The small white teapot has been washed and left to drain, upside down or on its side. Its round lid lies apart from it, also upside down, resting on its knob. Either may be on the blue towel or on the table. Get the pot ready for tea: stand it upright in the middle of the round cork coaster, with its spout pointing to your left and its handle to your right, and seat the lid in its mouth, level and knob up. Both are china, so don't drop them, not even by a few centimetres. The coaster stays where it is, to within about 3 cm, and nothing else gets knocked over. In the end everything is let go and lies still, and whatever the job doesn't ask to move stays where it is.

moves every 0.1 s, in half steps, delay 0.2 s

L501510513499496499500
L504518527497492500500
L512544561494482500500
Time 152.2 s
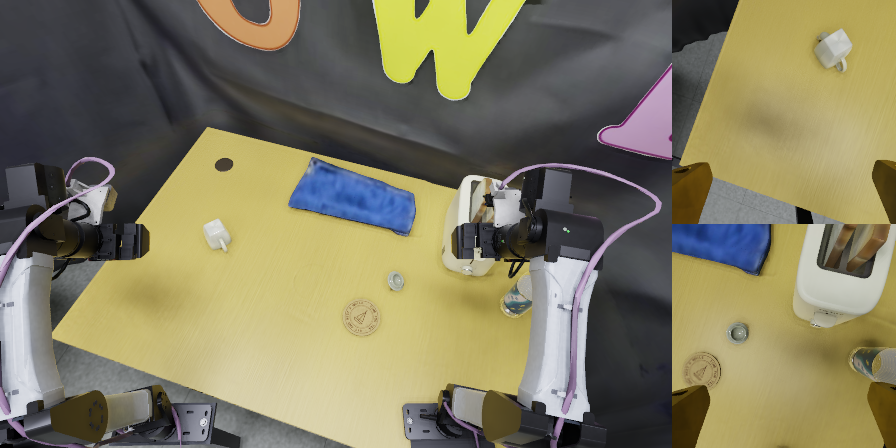C556 R576656342498588547600502502095 L398656341499589546600500504095

L518562592494472500500
L527580611496462501500
L532584618500454503500
L540584612507452504494
L547582608511450506494
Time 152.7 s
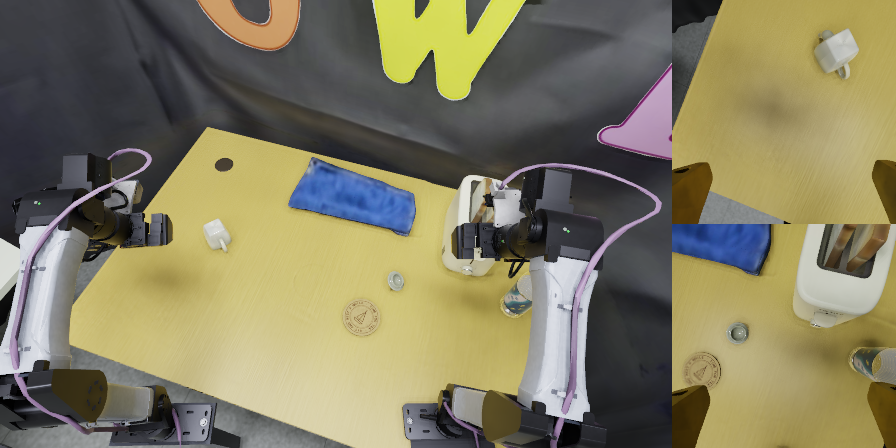C556 R576656342498588547600502502095 L405670355494593537599501514095

L556584597516450507494
L563586592520450509500
L567590580523450509500
L570592574525450509500
L555586564525456506500
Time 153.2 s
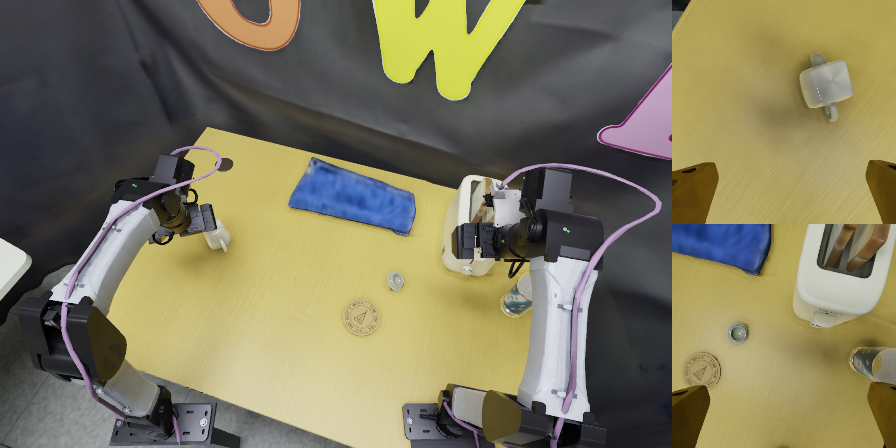C556 R576656342498588547600502502095 L420690371481592535593505536087

L538582558525462506500
L508558545521472504500
L491538540517480503500
L487514527514486503500
L489504520511490503500
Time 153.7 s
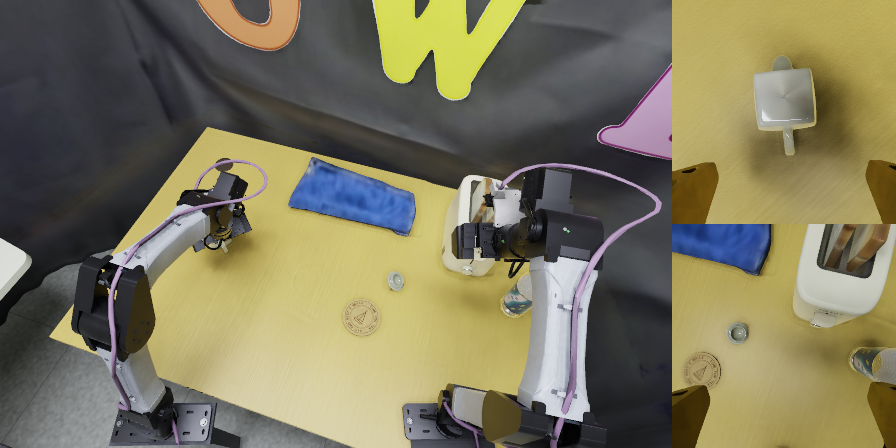C556 R576656342498588547600502502095 L430707378473588539586504551087

L489504511506492503500
L487506507503494503500
L487506504501494504500
L487506504501494504500
L489506503500496506500
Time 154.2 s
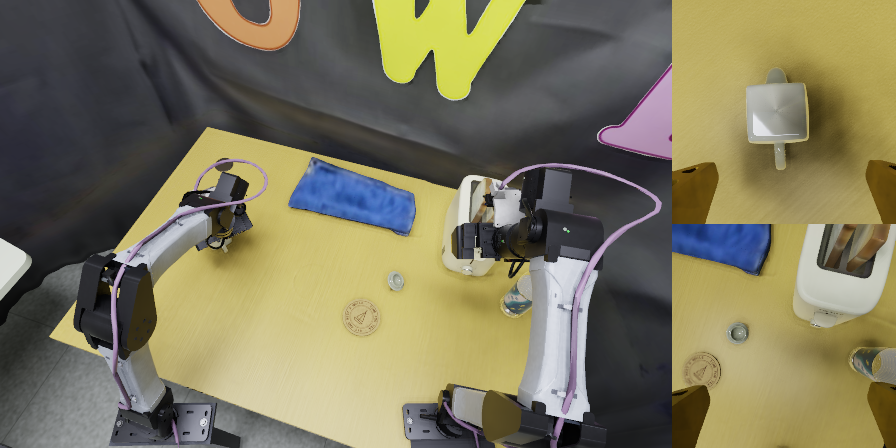C556 R576656342498588547600502502095 L430706381473586542585501553087

L492506500
L494504500
hold
hold
hold
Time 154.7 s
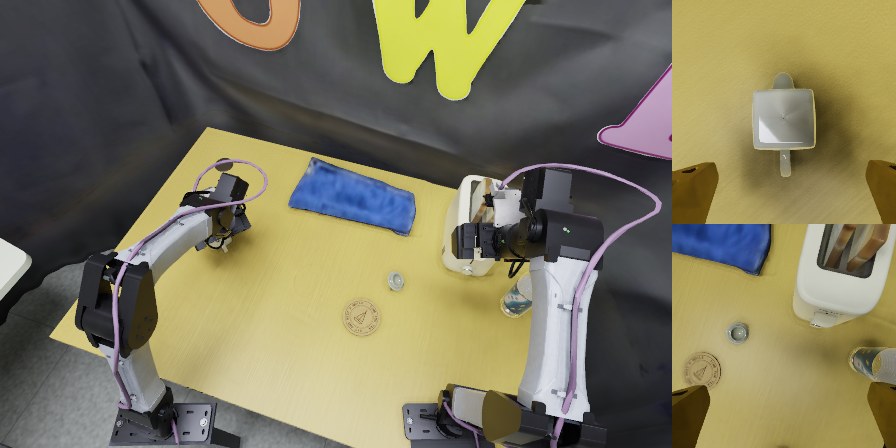C556 R576656342498588547600502502094 L428707381470586542584503555087

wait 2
L497510503
L491518506501500499500
L484534513
L483542517
L489536520504502499500
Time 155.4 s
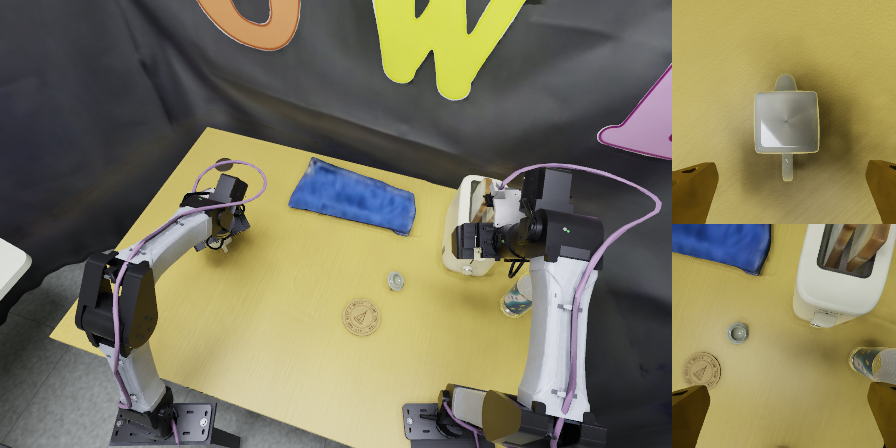C556 R576656342498588547600502502094 L426710381469586542583503556087

L496528521
L501520521504504499500
L501516521503504497500
L500516517
L501512516
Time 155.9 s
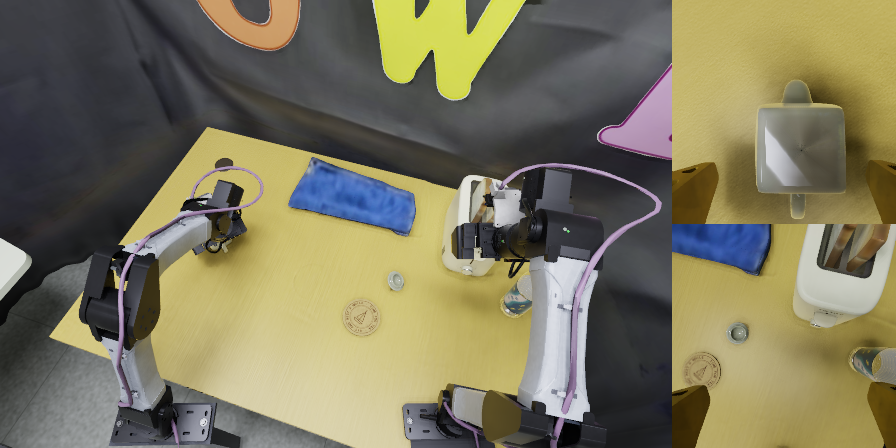C556 R576656342498588547600502502094 L423717384468585542582503557087

L504506513
L506508511503506497500
L504508513503506497500
L503510511
L503508509
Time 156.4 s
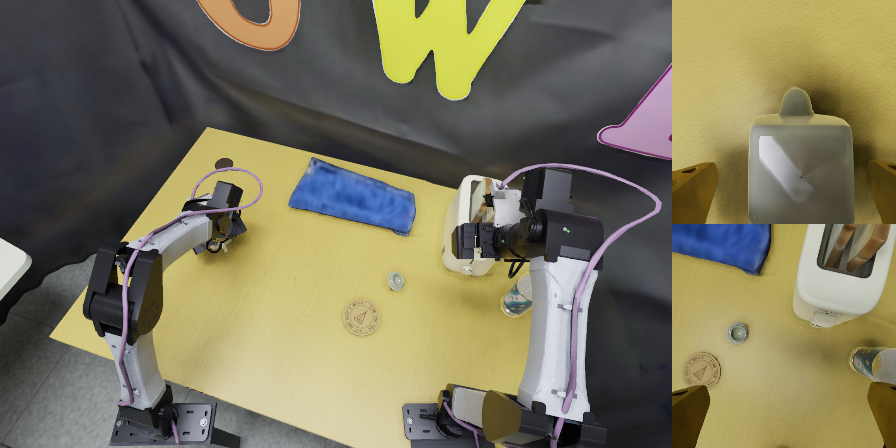C556 R576656342498588547600502502094 L422719386468585543582502557087

L504506504
L507504501
L507502501
L508502500
L507502501
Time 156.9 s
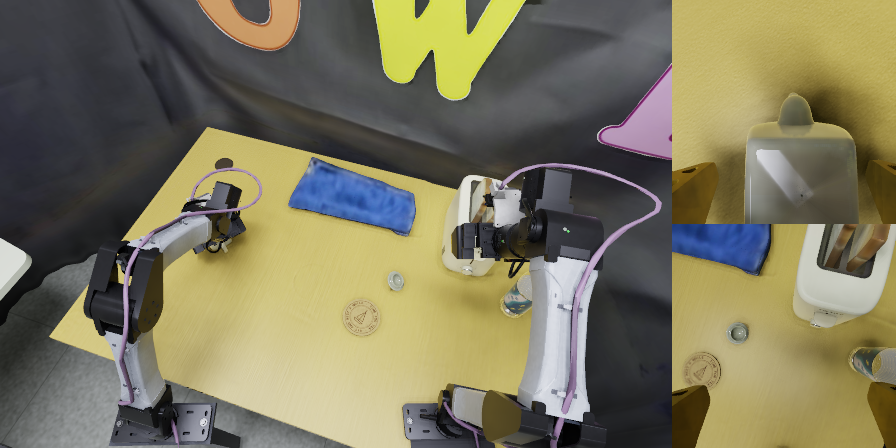C556 R576656342498588547600502502094 L422720386468584543582502557087

L507502501
L507502501
L506502500
hold
hold
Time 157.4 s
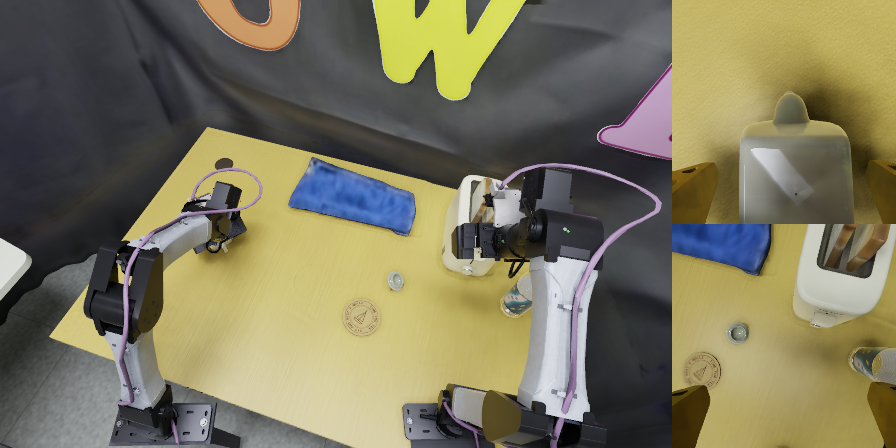C556 R576656342498588547600502502094 L423720387470585544583502555087

hold
hold
L500500500500500500494
L500500500500500500494
L500500500500498500488
L500500500500500500488
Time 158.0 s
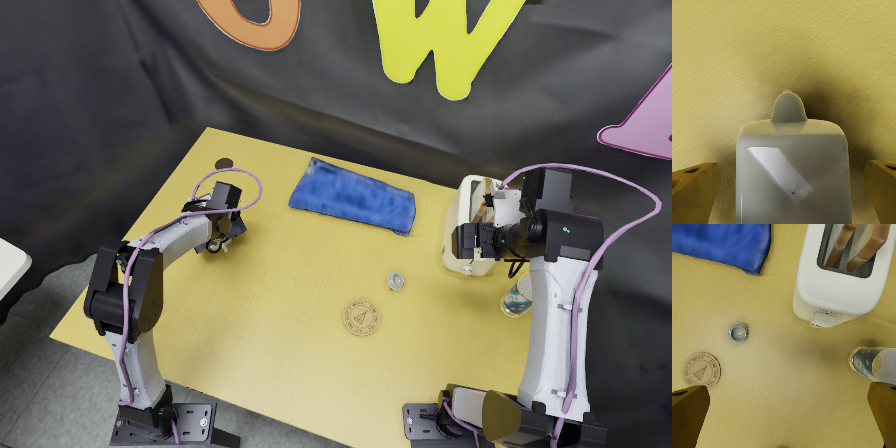C556 R576656342498588547600502502094 L423720387470585544583501555082

L500500500500498500488
L500498500500500500488
L500498500500500500488
L500498500500500500488
L500498500500500500488
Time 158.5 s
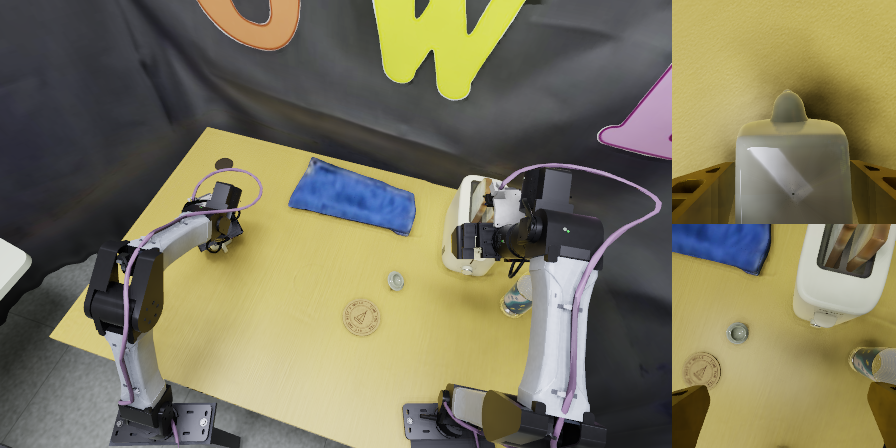C556 R576656342498588547600502502094 L423720387470585543583501555060

L500498500500500500494
L500498500500500500494
L500498500500500500494
L500498500500500500504
hold
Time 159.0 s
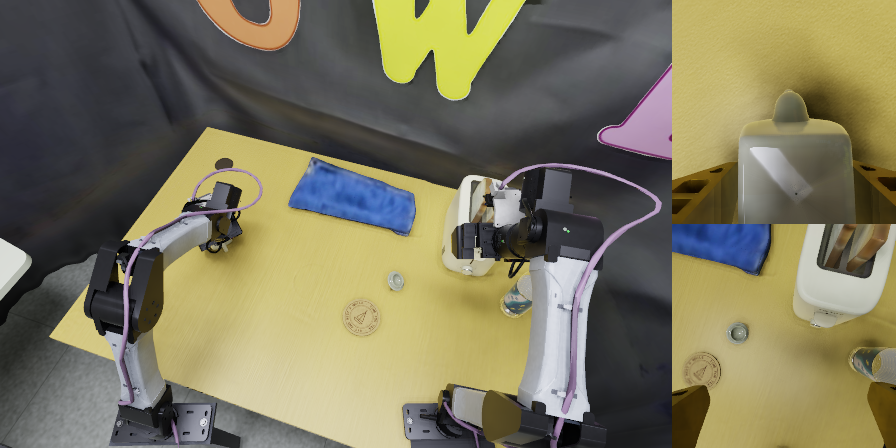C556 R576656342498588547600502502094 L423720387470585543583501555060

hold
R487504513504502510500 L500488500
R476508527508504517500 L500476500
R444516552515510541500 L503450500
R413516574524512561500 L506422503503498497500
R388512583526514581500 L532414513517498483500
R374500583528514591500 L556414517530496468500
R367486570523510598495 L590424518543494447500
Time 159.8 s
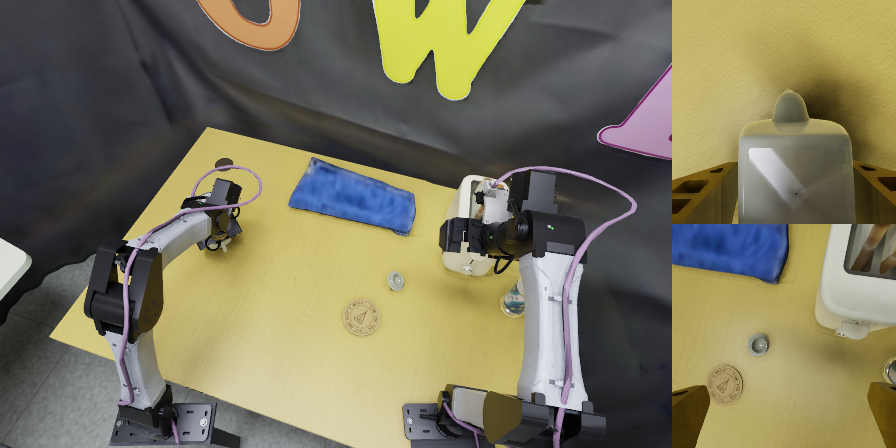C556 R567664350482584551597523497094 L423717387470586541583502555060

R361476556519504602495 L619432521553494431500
R361470536509498603500 L638436518556498420500
R361466516503490603500 L646428519557500410500
R366462492494482599500 L647406515557502404500
R370460471488474596500 L647384510557506399500
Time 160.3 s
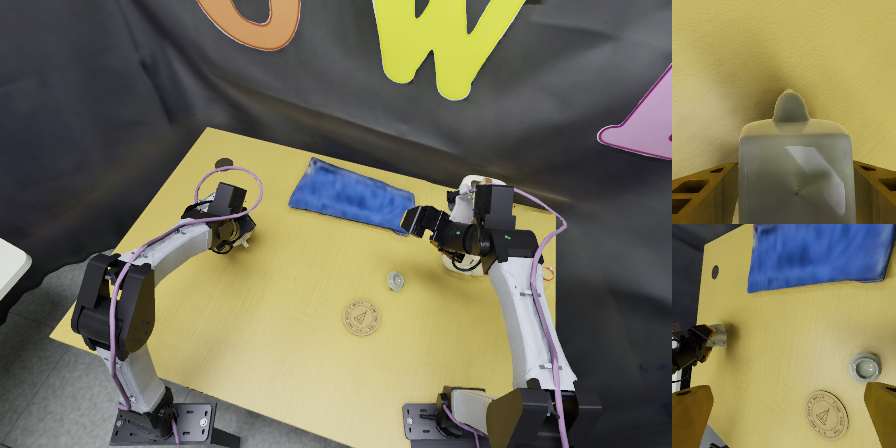C556 R543670358443562554569572492090 L441714384498583556576465555060

R379458448481466589495 L646364494555512396500
R387462428475460586495 L646354480552518396500
R397462430478460569500 L637344457547524394500
R404464437481462555500 L632338440543530396500
R421458465494474537500 L615332417538538396500
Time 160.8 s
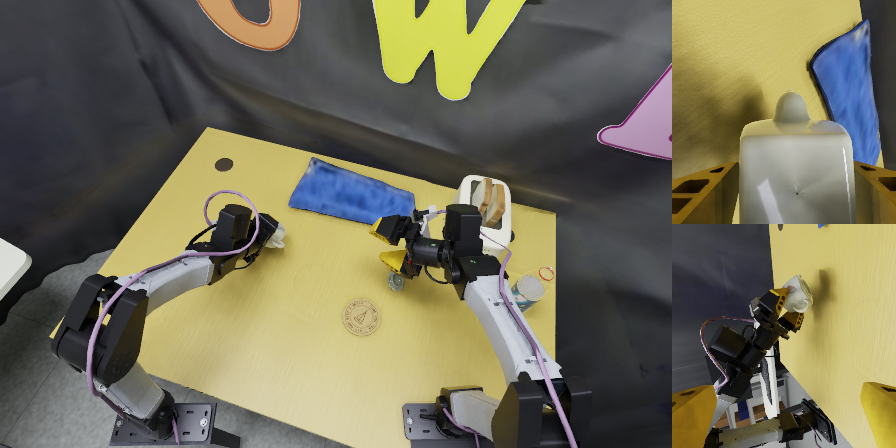C556 R521674349412532534527594481086 L465706377539560569547422542060

R438464485501484524500 L604324403536544397500
R463472500503492514500 L587324386533548403500
R482482501503496509500 L577326373532552410500
R493486501503498506500 L569338390530548422500
R494490500 L564352411529542435500
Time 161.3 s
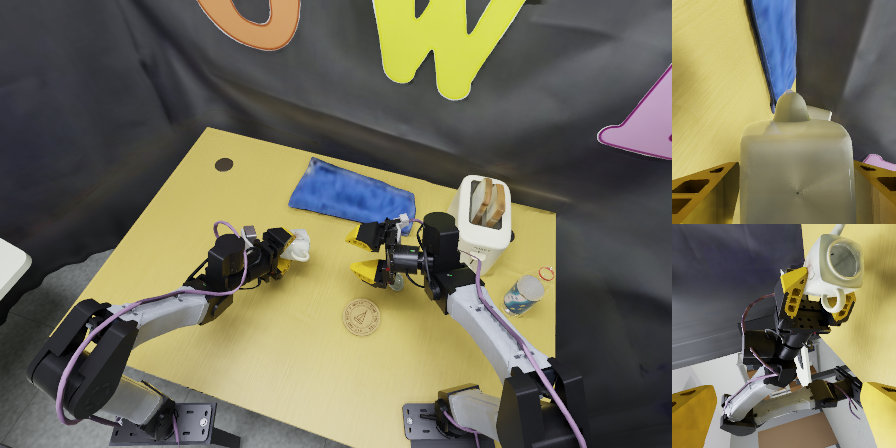C556 R509671345405520523515597480086 L482692358575526560508405531060

R496494499 L551376449526528452500
R494496497 L541402473523518466500
R496498496 L524426487519510476500
R497498497 L516438496519506482500
L510436496519506482500
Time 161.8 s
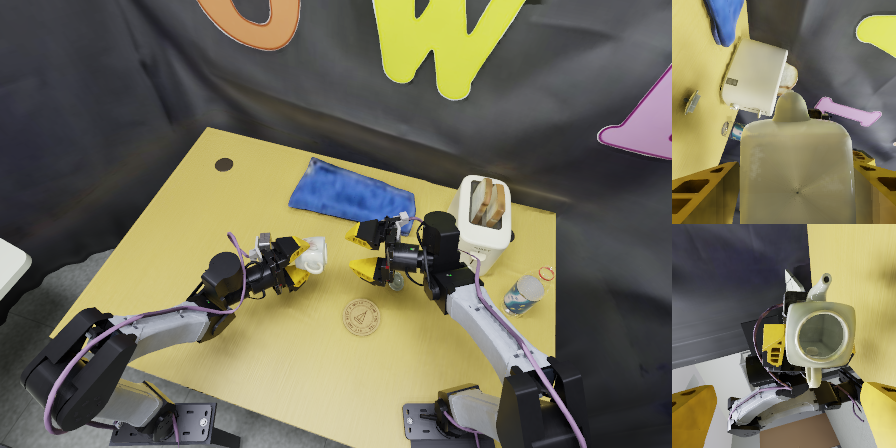C556 R509669346404518523514597481086 L491681348587506549492404527060

L510432496520504483500
L510434496520504483500
L510434496520504483500
L507438496518504485500
L504452496514504489500
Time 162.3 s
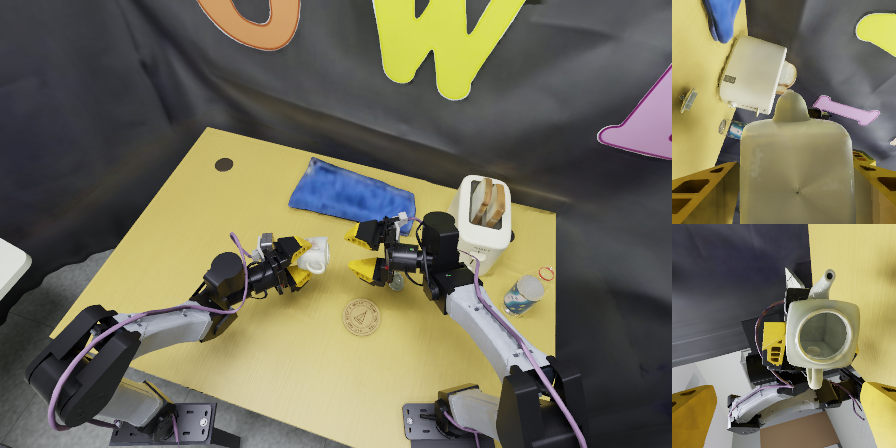C556 R509669345404518522514597481086 L492679349588503548489404525060

L501470496510502493500
L499482496507502496500
L497490497
L499494499
hold
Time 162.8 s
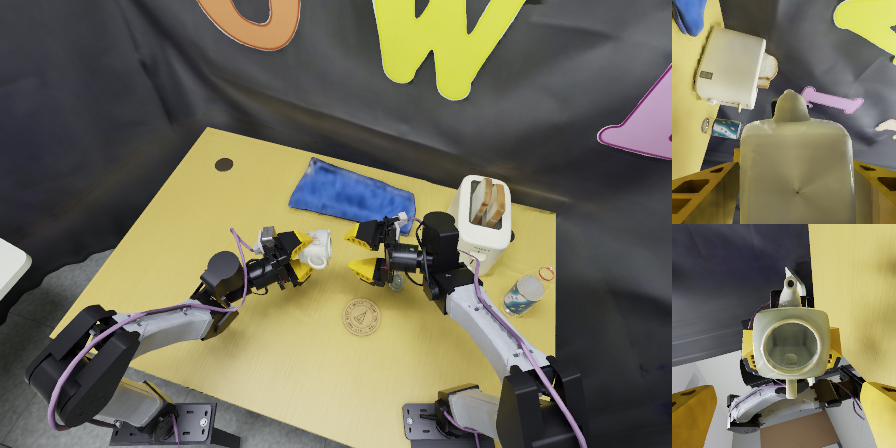C556 R509669345404518522514597481086 L492673348588495547485403519060

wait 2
R491502503
R480504506
R465506510501502499500
R457508517
R463504522506506497500
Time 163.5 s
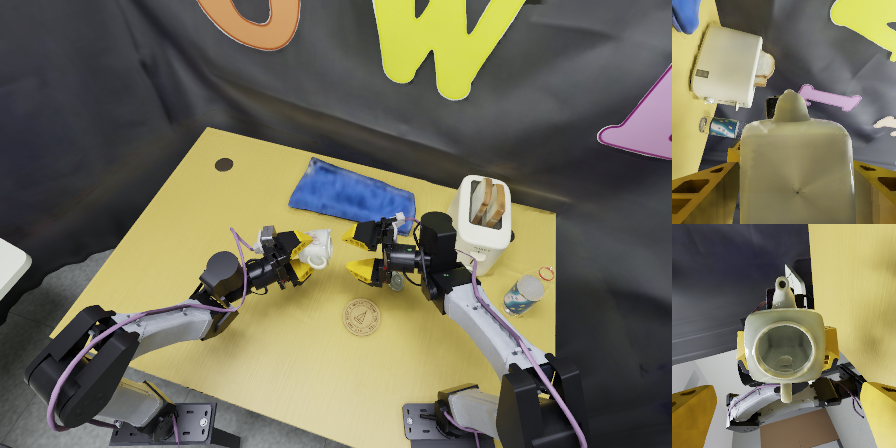C556 R506670345404518520514597481086 L492673348588495546484403519060

R469500525507508499500
R476492527507510499500
R477486522507508501500
R480484522507508501500
R481486521507508501500
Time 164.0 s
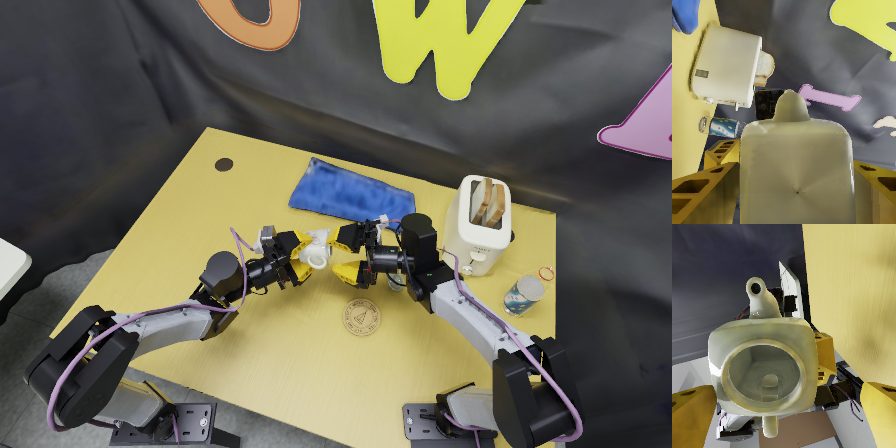C556 R499674345404520519516597480086 L492673348588495546484403519060

R481488521507508501500
R481486521507506501500
R486486520504506501500
R490484518504506501500
R496484516504506501500
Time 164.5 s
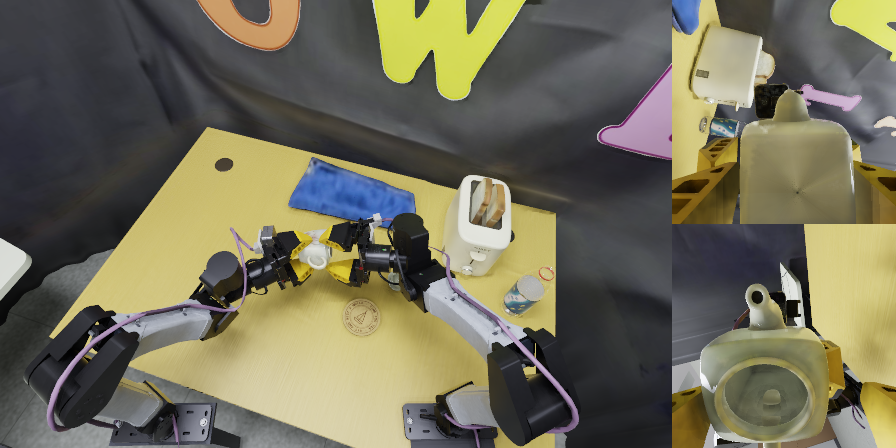C556 R496674347404520520516597481086 L492673348588495546485403519060

R497486514504506501500
R498486513504506501500
R498486513506506500500
R497488511504504501500
R499492507
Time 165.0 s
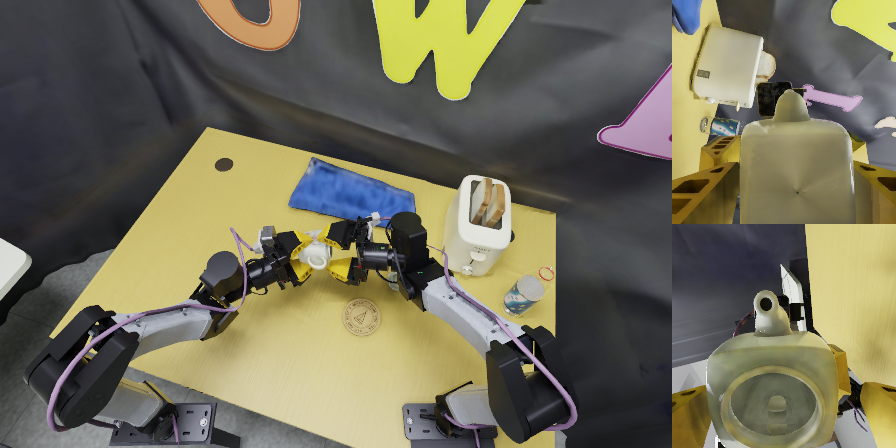C556 R495673348404519521515597481086 L492673348588495546485403519060

R500498503
hold
hold
hold
R500502500500500500494
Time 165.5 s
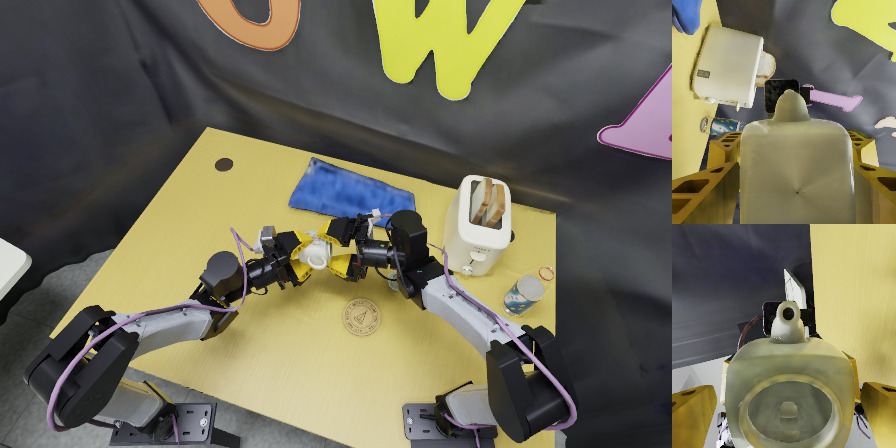C556 R495672349404518523515597482086 L492673348588495546485403519060

R500502500500500500494
R500502500500500500488
R501504499500500500488
R500504497500500500488
R500504497499500499488
R500504497499500499488
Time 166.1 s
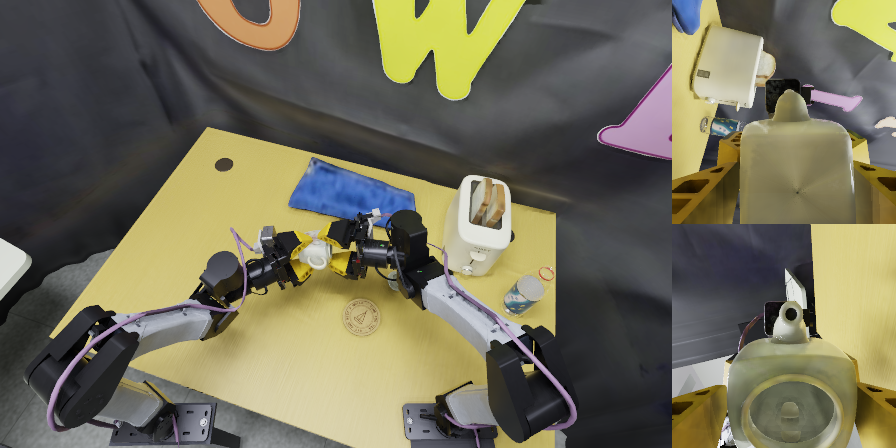C556 R495672349404518523514597483068 L492673348588495546485403519060

R501504499500500500488 L501504499
R501504499500500500494 L501504499
R501502499500500500494
R501504499500500500494
R501504499500500500504
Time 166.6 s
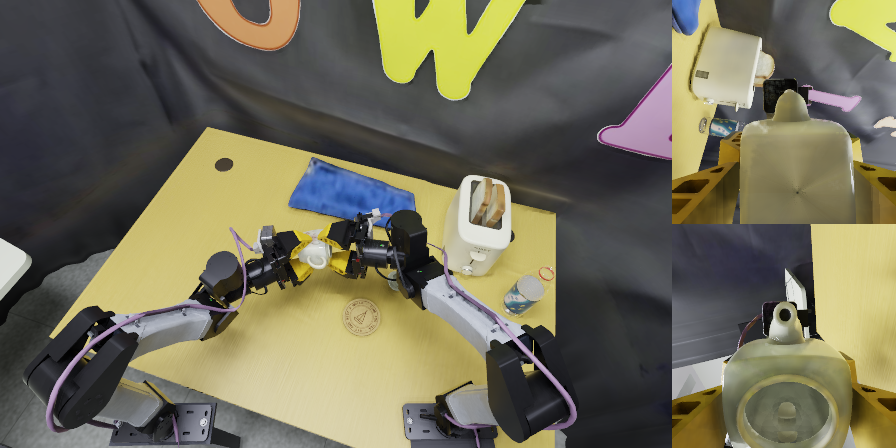C556 R495672349404518523514597483065 L492672348588495547484403519060

hold
hold
hold
hold
L499502501497500500524
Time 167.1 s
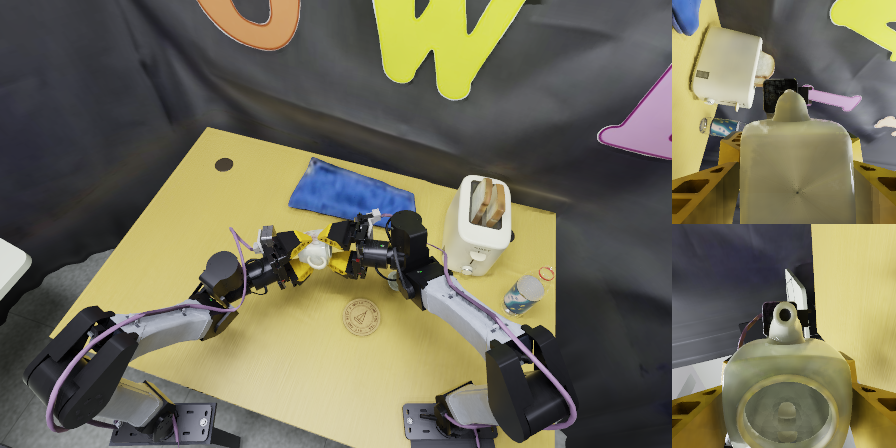C556 R495672349404518523514597483065 L492673348588495547485403518060

L500502500497500500524
L500502500497500500516
R499492501
R499490501
R499490501
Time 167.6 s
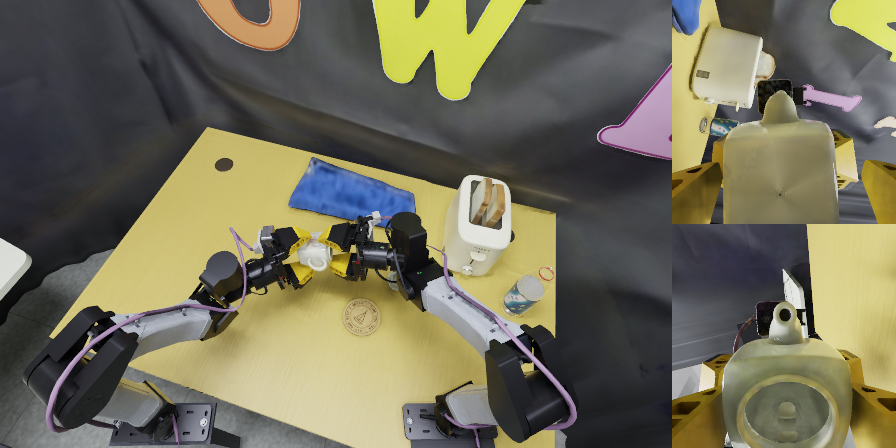C556 R495673348404519523515597481065 L492673348588495547485403519083

R499490501
R499490501
R501490504 L490502496
R506490506 L480504491
R518492513504500499500 L458506477
R527492519 L439514467
R527506521516500485500 L441516468
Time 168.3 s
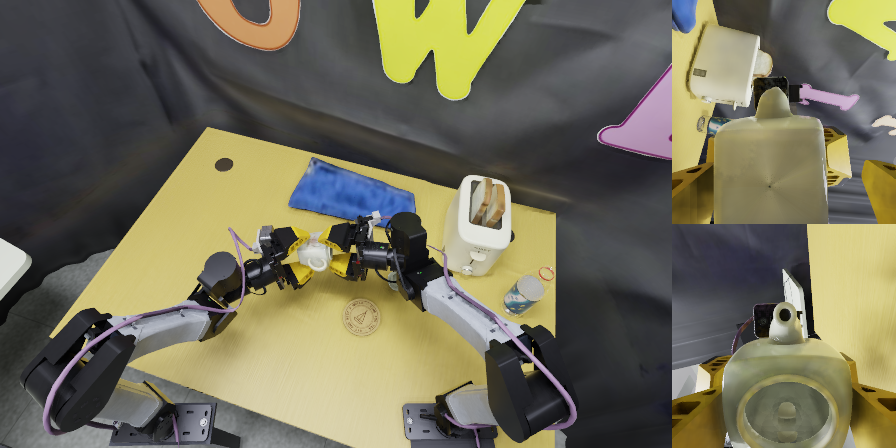C556 R496674348405519523515597482065 L491671347588494546484403518083

R517520520527498473500 L455516471
R506544511539494454500 L477518483496504504500
R504566507546492438500 L490522490496504504500
R506578497550484428500 L497522494496502504500
R511584489550478423500 L497522497496502504500
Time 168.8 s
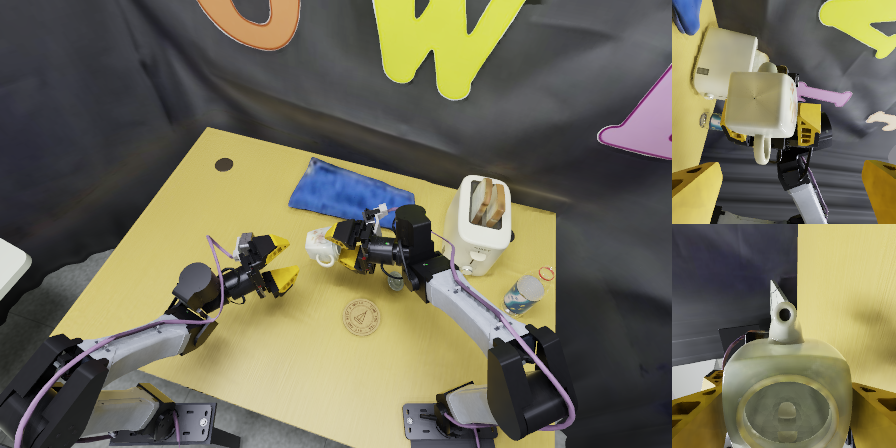C556 R500677353409531528532595498065 L482671342588493547483403517083

R523582480547472420500 L497520497496500504500
R528580475544466420500 L497520497496500504500
R536572468542458420500 L497518500
R541568462537452421500 L497512500
R547560457532446421500 L499508501
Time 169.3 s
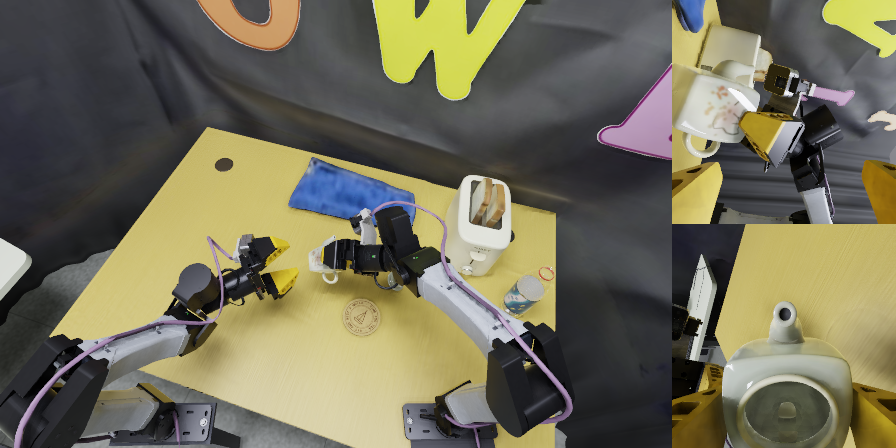C556 R501690349426561528567566533065 L482672342589494546484403519083

R551556452527442422500 L500506500
R557548450522438425500
R561544445519436428500
R567536443513432428500
R568530441510428431500
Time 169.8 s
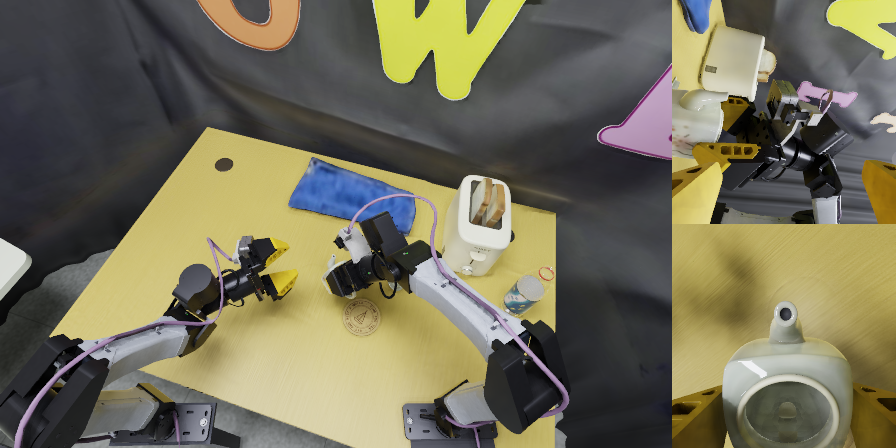C556 R509698342451584521570524567065 L481673342588495546485403519083

R567526445505432436500
R565528447500436441500
R553544457496452453500
R540556466493466467500
R530556476493482479500
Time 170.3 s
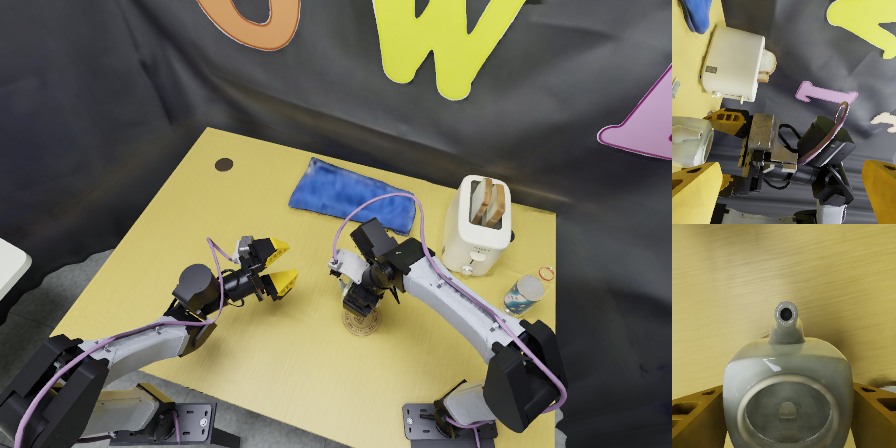C556 R518702335476596514541497591065 L481673342588495546485403519083

R523556478492492486500
R516538482493496490500
R509524486494498494500
R509516486493500496500
R509516483492500494500
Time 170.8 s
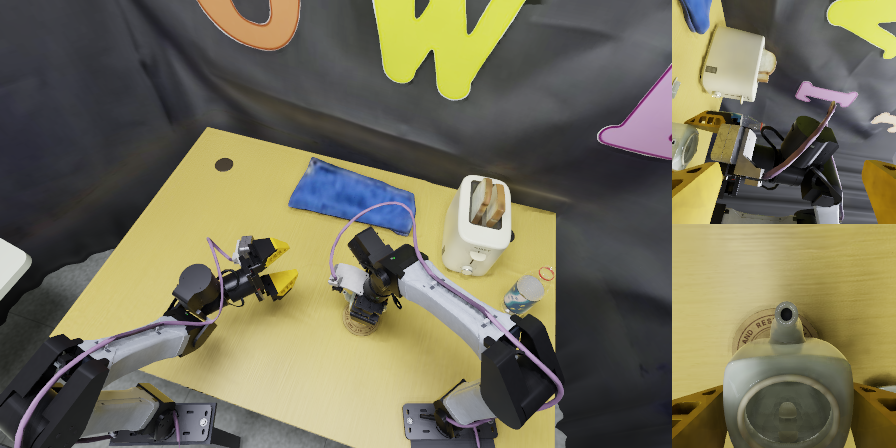C556 R520708333481597513533494594065 L481673342588495546485403519083

R511518480490502493500
R511518480490502493500
R511516480490502493500
R510512485492502494500
R509506489494502497500
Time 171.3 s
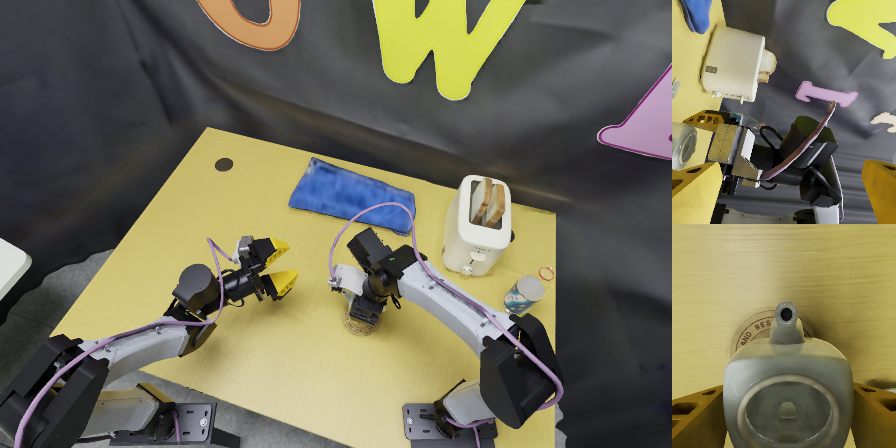C556 R520709333482598512533494594065 L481673342588495546485403519083

R504504493
R504502496
R500498500
hold
hold
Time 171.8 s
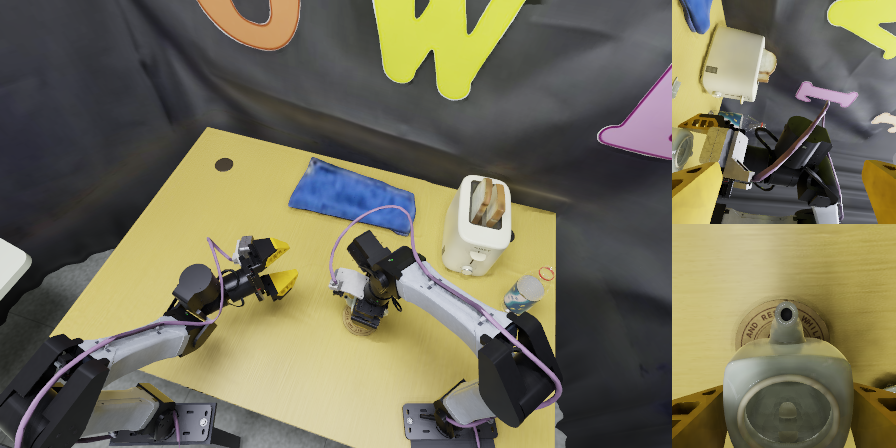C556 R522710331484598509533496594065 L481673342588495546485403519083

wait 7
R499502499
R499504499500498500500
R497510497
R497516494
R497520494
R497522494
R494522497
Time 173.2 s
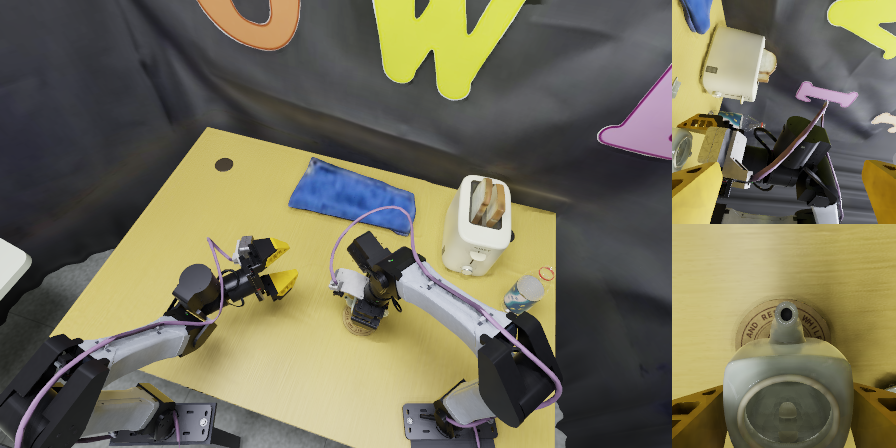C556 R522712331484598509533497594065 L481673342588495546485403519083

R494518500500498500500
R494518500
R494520500
R496522499
R497524497
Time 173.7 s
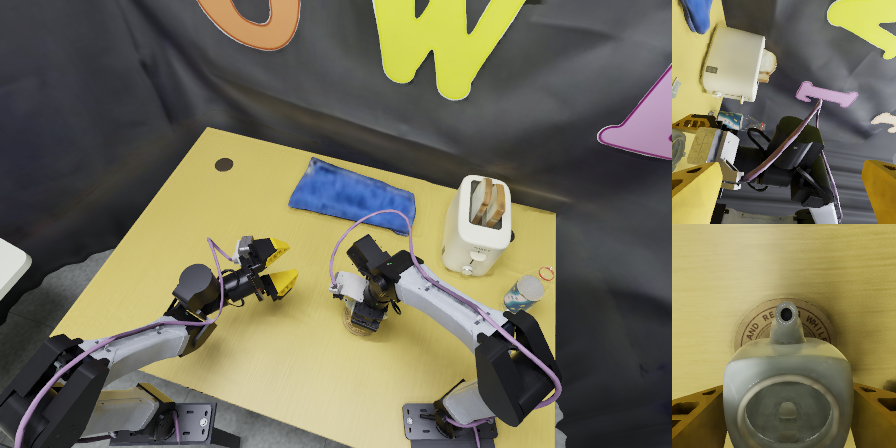C556 R521714331484598509533497594065 L481673342588495546485403519083

R497520497
R496518499
R496514499
R497512497
R497512497
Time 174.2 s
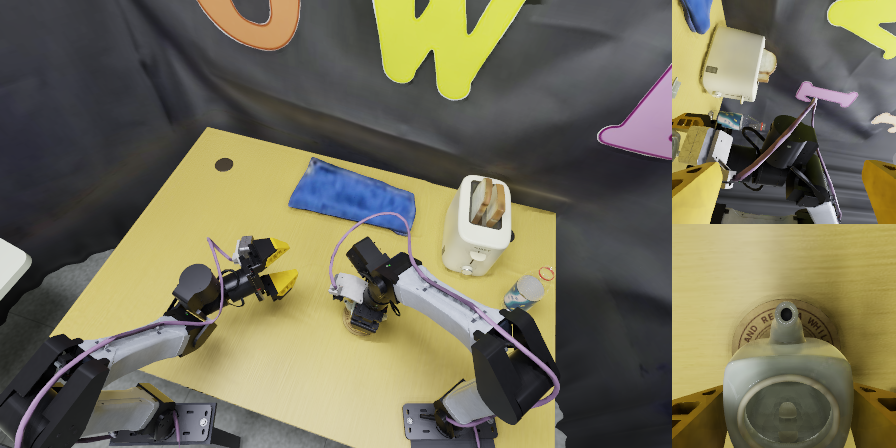C556 R521716331484598509533497594065 L481673342588495546485403519083

R497510497
R497510497
R499508496
R500508497
R500500500
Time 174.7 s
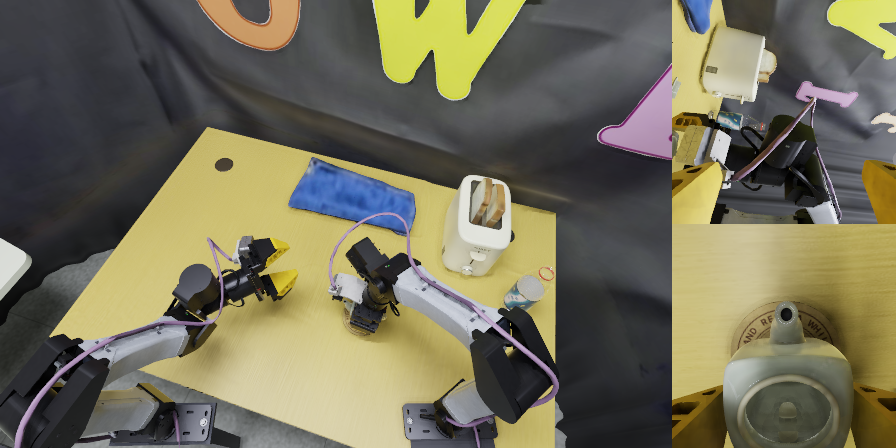C556 R521716331484598509533496594065 L481673342588495546485403519083

hold
hold
hold
R500500500500500500519
R500500500500500500519
R500500500500500500513
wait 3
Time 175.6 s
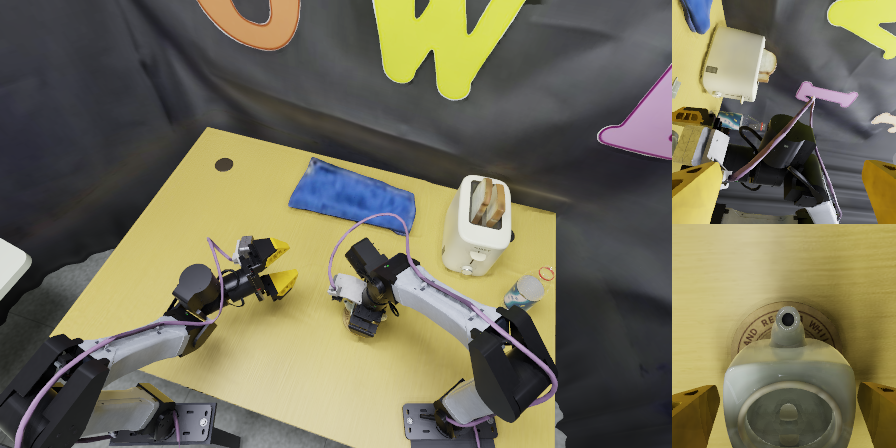C556 R521717331484598509533497595083 L481673342588495546485403519083

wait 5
R503486500
R504476499
R510448499
R513420502
R522400523503500497500
R536398540500500492500
R563428564493500482500
R583464578486498474500
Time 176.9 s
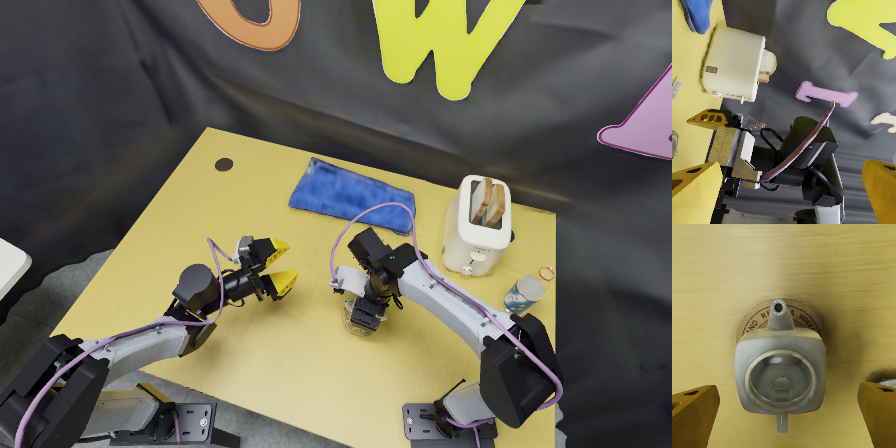C556 R523703334483598511534495594083 L481673342588495546485403519083

R600520579479496470495
R604550574476492470495
R589574553482490476491
R570582543486488483494
R544568524494490489500
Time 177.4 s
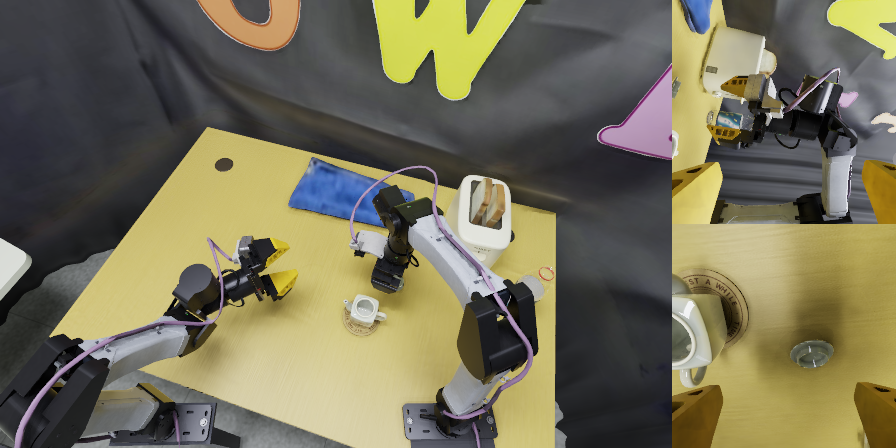C556 R539705352496600502537499593076 L481673342588495546485403519083

R524558513496490493500
R513538504497492494500
R510520504499494496500
R508512500
R509512497
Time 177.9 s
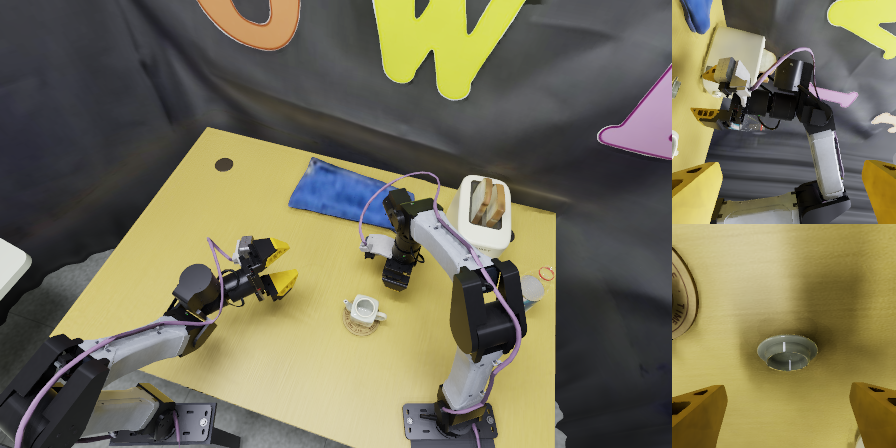C556 R544714356500600500534500594073 L481673342588495546485403519083

R509512494496498496500
R510512493496498496500
R509510494496498496500
R506508497
R503504497
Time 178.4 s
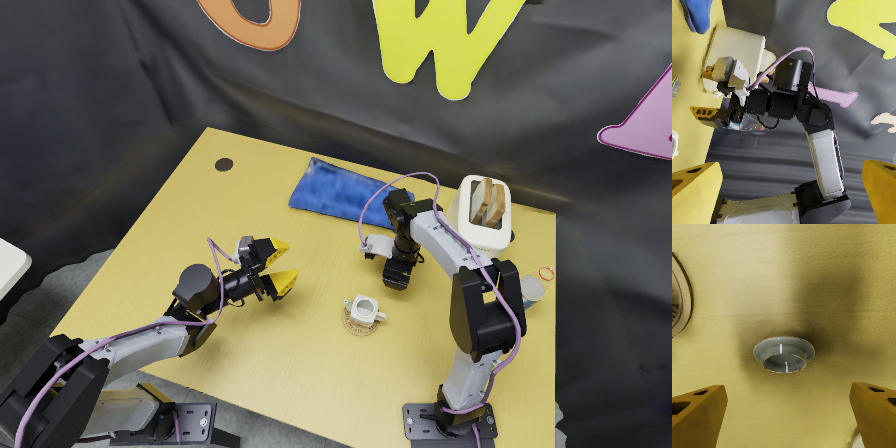C556 R544715355501600500533500595073 L481673342588495546485403519083

hold
hold
hold
R500512497
R499526499500504500500
R499536499
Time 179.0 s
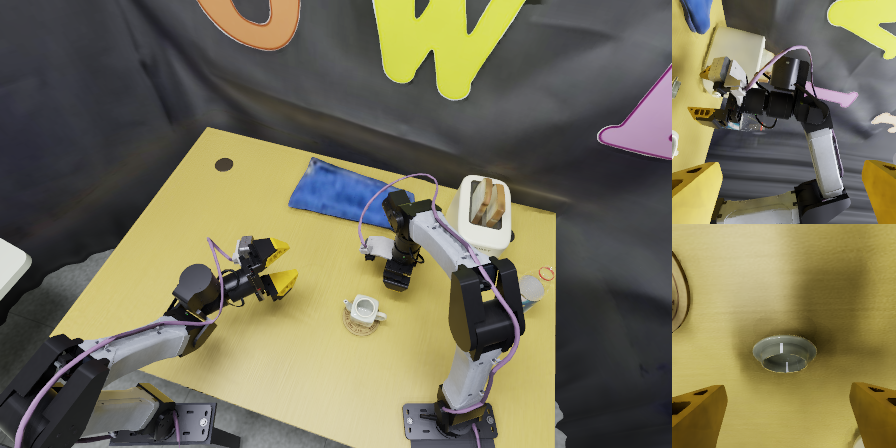C556 R544716355502600499532500595073 L481673342588495546485403519083

R497538506
R497534508
R494528511504504501500
R494522511504504501500
R496516510504504501500
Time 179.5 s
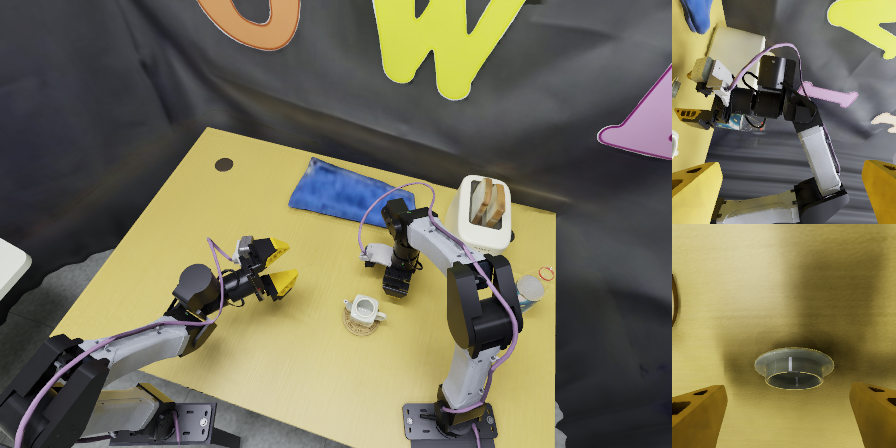C556 R545723354502600497532502595073 L481673342588495546485403519083

R497516508504506501500
R499518507
R499520507
R497516506
R497508506
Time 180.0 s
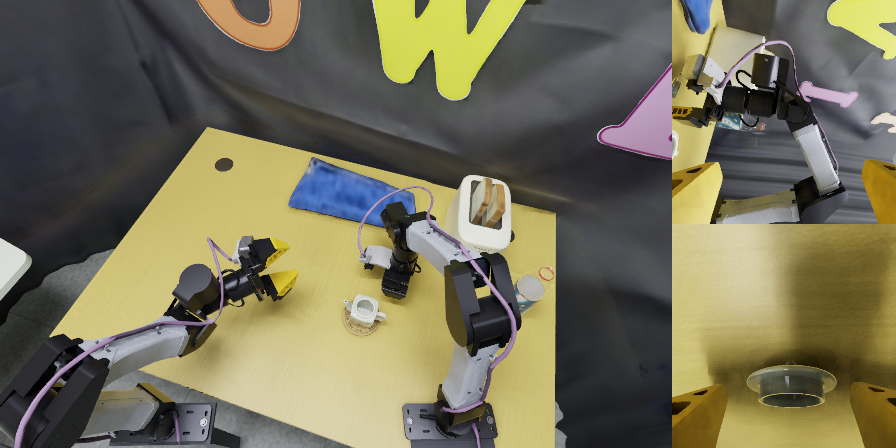C556 R545725354502600498532501595073 L481673342588495546485403519083

R497502506
R497502506
R497502506
R499502504
hold
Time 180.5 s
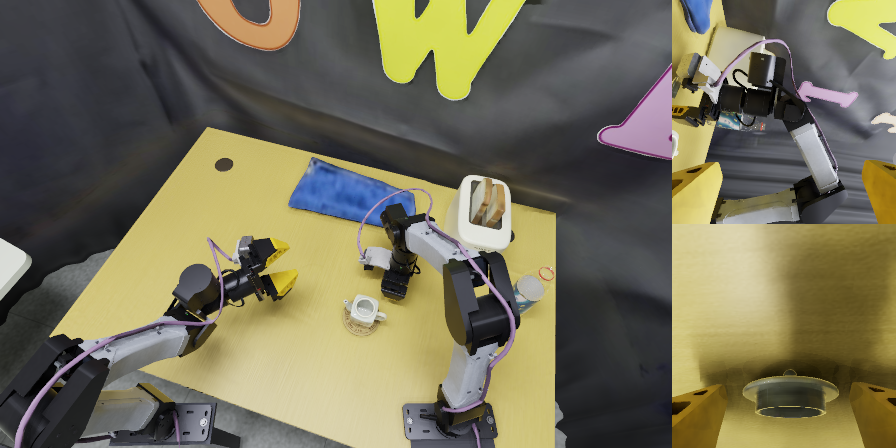C556 R545727355502600499533500594073 L481673342588495546485403519083

hold
hold
hold
hold
hold
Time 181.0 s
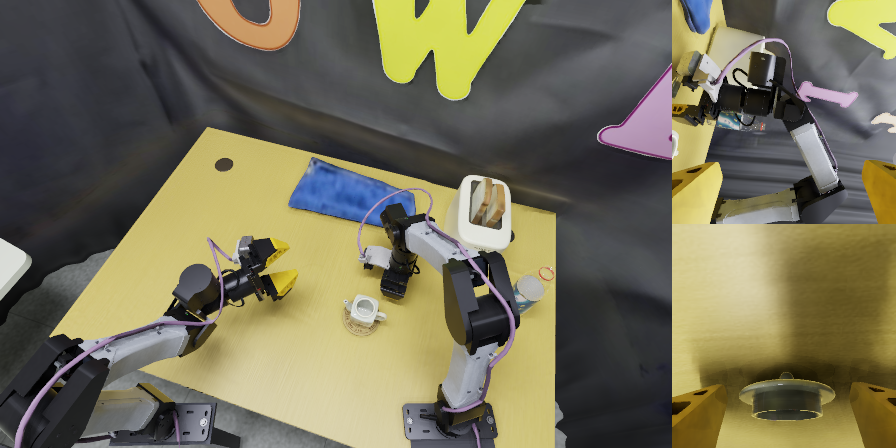C556 R545727355502600499535500594073 L481673342588495546485403519083

R499500499500498500495
R499500499500498500495
R500498500500498500493
R500498500500500500493
R500498500500500500493
R500498500500498500493
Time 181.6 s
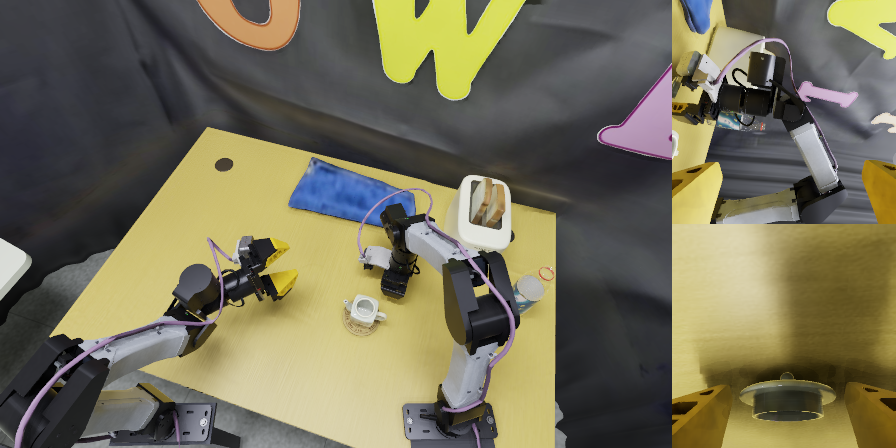C556 R545727355502600499535500594064 L481673342588495546485403519083

R500498500500500500493
R500498500500500500493
R500498500500500500493
R500498500500500500493
R500498500500500500493
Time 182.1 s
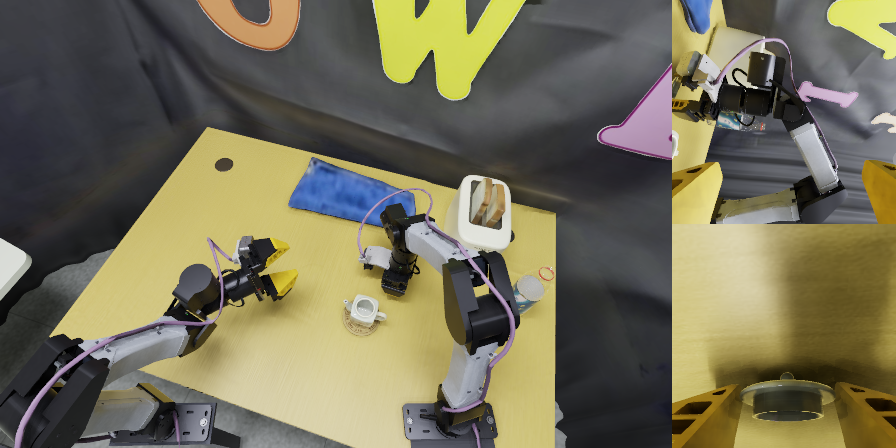C556 R545727355502600499535500594053 L481673342588495546485403519083

R500498500500500500495
R500498500500500500495
R500498500500500500506
hold
hold
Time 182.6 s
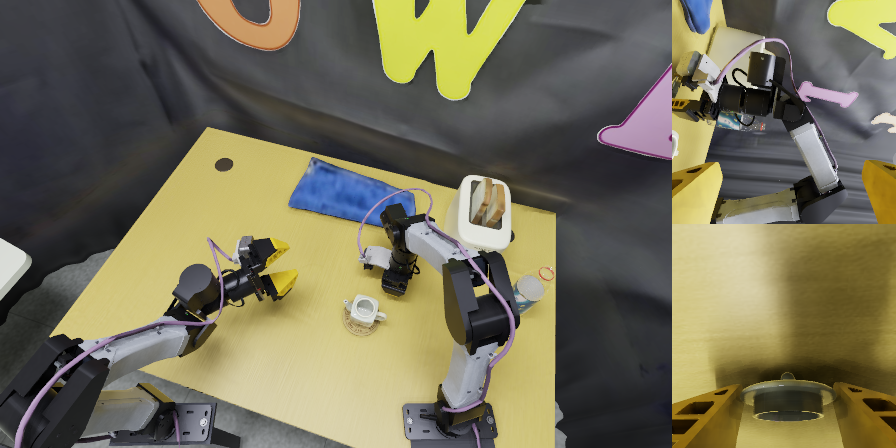C556 R545727355502600499535500594053 L481674342589496546485403519083

hold
R500488500 L506502503506506506500
R500476500 L511504506510512513500
R497448503501500501500 L521506513522530526495
R491422508504500504500 L527502519537544534495
R465408515514500520500 L524498516545556534492
R440404517522502537500 L520504500545564531495
R405406515528500560500 L511508486535556524500
R377406517533498577500 L504508479524546516500
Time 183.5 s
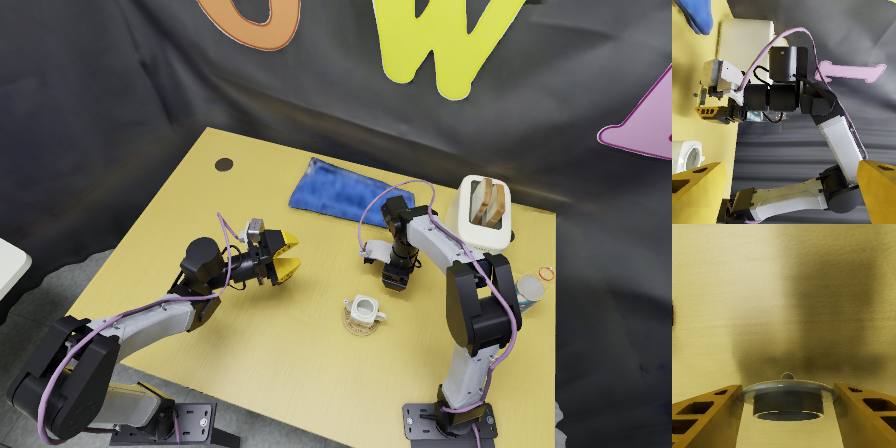C556 R543718356497600501535500594053 L485674348596504527504400502074

R358400513536492588500 L502506476514532509500
R353392505536488594500 L500502483507520504500
R356374496536480596500 L501498490506512503500
R359356490537476598500 L500494497504508501500
R372344472539468596500 L500492500503506500500
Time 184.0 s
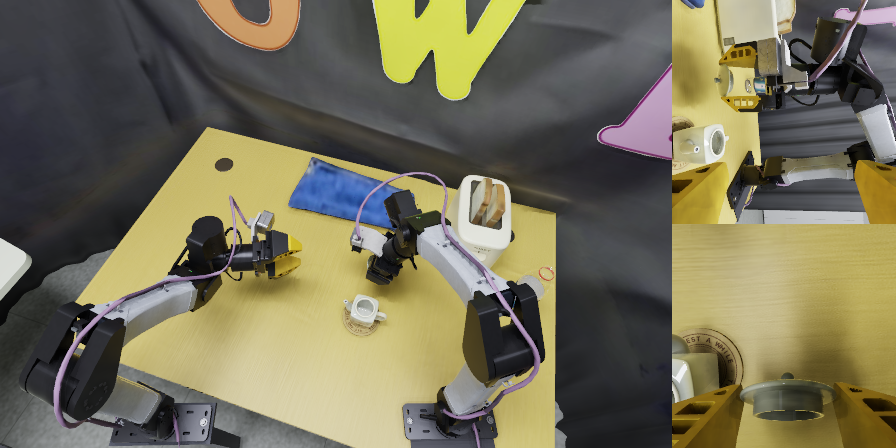C556 R522703355455588516532499595053 L485676345599509510510401491074

R382336457537460595500 L500490503
R394358455533462579500 L500492503
R401380460529464567500 L499496501
R421420474521474547500
R438448488515482533500
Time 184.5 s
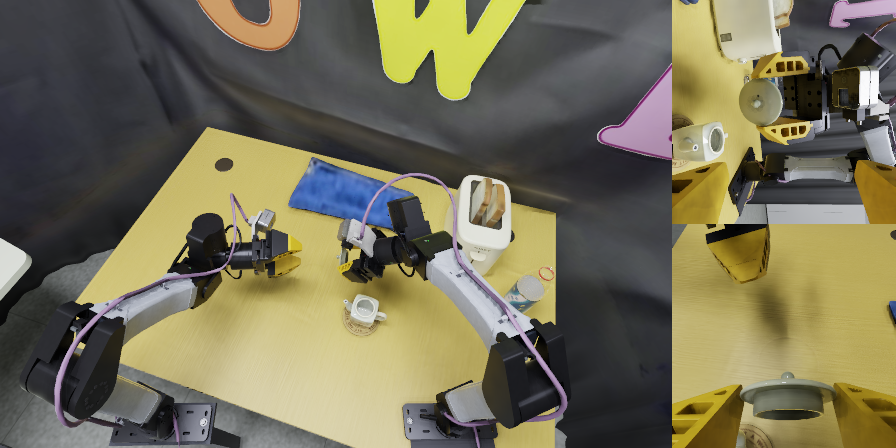C556 R503682348418554517517494598053 L485675345599509507509401489074

R462458498514490523500
R476466501511494517500
R483476500507494513500
R487480498506494511500
R487480498507494510500
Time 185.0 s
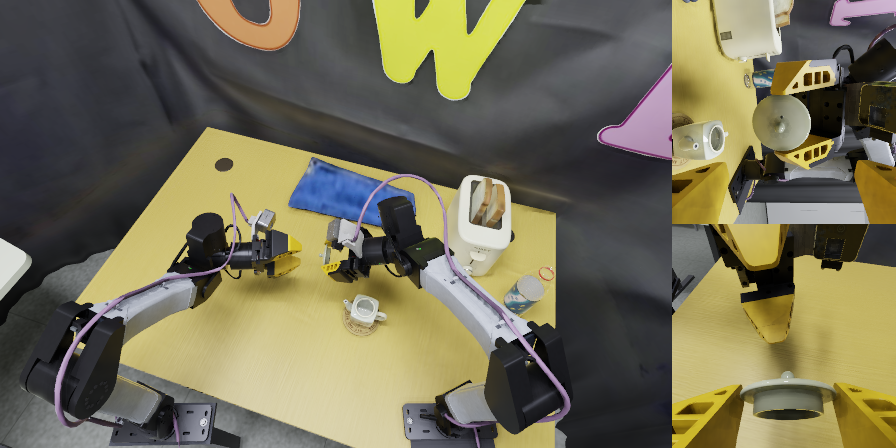C556 R497678347412545515513492599053 L485675345599509507510401490074

R487480498507494510500
R490484499506496509500
R493488499504498507500
R496494499
R499494499
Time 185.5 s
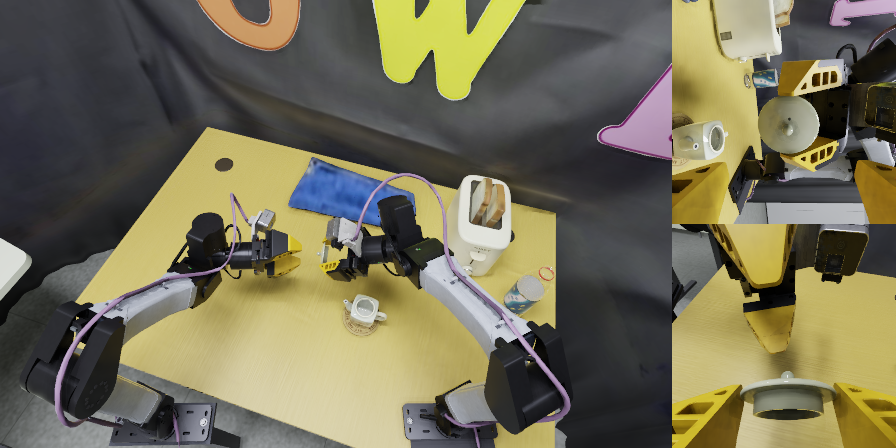C556 R496676347410542514511491599053 L485675345599509507510401490074

R500494500
R501496499
hold
hold
hold
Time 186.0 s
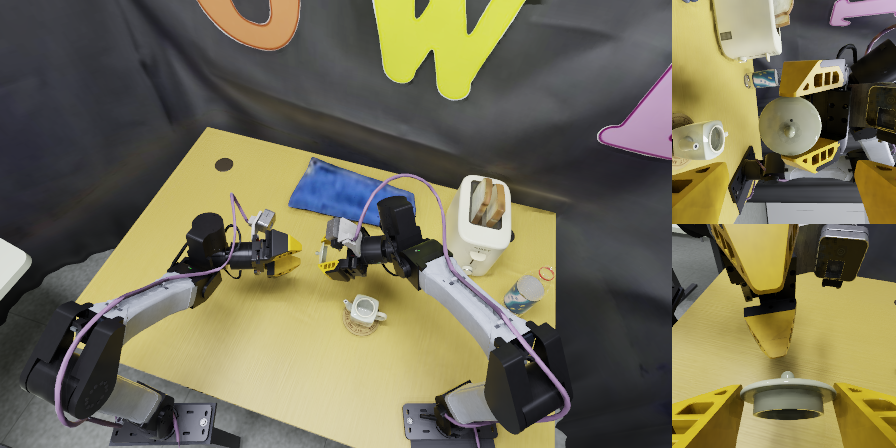C556 R495676347410540514511490599053 L485675345599509507510401490074

hold
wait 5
L514498503
L528498503
L540500503
L544500502
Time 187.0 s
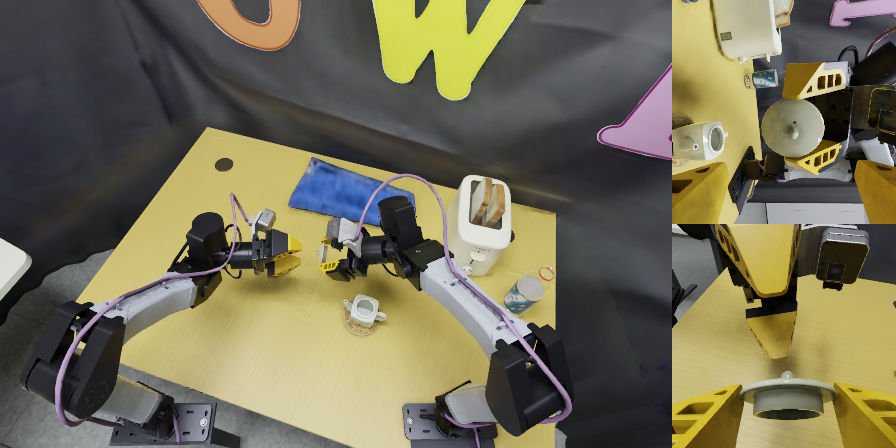C556 R495675347409540514511490599053 L486675346599509508510401490074

L541500502
L532498504503498497500
L528496503
L520496503
L518494502
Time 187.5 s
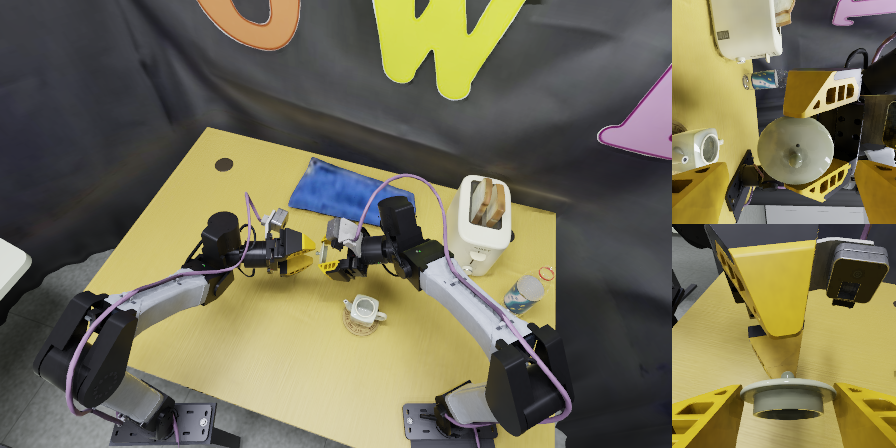C556 R495675347409540514511490599053 L493676346599509507510401491074

L520494500
L523496500
L523498497
L516498499
L510498499
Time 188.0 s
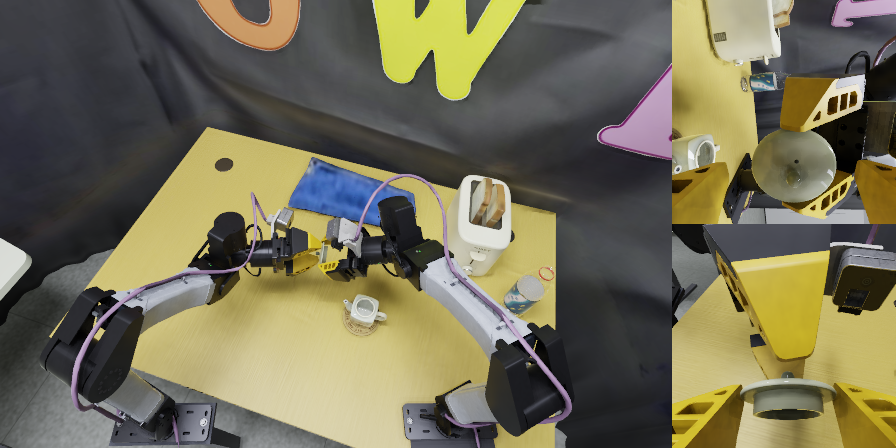C556 R495675347410540514511490599053 L496675347599509507509401491074

L508496500
L507496499
L507496499
L506498497
L506498497
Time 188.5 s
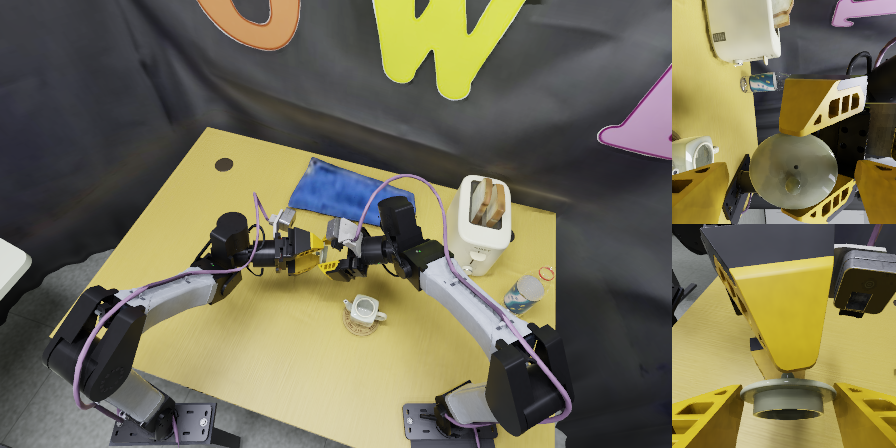C556 R495676347410540514511490599053 L496675347599509507509401490074

L504498499
hold
hold
hold
hold
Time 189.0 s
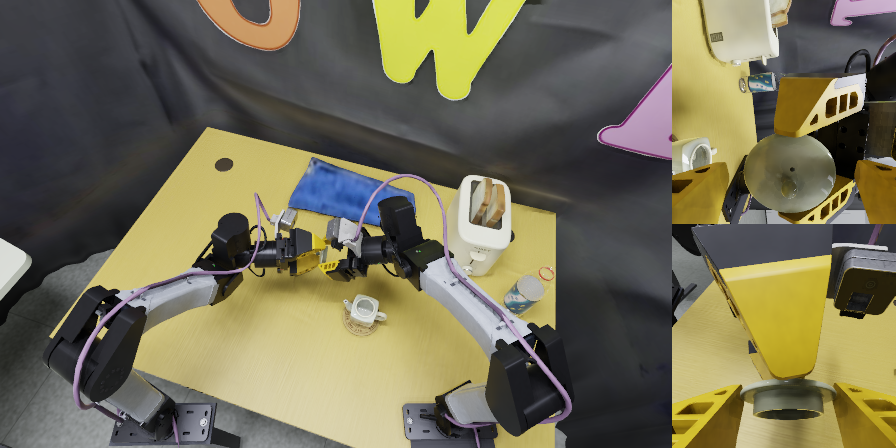C556 R495676347410540514511490599053 L497675347599508507509401490074

L500500500500500500495
L500500500500502500495
L500500500500500500493
L500500500500500500493
L499500499500500500493
L499500499500500500493
L499500499500500500493
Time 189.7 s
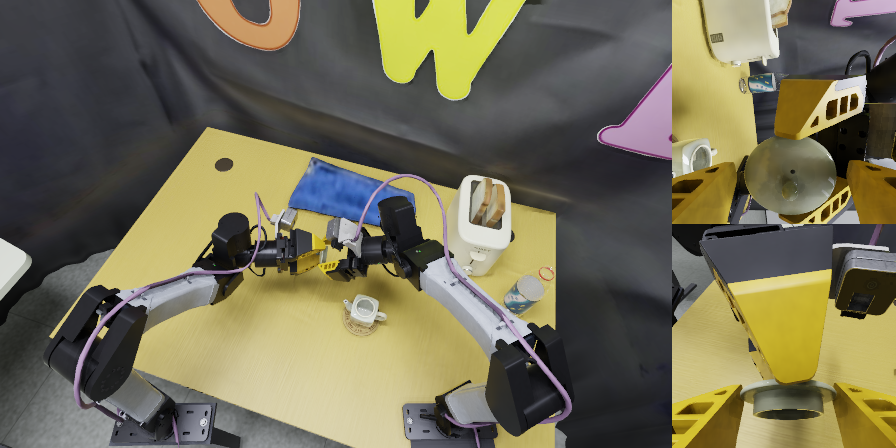C556 R495676347410540514511490599053 L497675347599508507509401490063

L499502499500500500493
L499500499500500500493
L499502499500500500493
L499500499500500500493
L499500499500500500493
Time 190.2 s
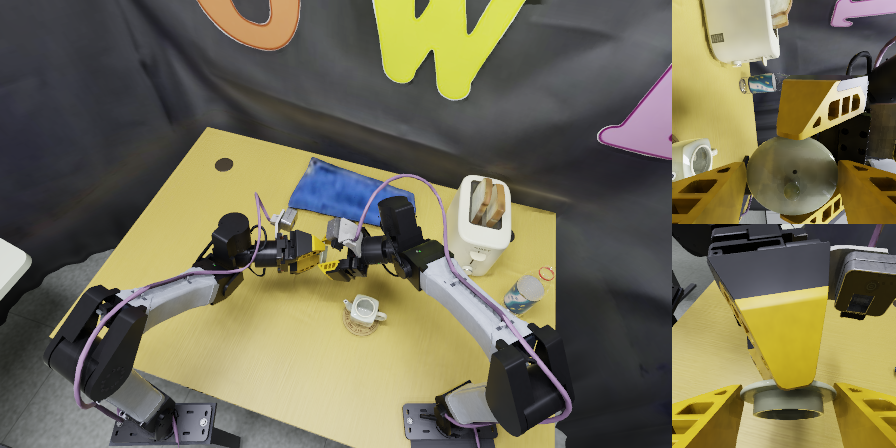C556 R495675347410540514511489599053 L497675347599508507509401490052

L499500499500500500495
L499500499500500500495
L499500499500500500506
hold
hold
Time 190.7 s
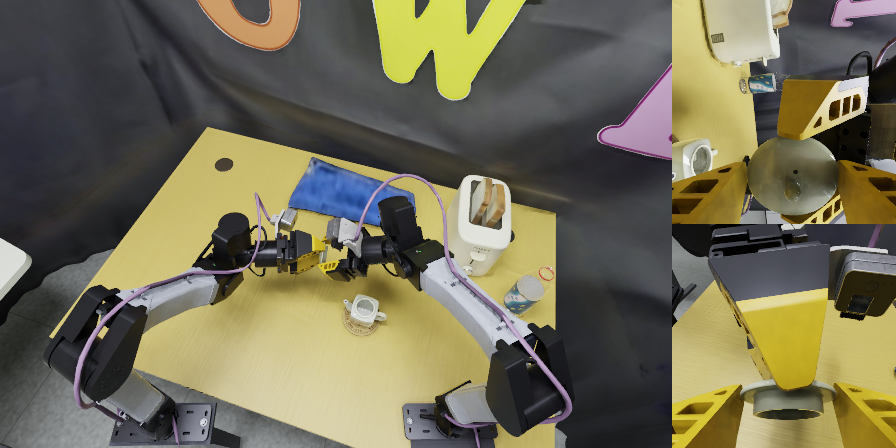C556 R495675347410540514511489599053 L497675347599508507509401490052

hold
R500502500500498500520
R500502500500500500520
R499502501500500500513
hold
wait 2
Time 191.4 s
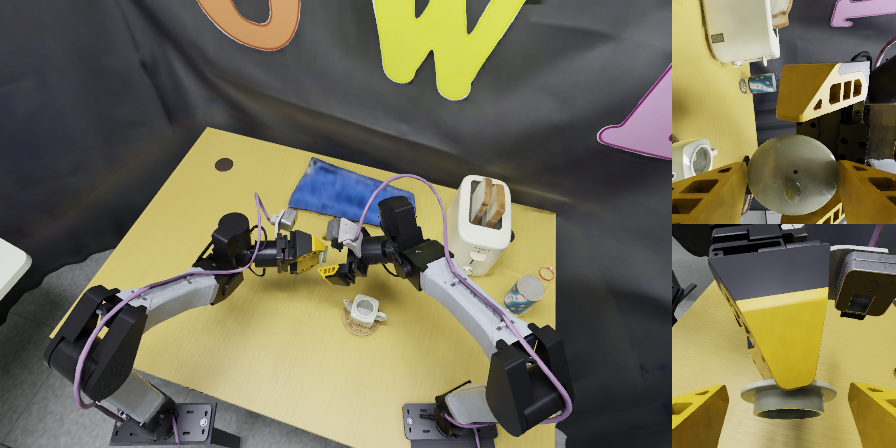C556 R495675347410540514511490599072 L497676347599509507509401490052

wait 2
R506498500 L497500500
R514494500 L496500501
R538484496 L486506503
R558476491 L479510504
R583480494497504497500 L491518520507500507500
R591486492494506494500 L512522533513500516500
R600516497486516491500 L558534544522500531500
R606542502479522487500 L590550557529500547500
R613562498472528486500 L606574545535504561500
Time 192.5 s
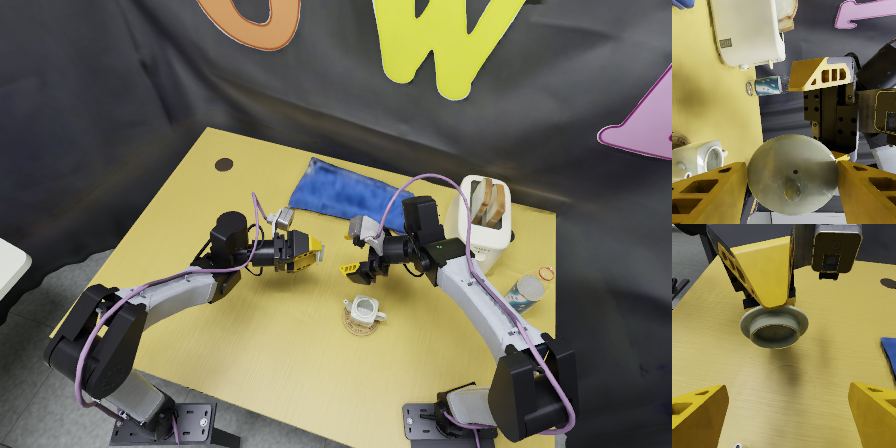C556 R511678349413546520519494598072 L497677351599512509513402484052

R617578488468532484500 L600594528536508571500
R619588475462534484500 L579610506536512579500
R620590466461534483500 L564616493539518585500
R616586453458534486500 L544612476539526585500
R614586441455534486500 L527608465539534585500
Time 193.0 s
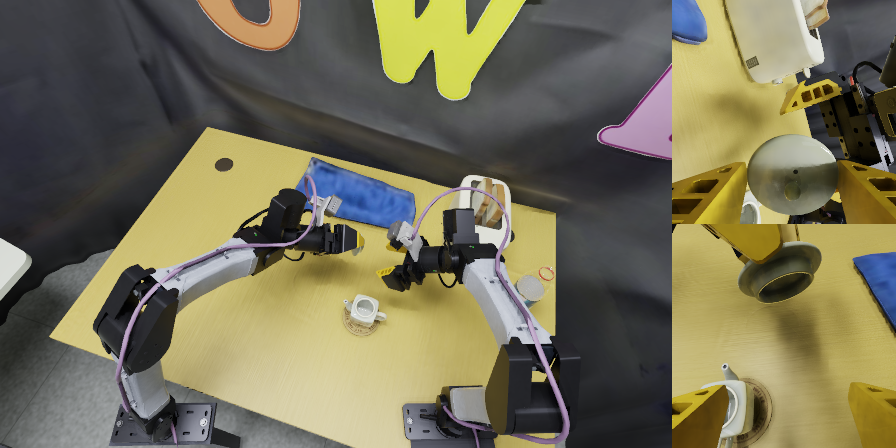C556 R535692350424558529542511590072 L520684356590542510542420458052

R590574437459528490500 L507602453536540585500
R570560437462522493500 L496596448535544584500
R537538452473510496500 L482588439533550582500
R517520466482504498500 L472580435531554582500
R503510477489500500500 L458572432529558581500
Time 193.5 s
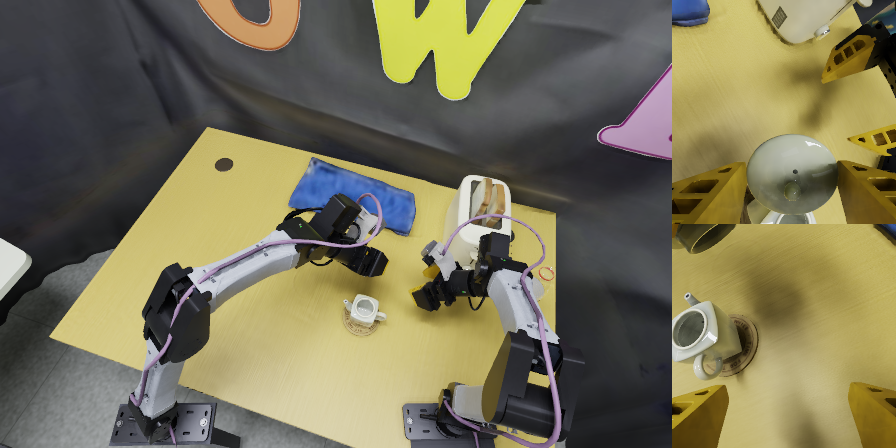C556 R554705342434569531561525575072 L529695348567574507555457428052

R502506482491500503500 L450564432525562579500
R502504484493500501500 L440556433522562577500
R500504486493500501500 L437550436519562574500
R500502489493500501500 L437544447512550561500
R500502492 L441536460507538552500
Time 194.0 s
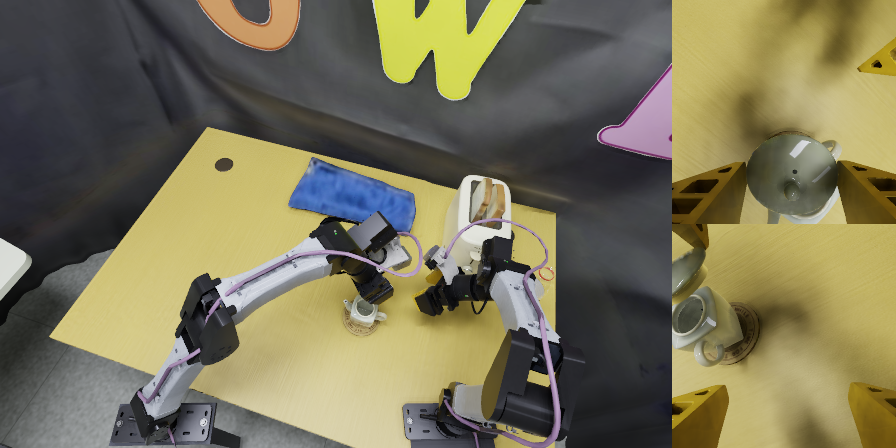C556 R554706340435570528561527574072 L528700337537593506534492406052

R501502496 L451532476501522538500
L462526487498512527500
L469524491496506521500
L475524491496504518500
L479522493496504516500
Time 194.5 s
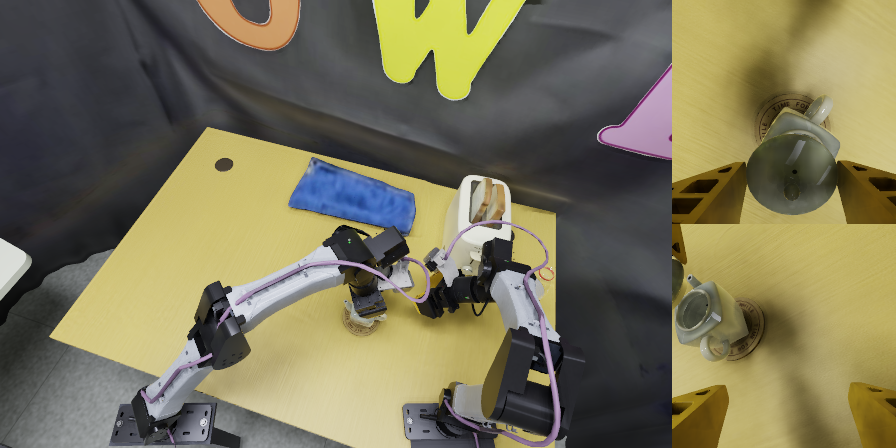C556 R554706339434570526561529574072 L524702332523597506520501402052

L482522493496502513500
L483520494496502513500
L489512494497502508500
L493506496
hold
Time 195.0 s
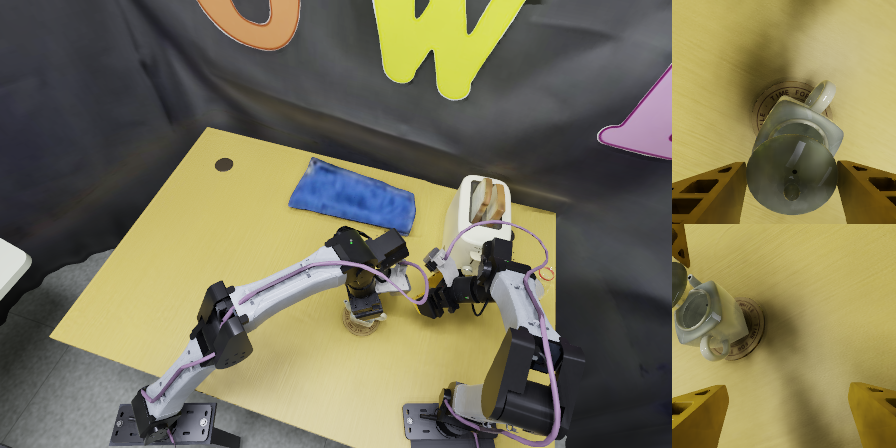C556 R554706339434570526561529574072 L521704331517598504518500402052

hold
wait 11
L503500500
L506504500
L509510497
L509514497
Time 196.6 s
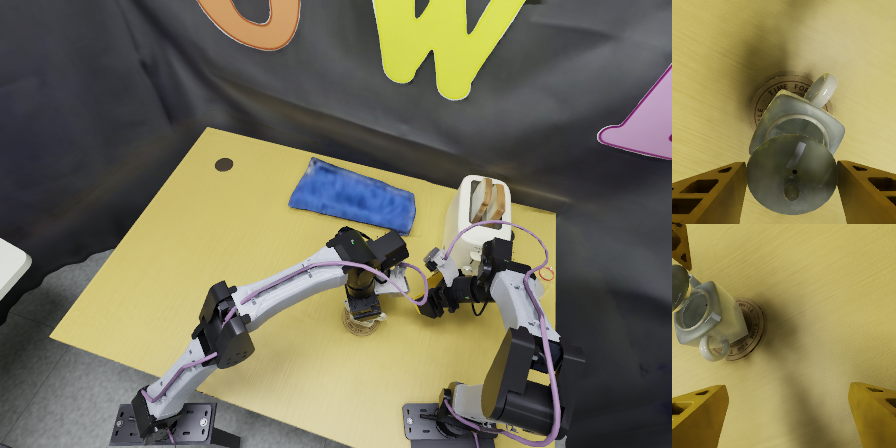C556 R554706339434570526561529574072 L521705331517599503518500402052

L507518496
L506522494
L506524494
L506520494
L506516497
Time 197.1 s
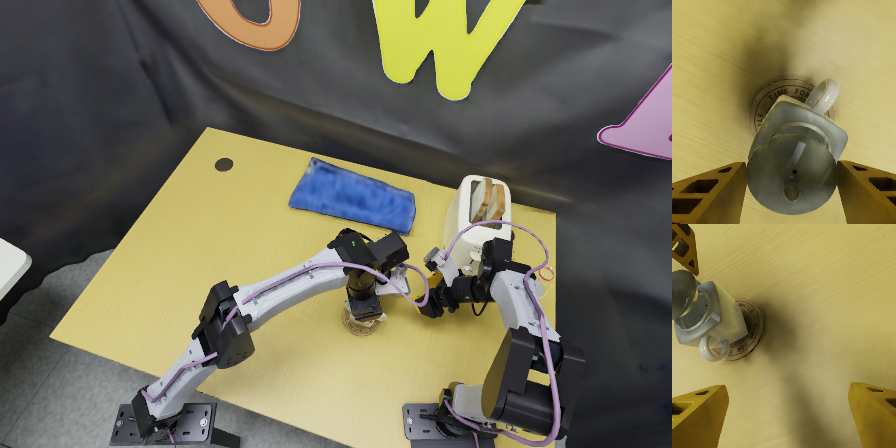C556 R554706339434570527561529574072 L522707331517599503518500402052

L506514497
L503518497
L501520496
L503514497
L504506499
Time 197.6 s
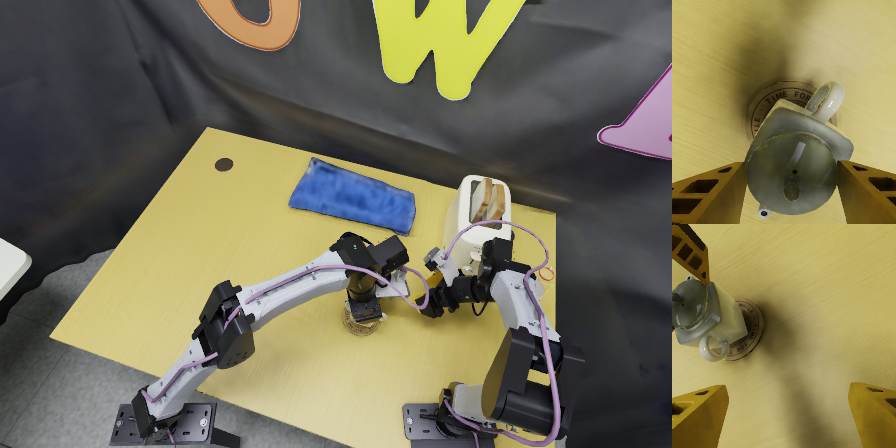C556 R554706339434570527561529574072 L522711331516599503517500402052

L503502497
L501502499
L500500500
hold
hold
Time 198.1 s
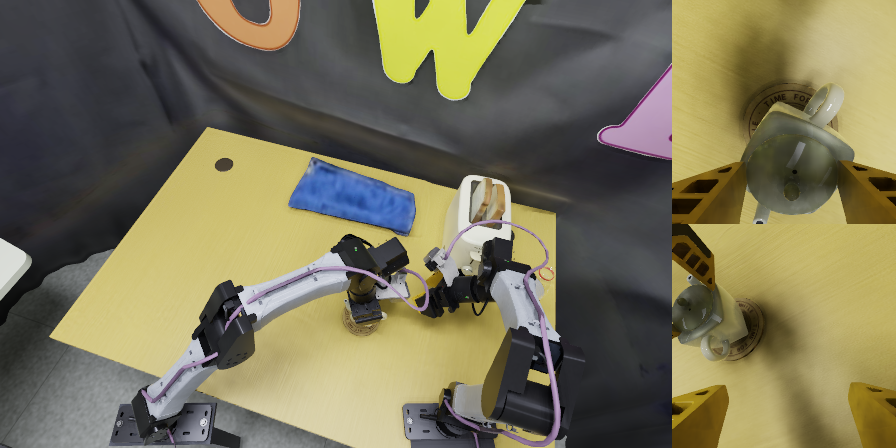C556 R554706339434570527561529574072 L522711331517599503517500402052

hold
L500500500500500500519
L500498500500500500519
L500498500500500500512
L500496500
L499486499
L497478500
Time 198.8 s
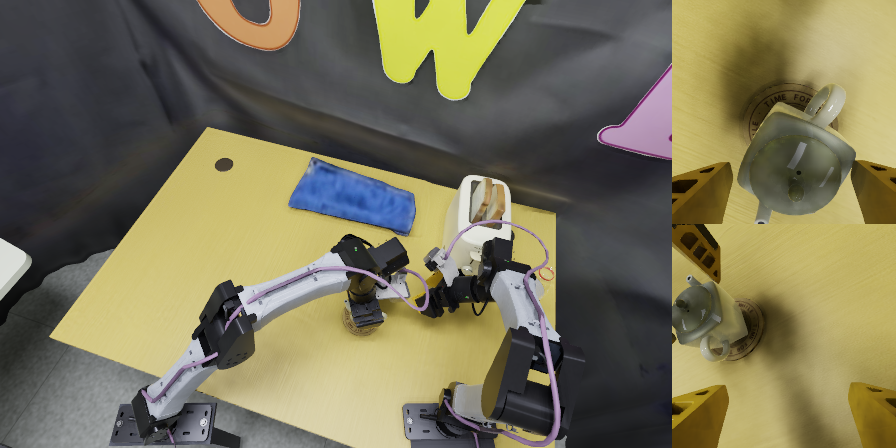C556 R554706339434570527561529574072 L522711331517599503517500402070

L487456496
L480438491
L455416480
L435394468
L418380463
L410386457
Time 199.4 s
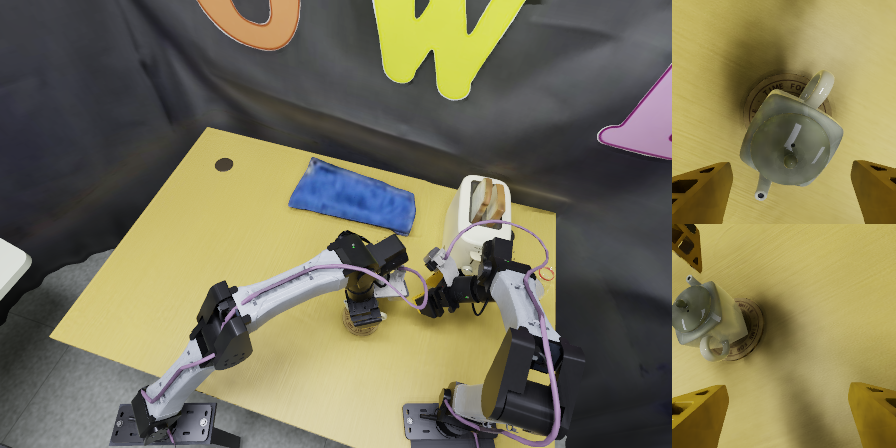C556 R554706339434570527561529574072 L519703329517599504517501402070

L424422465
L438454474497502506500
L461484486496502507500
L475498494496502507500
L483500497497502506500
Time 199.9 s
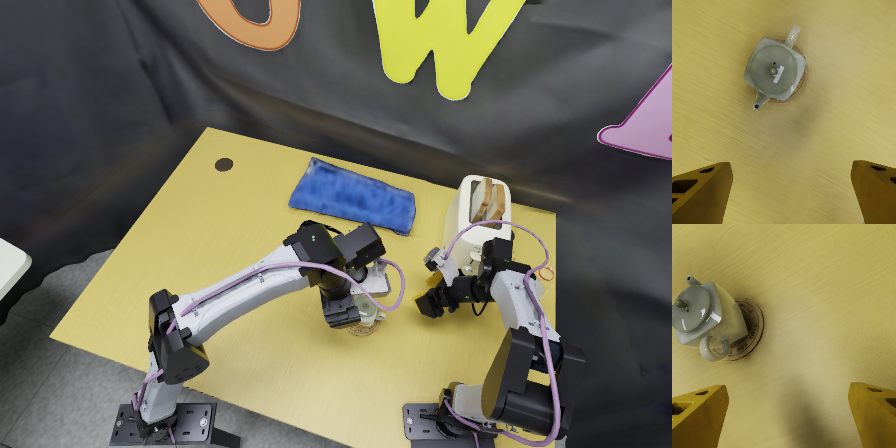C556 R554706339434570527561529574072 L507685323519598505518502402070

L487500498
L487500498
L489500500
L490498499
L493498499
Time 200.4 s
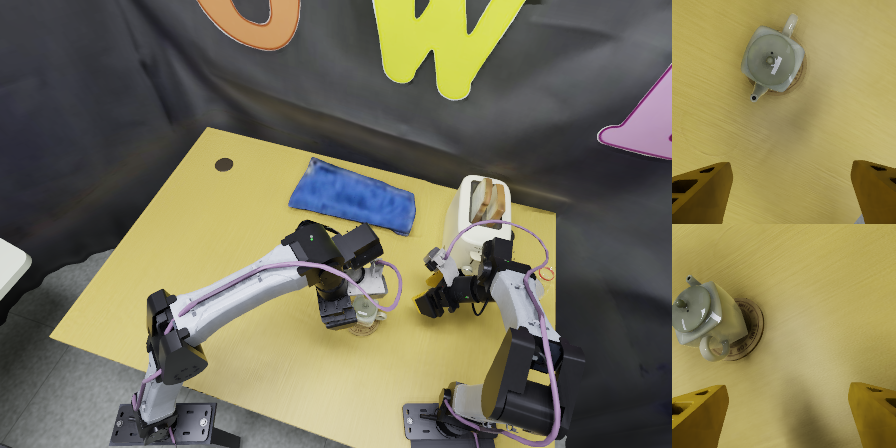C556 R554706339434570527561529574072 L506686323518598504517501402070

L496498499
hold
hold
hold
hold
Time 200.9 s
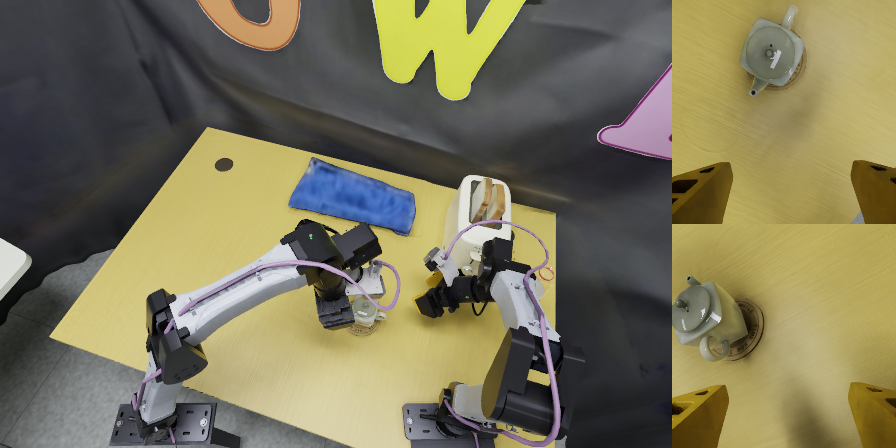C556 R554706339434570527561529574072 L505686323517599504517501401070

hold
hold
hold
hold
hold
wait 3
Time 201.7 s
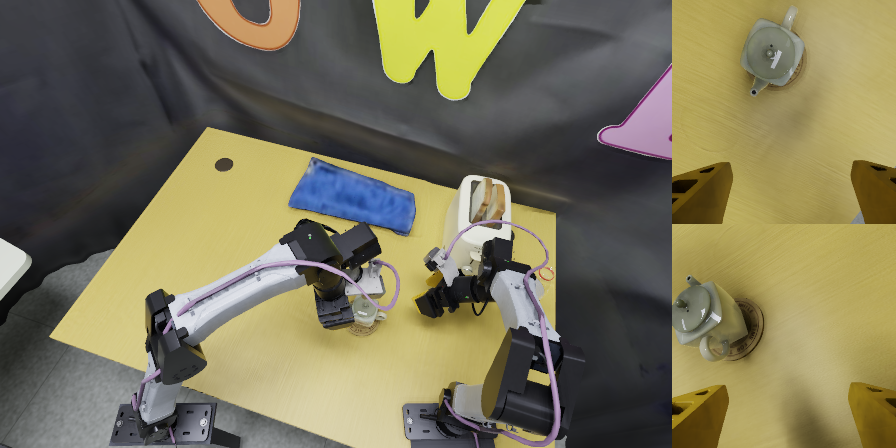C556 R554706339434570527561529574072 L505685323517599504517501401070

hold
hold
hold
hold
hold
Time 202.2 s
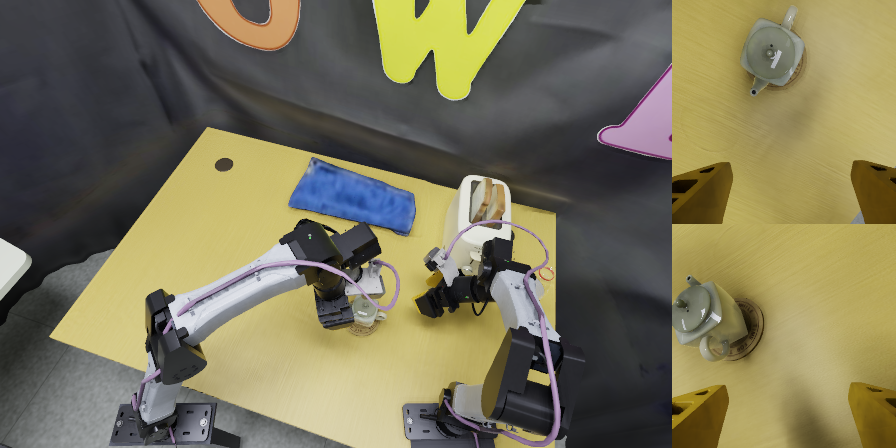C556 R554706339434570527561529574072 L505685323517599504517501401070

done
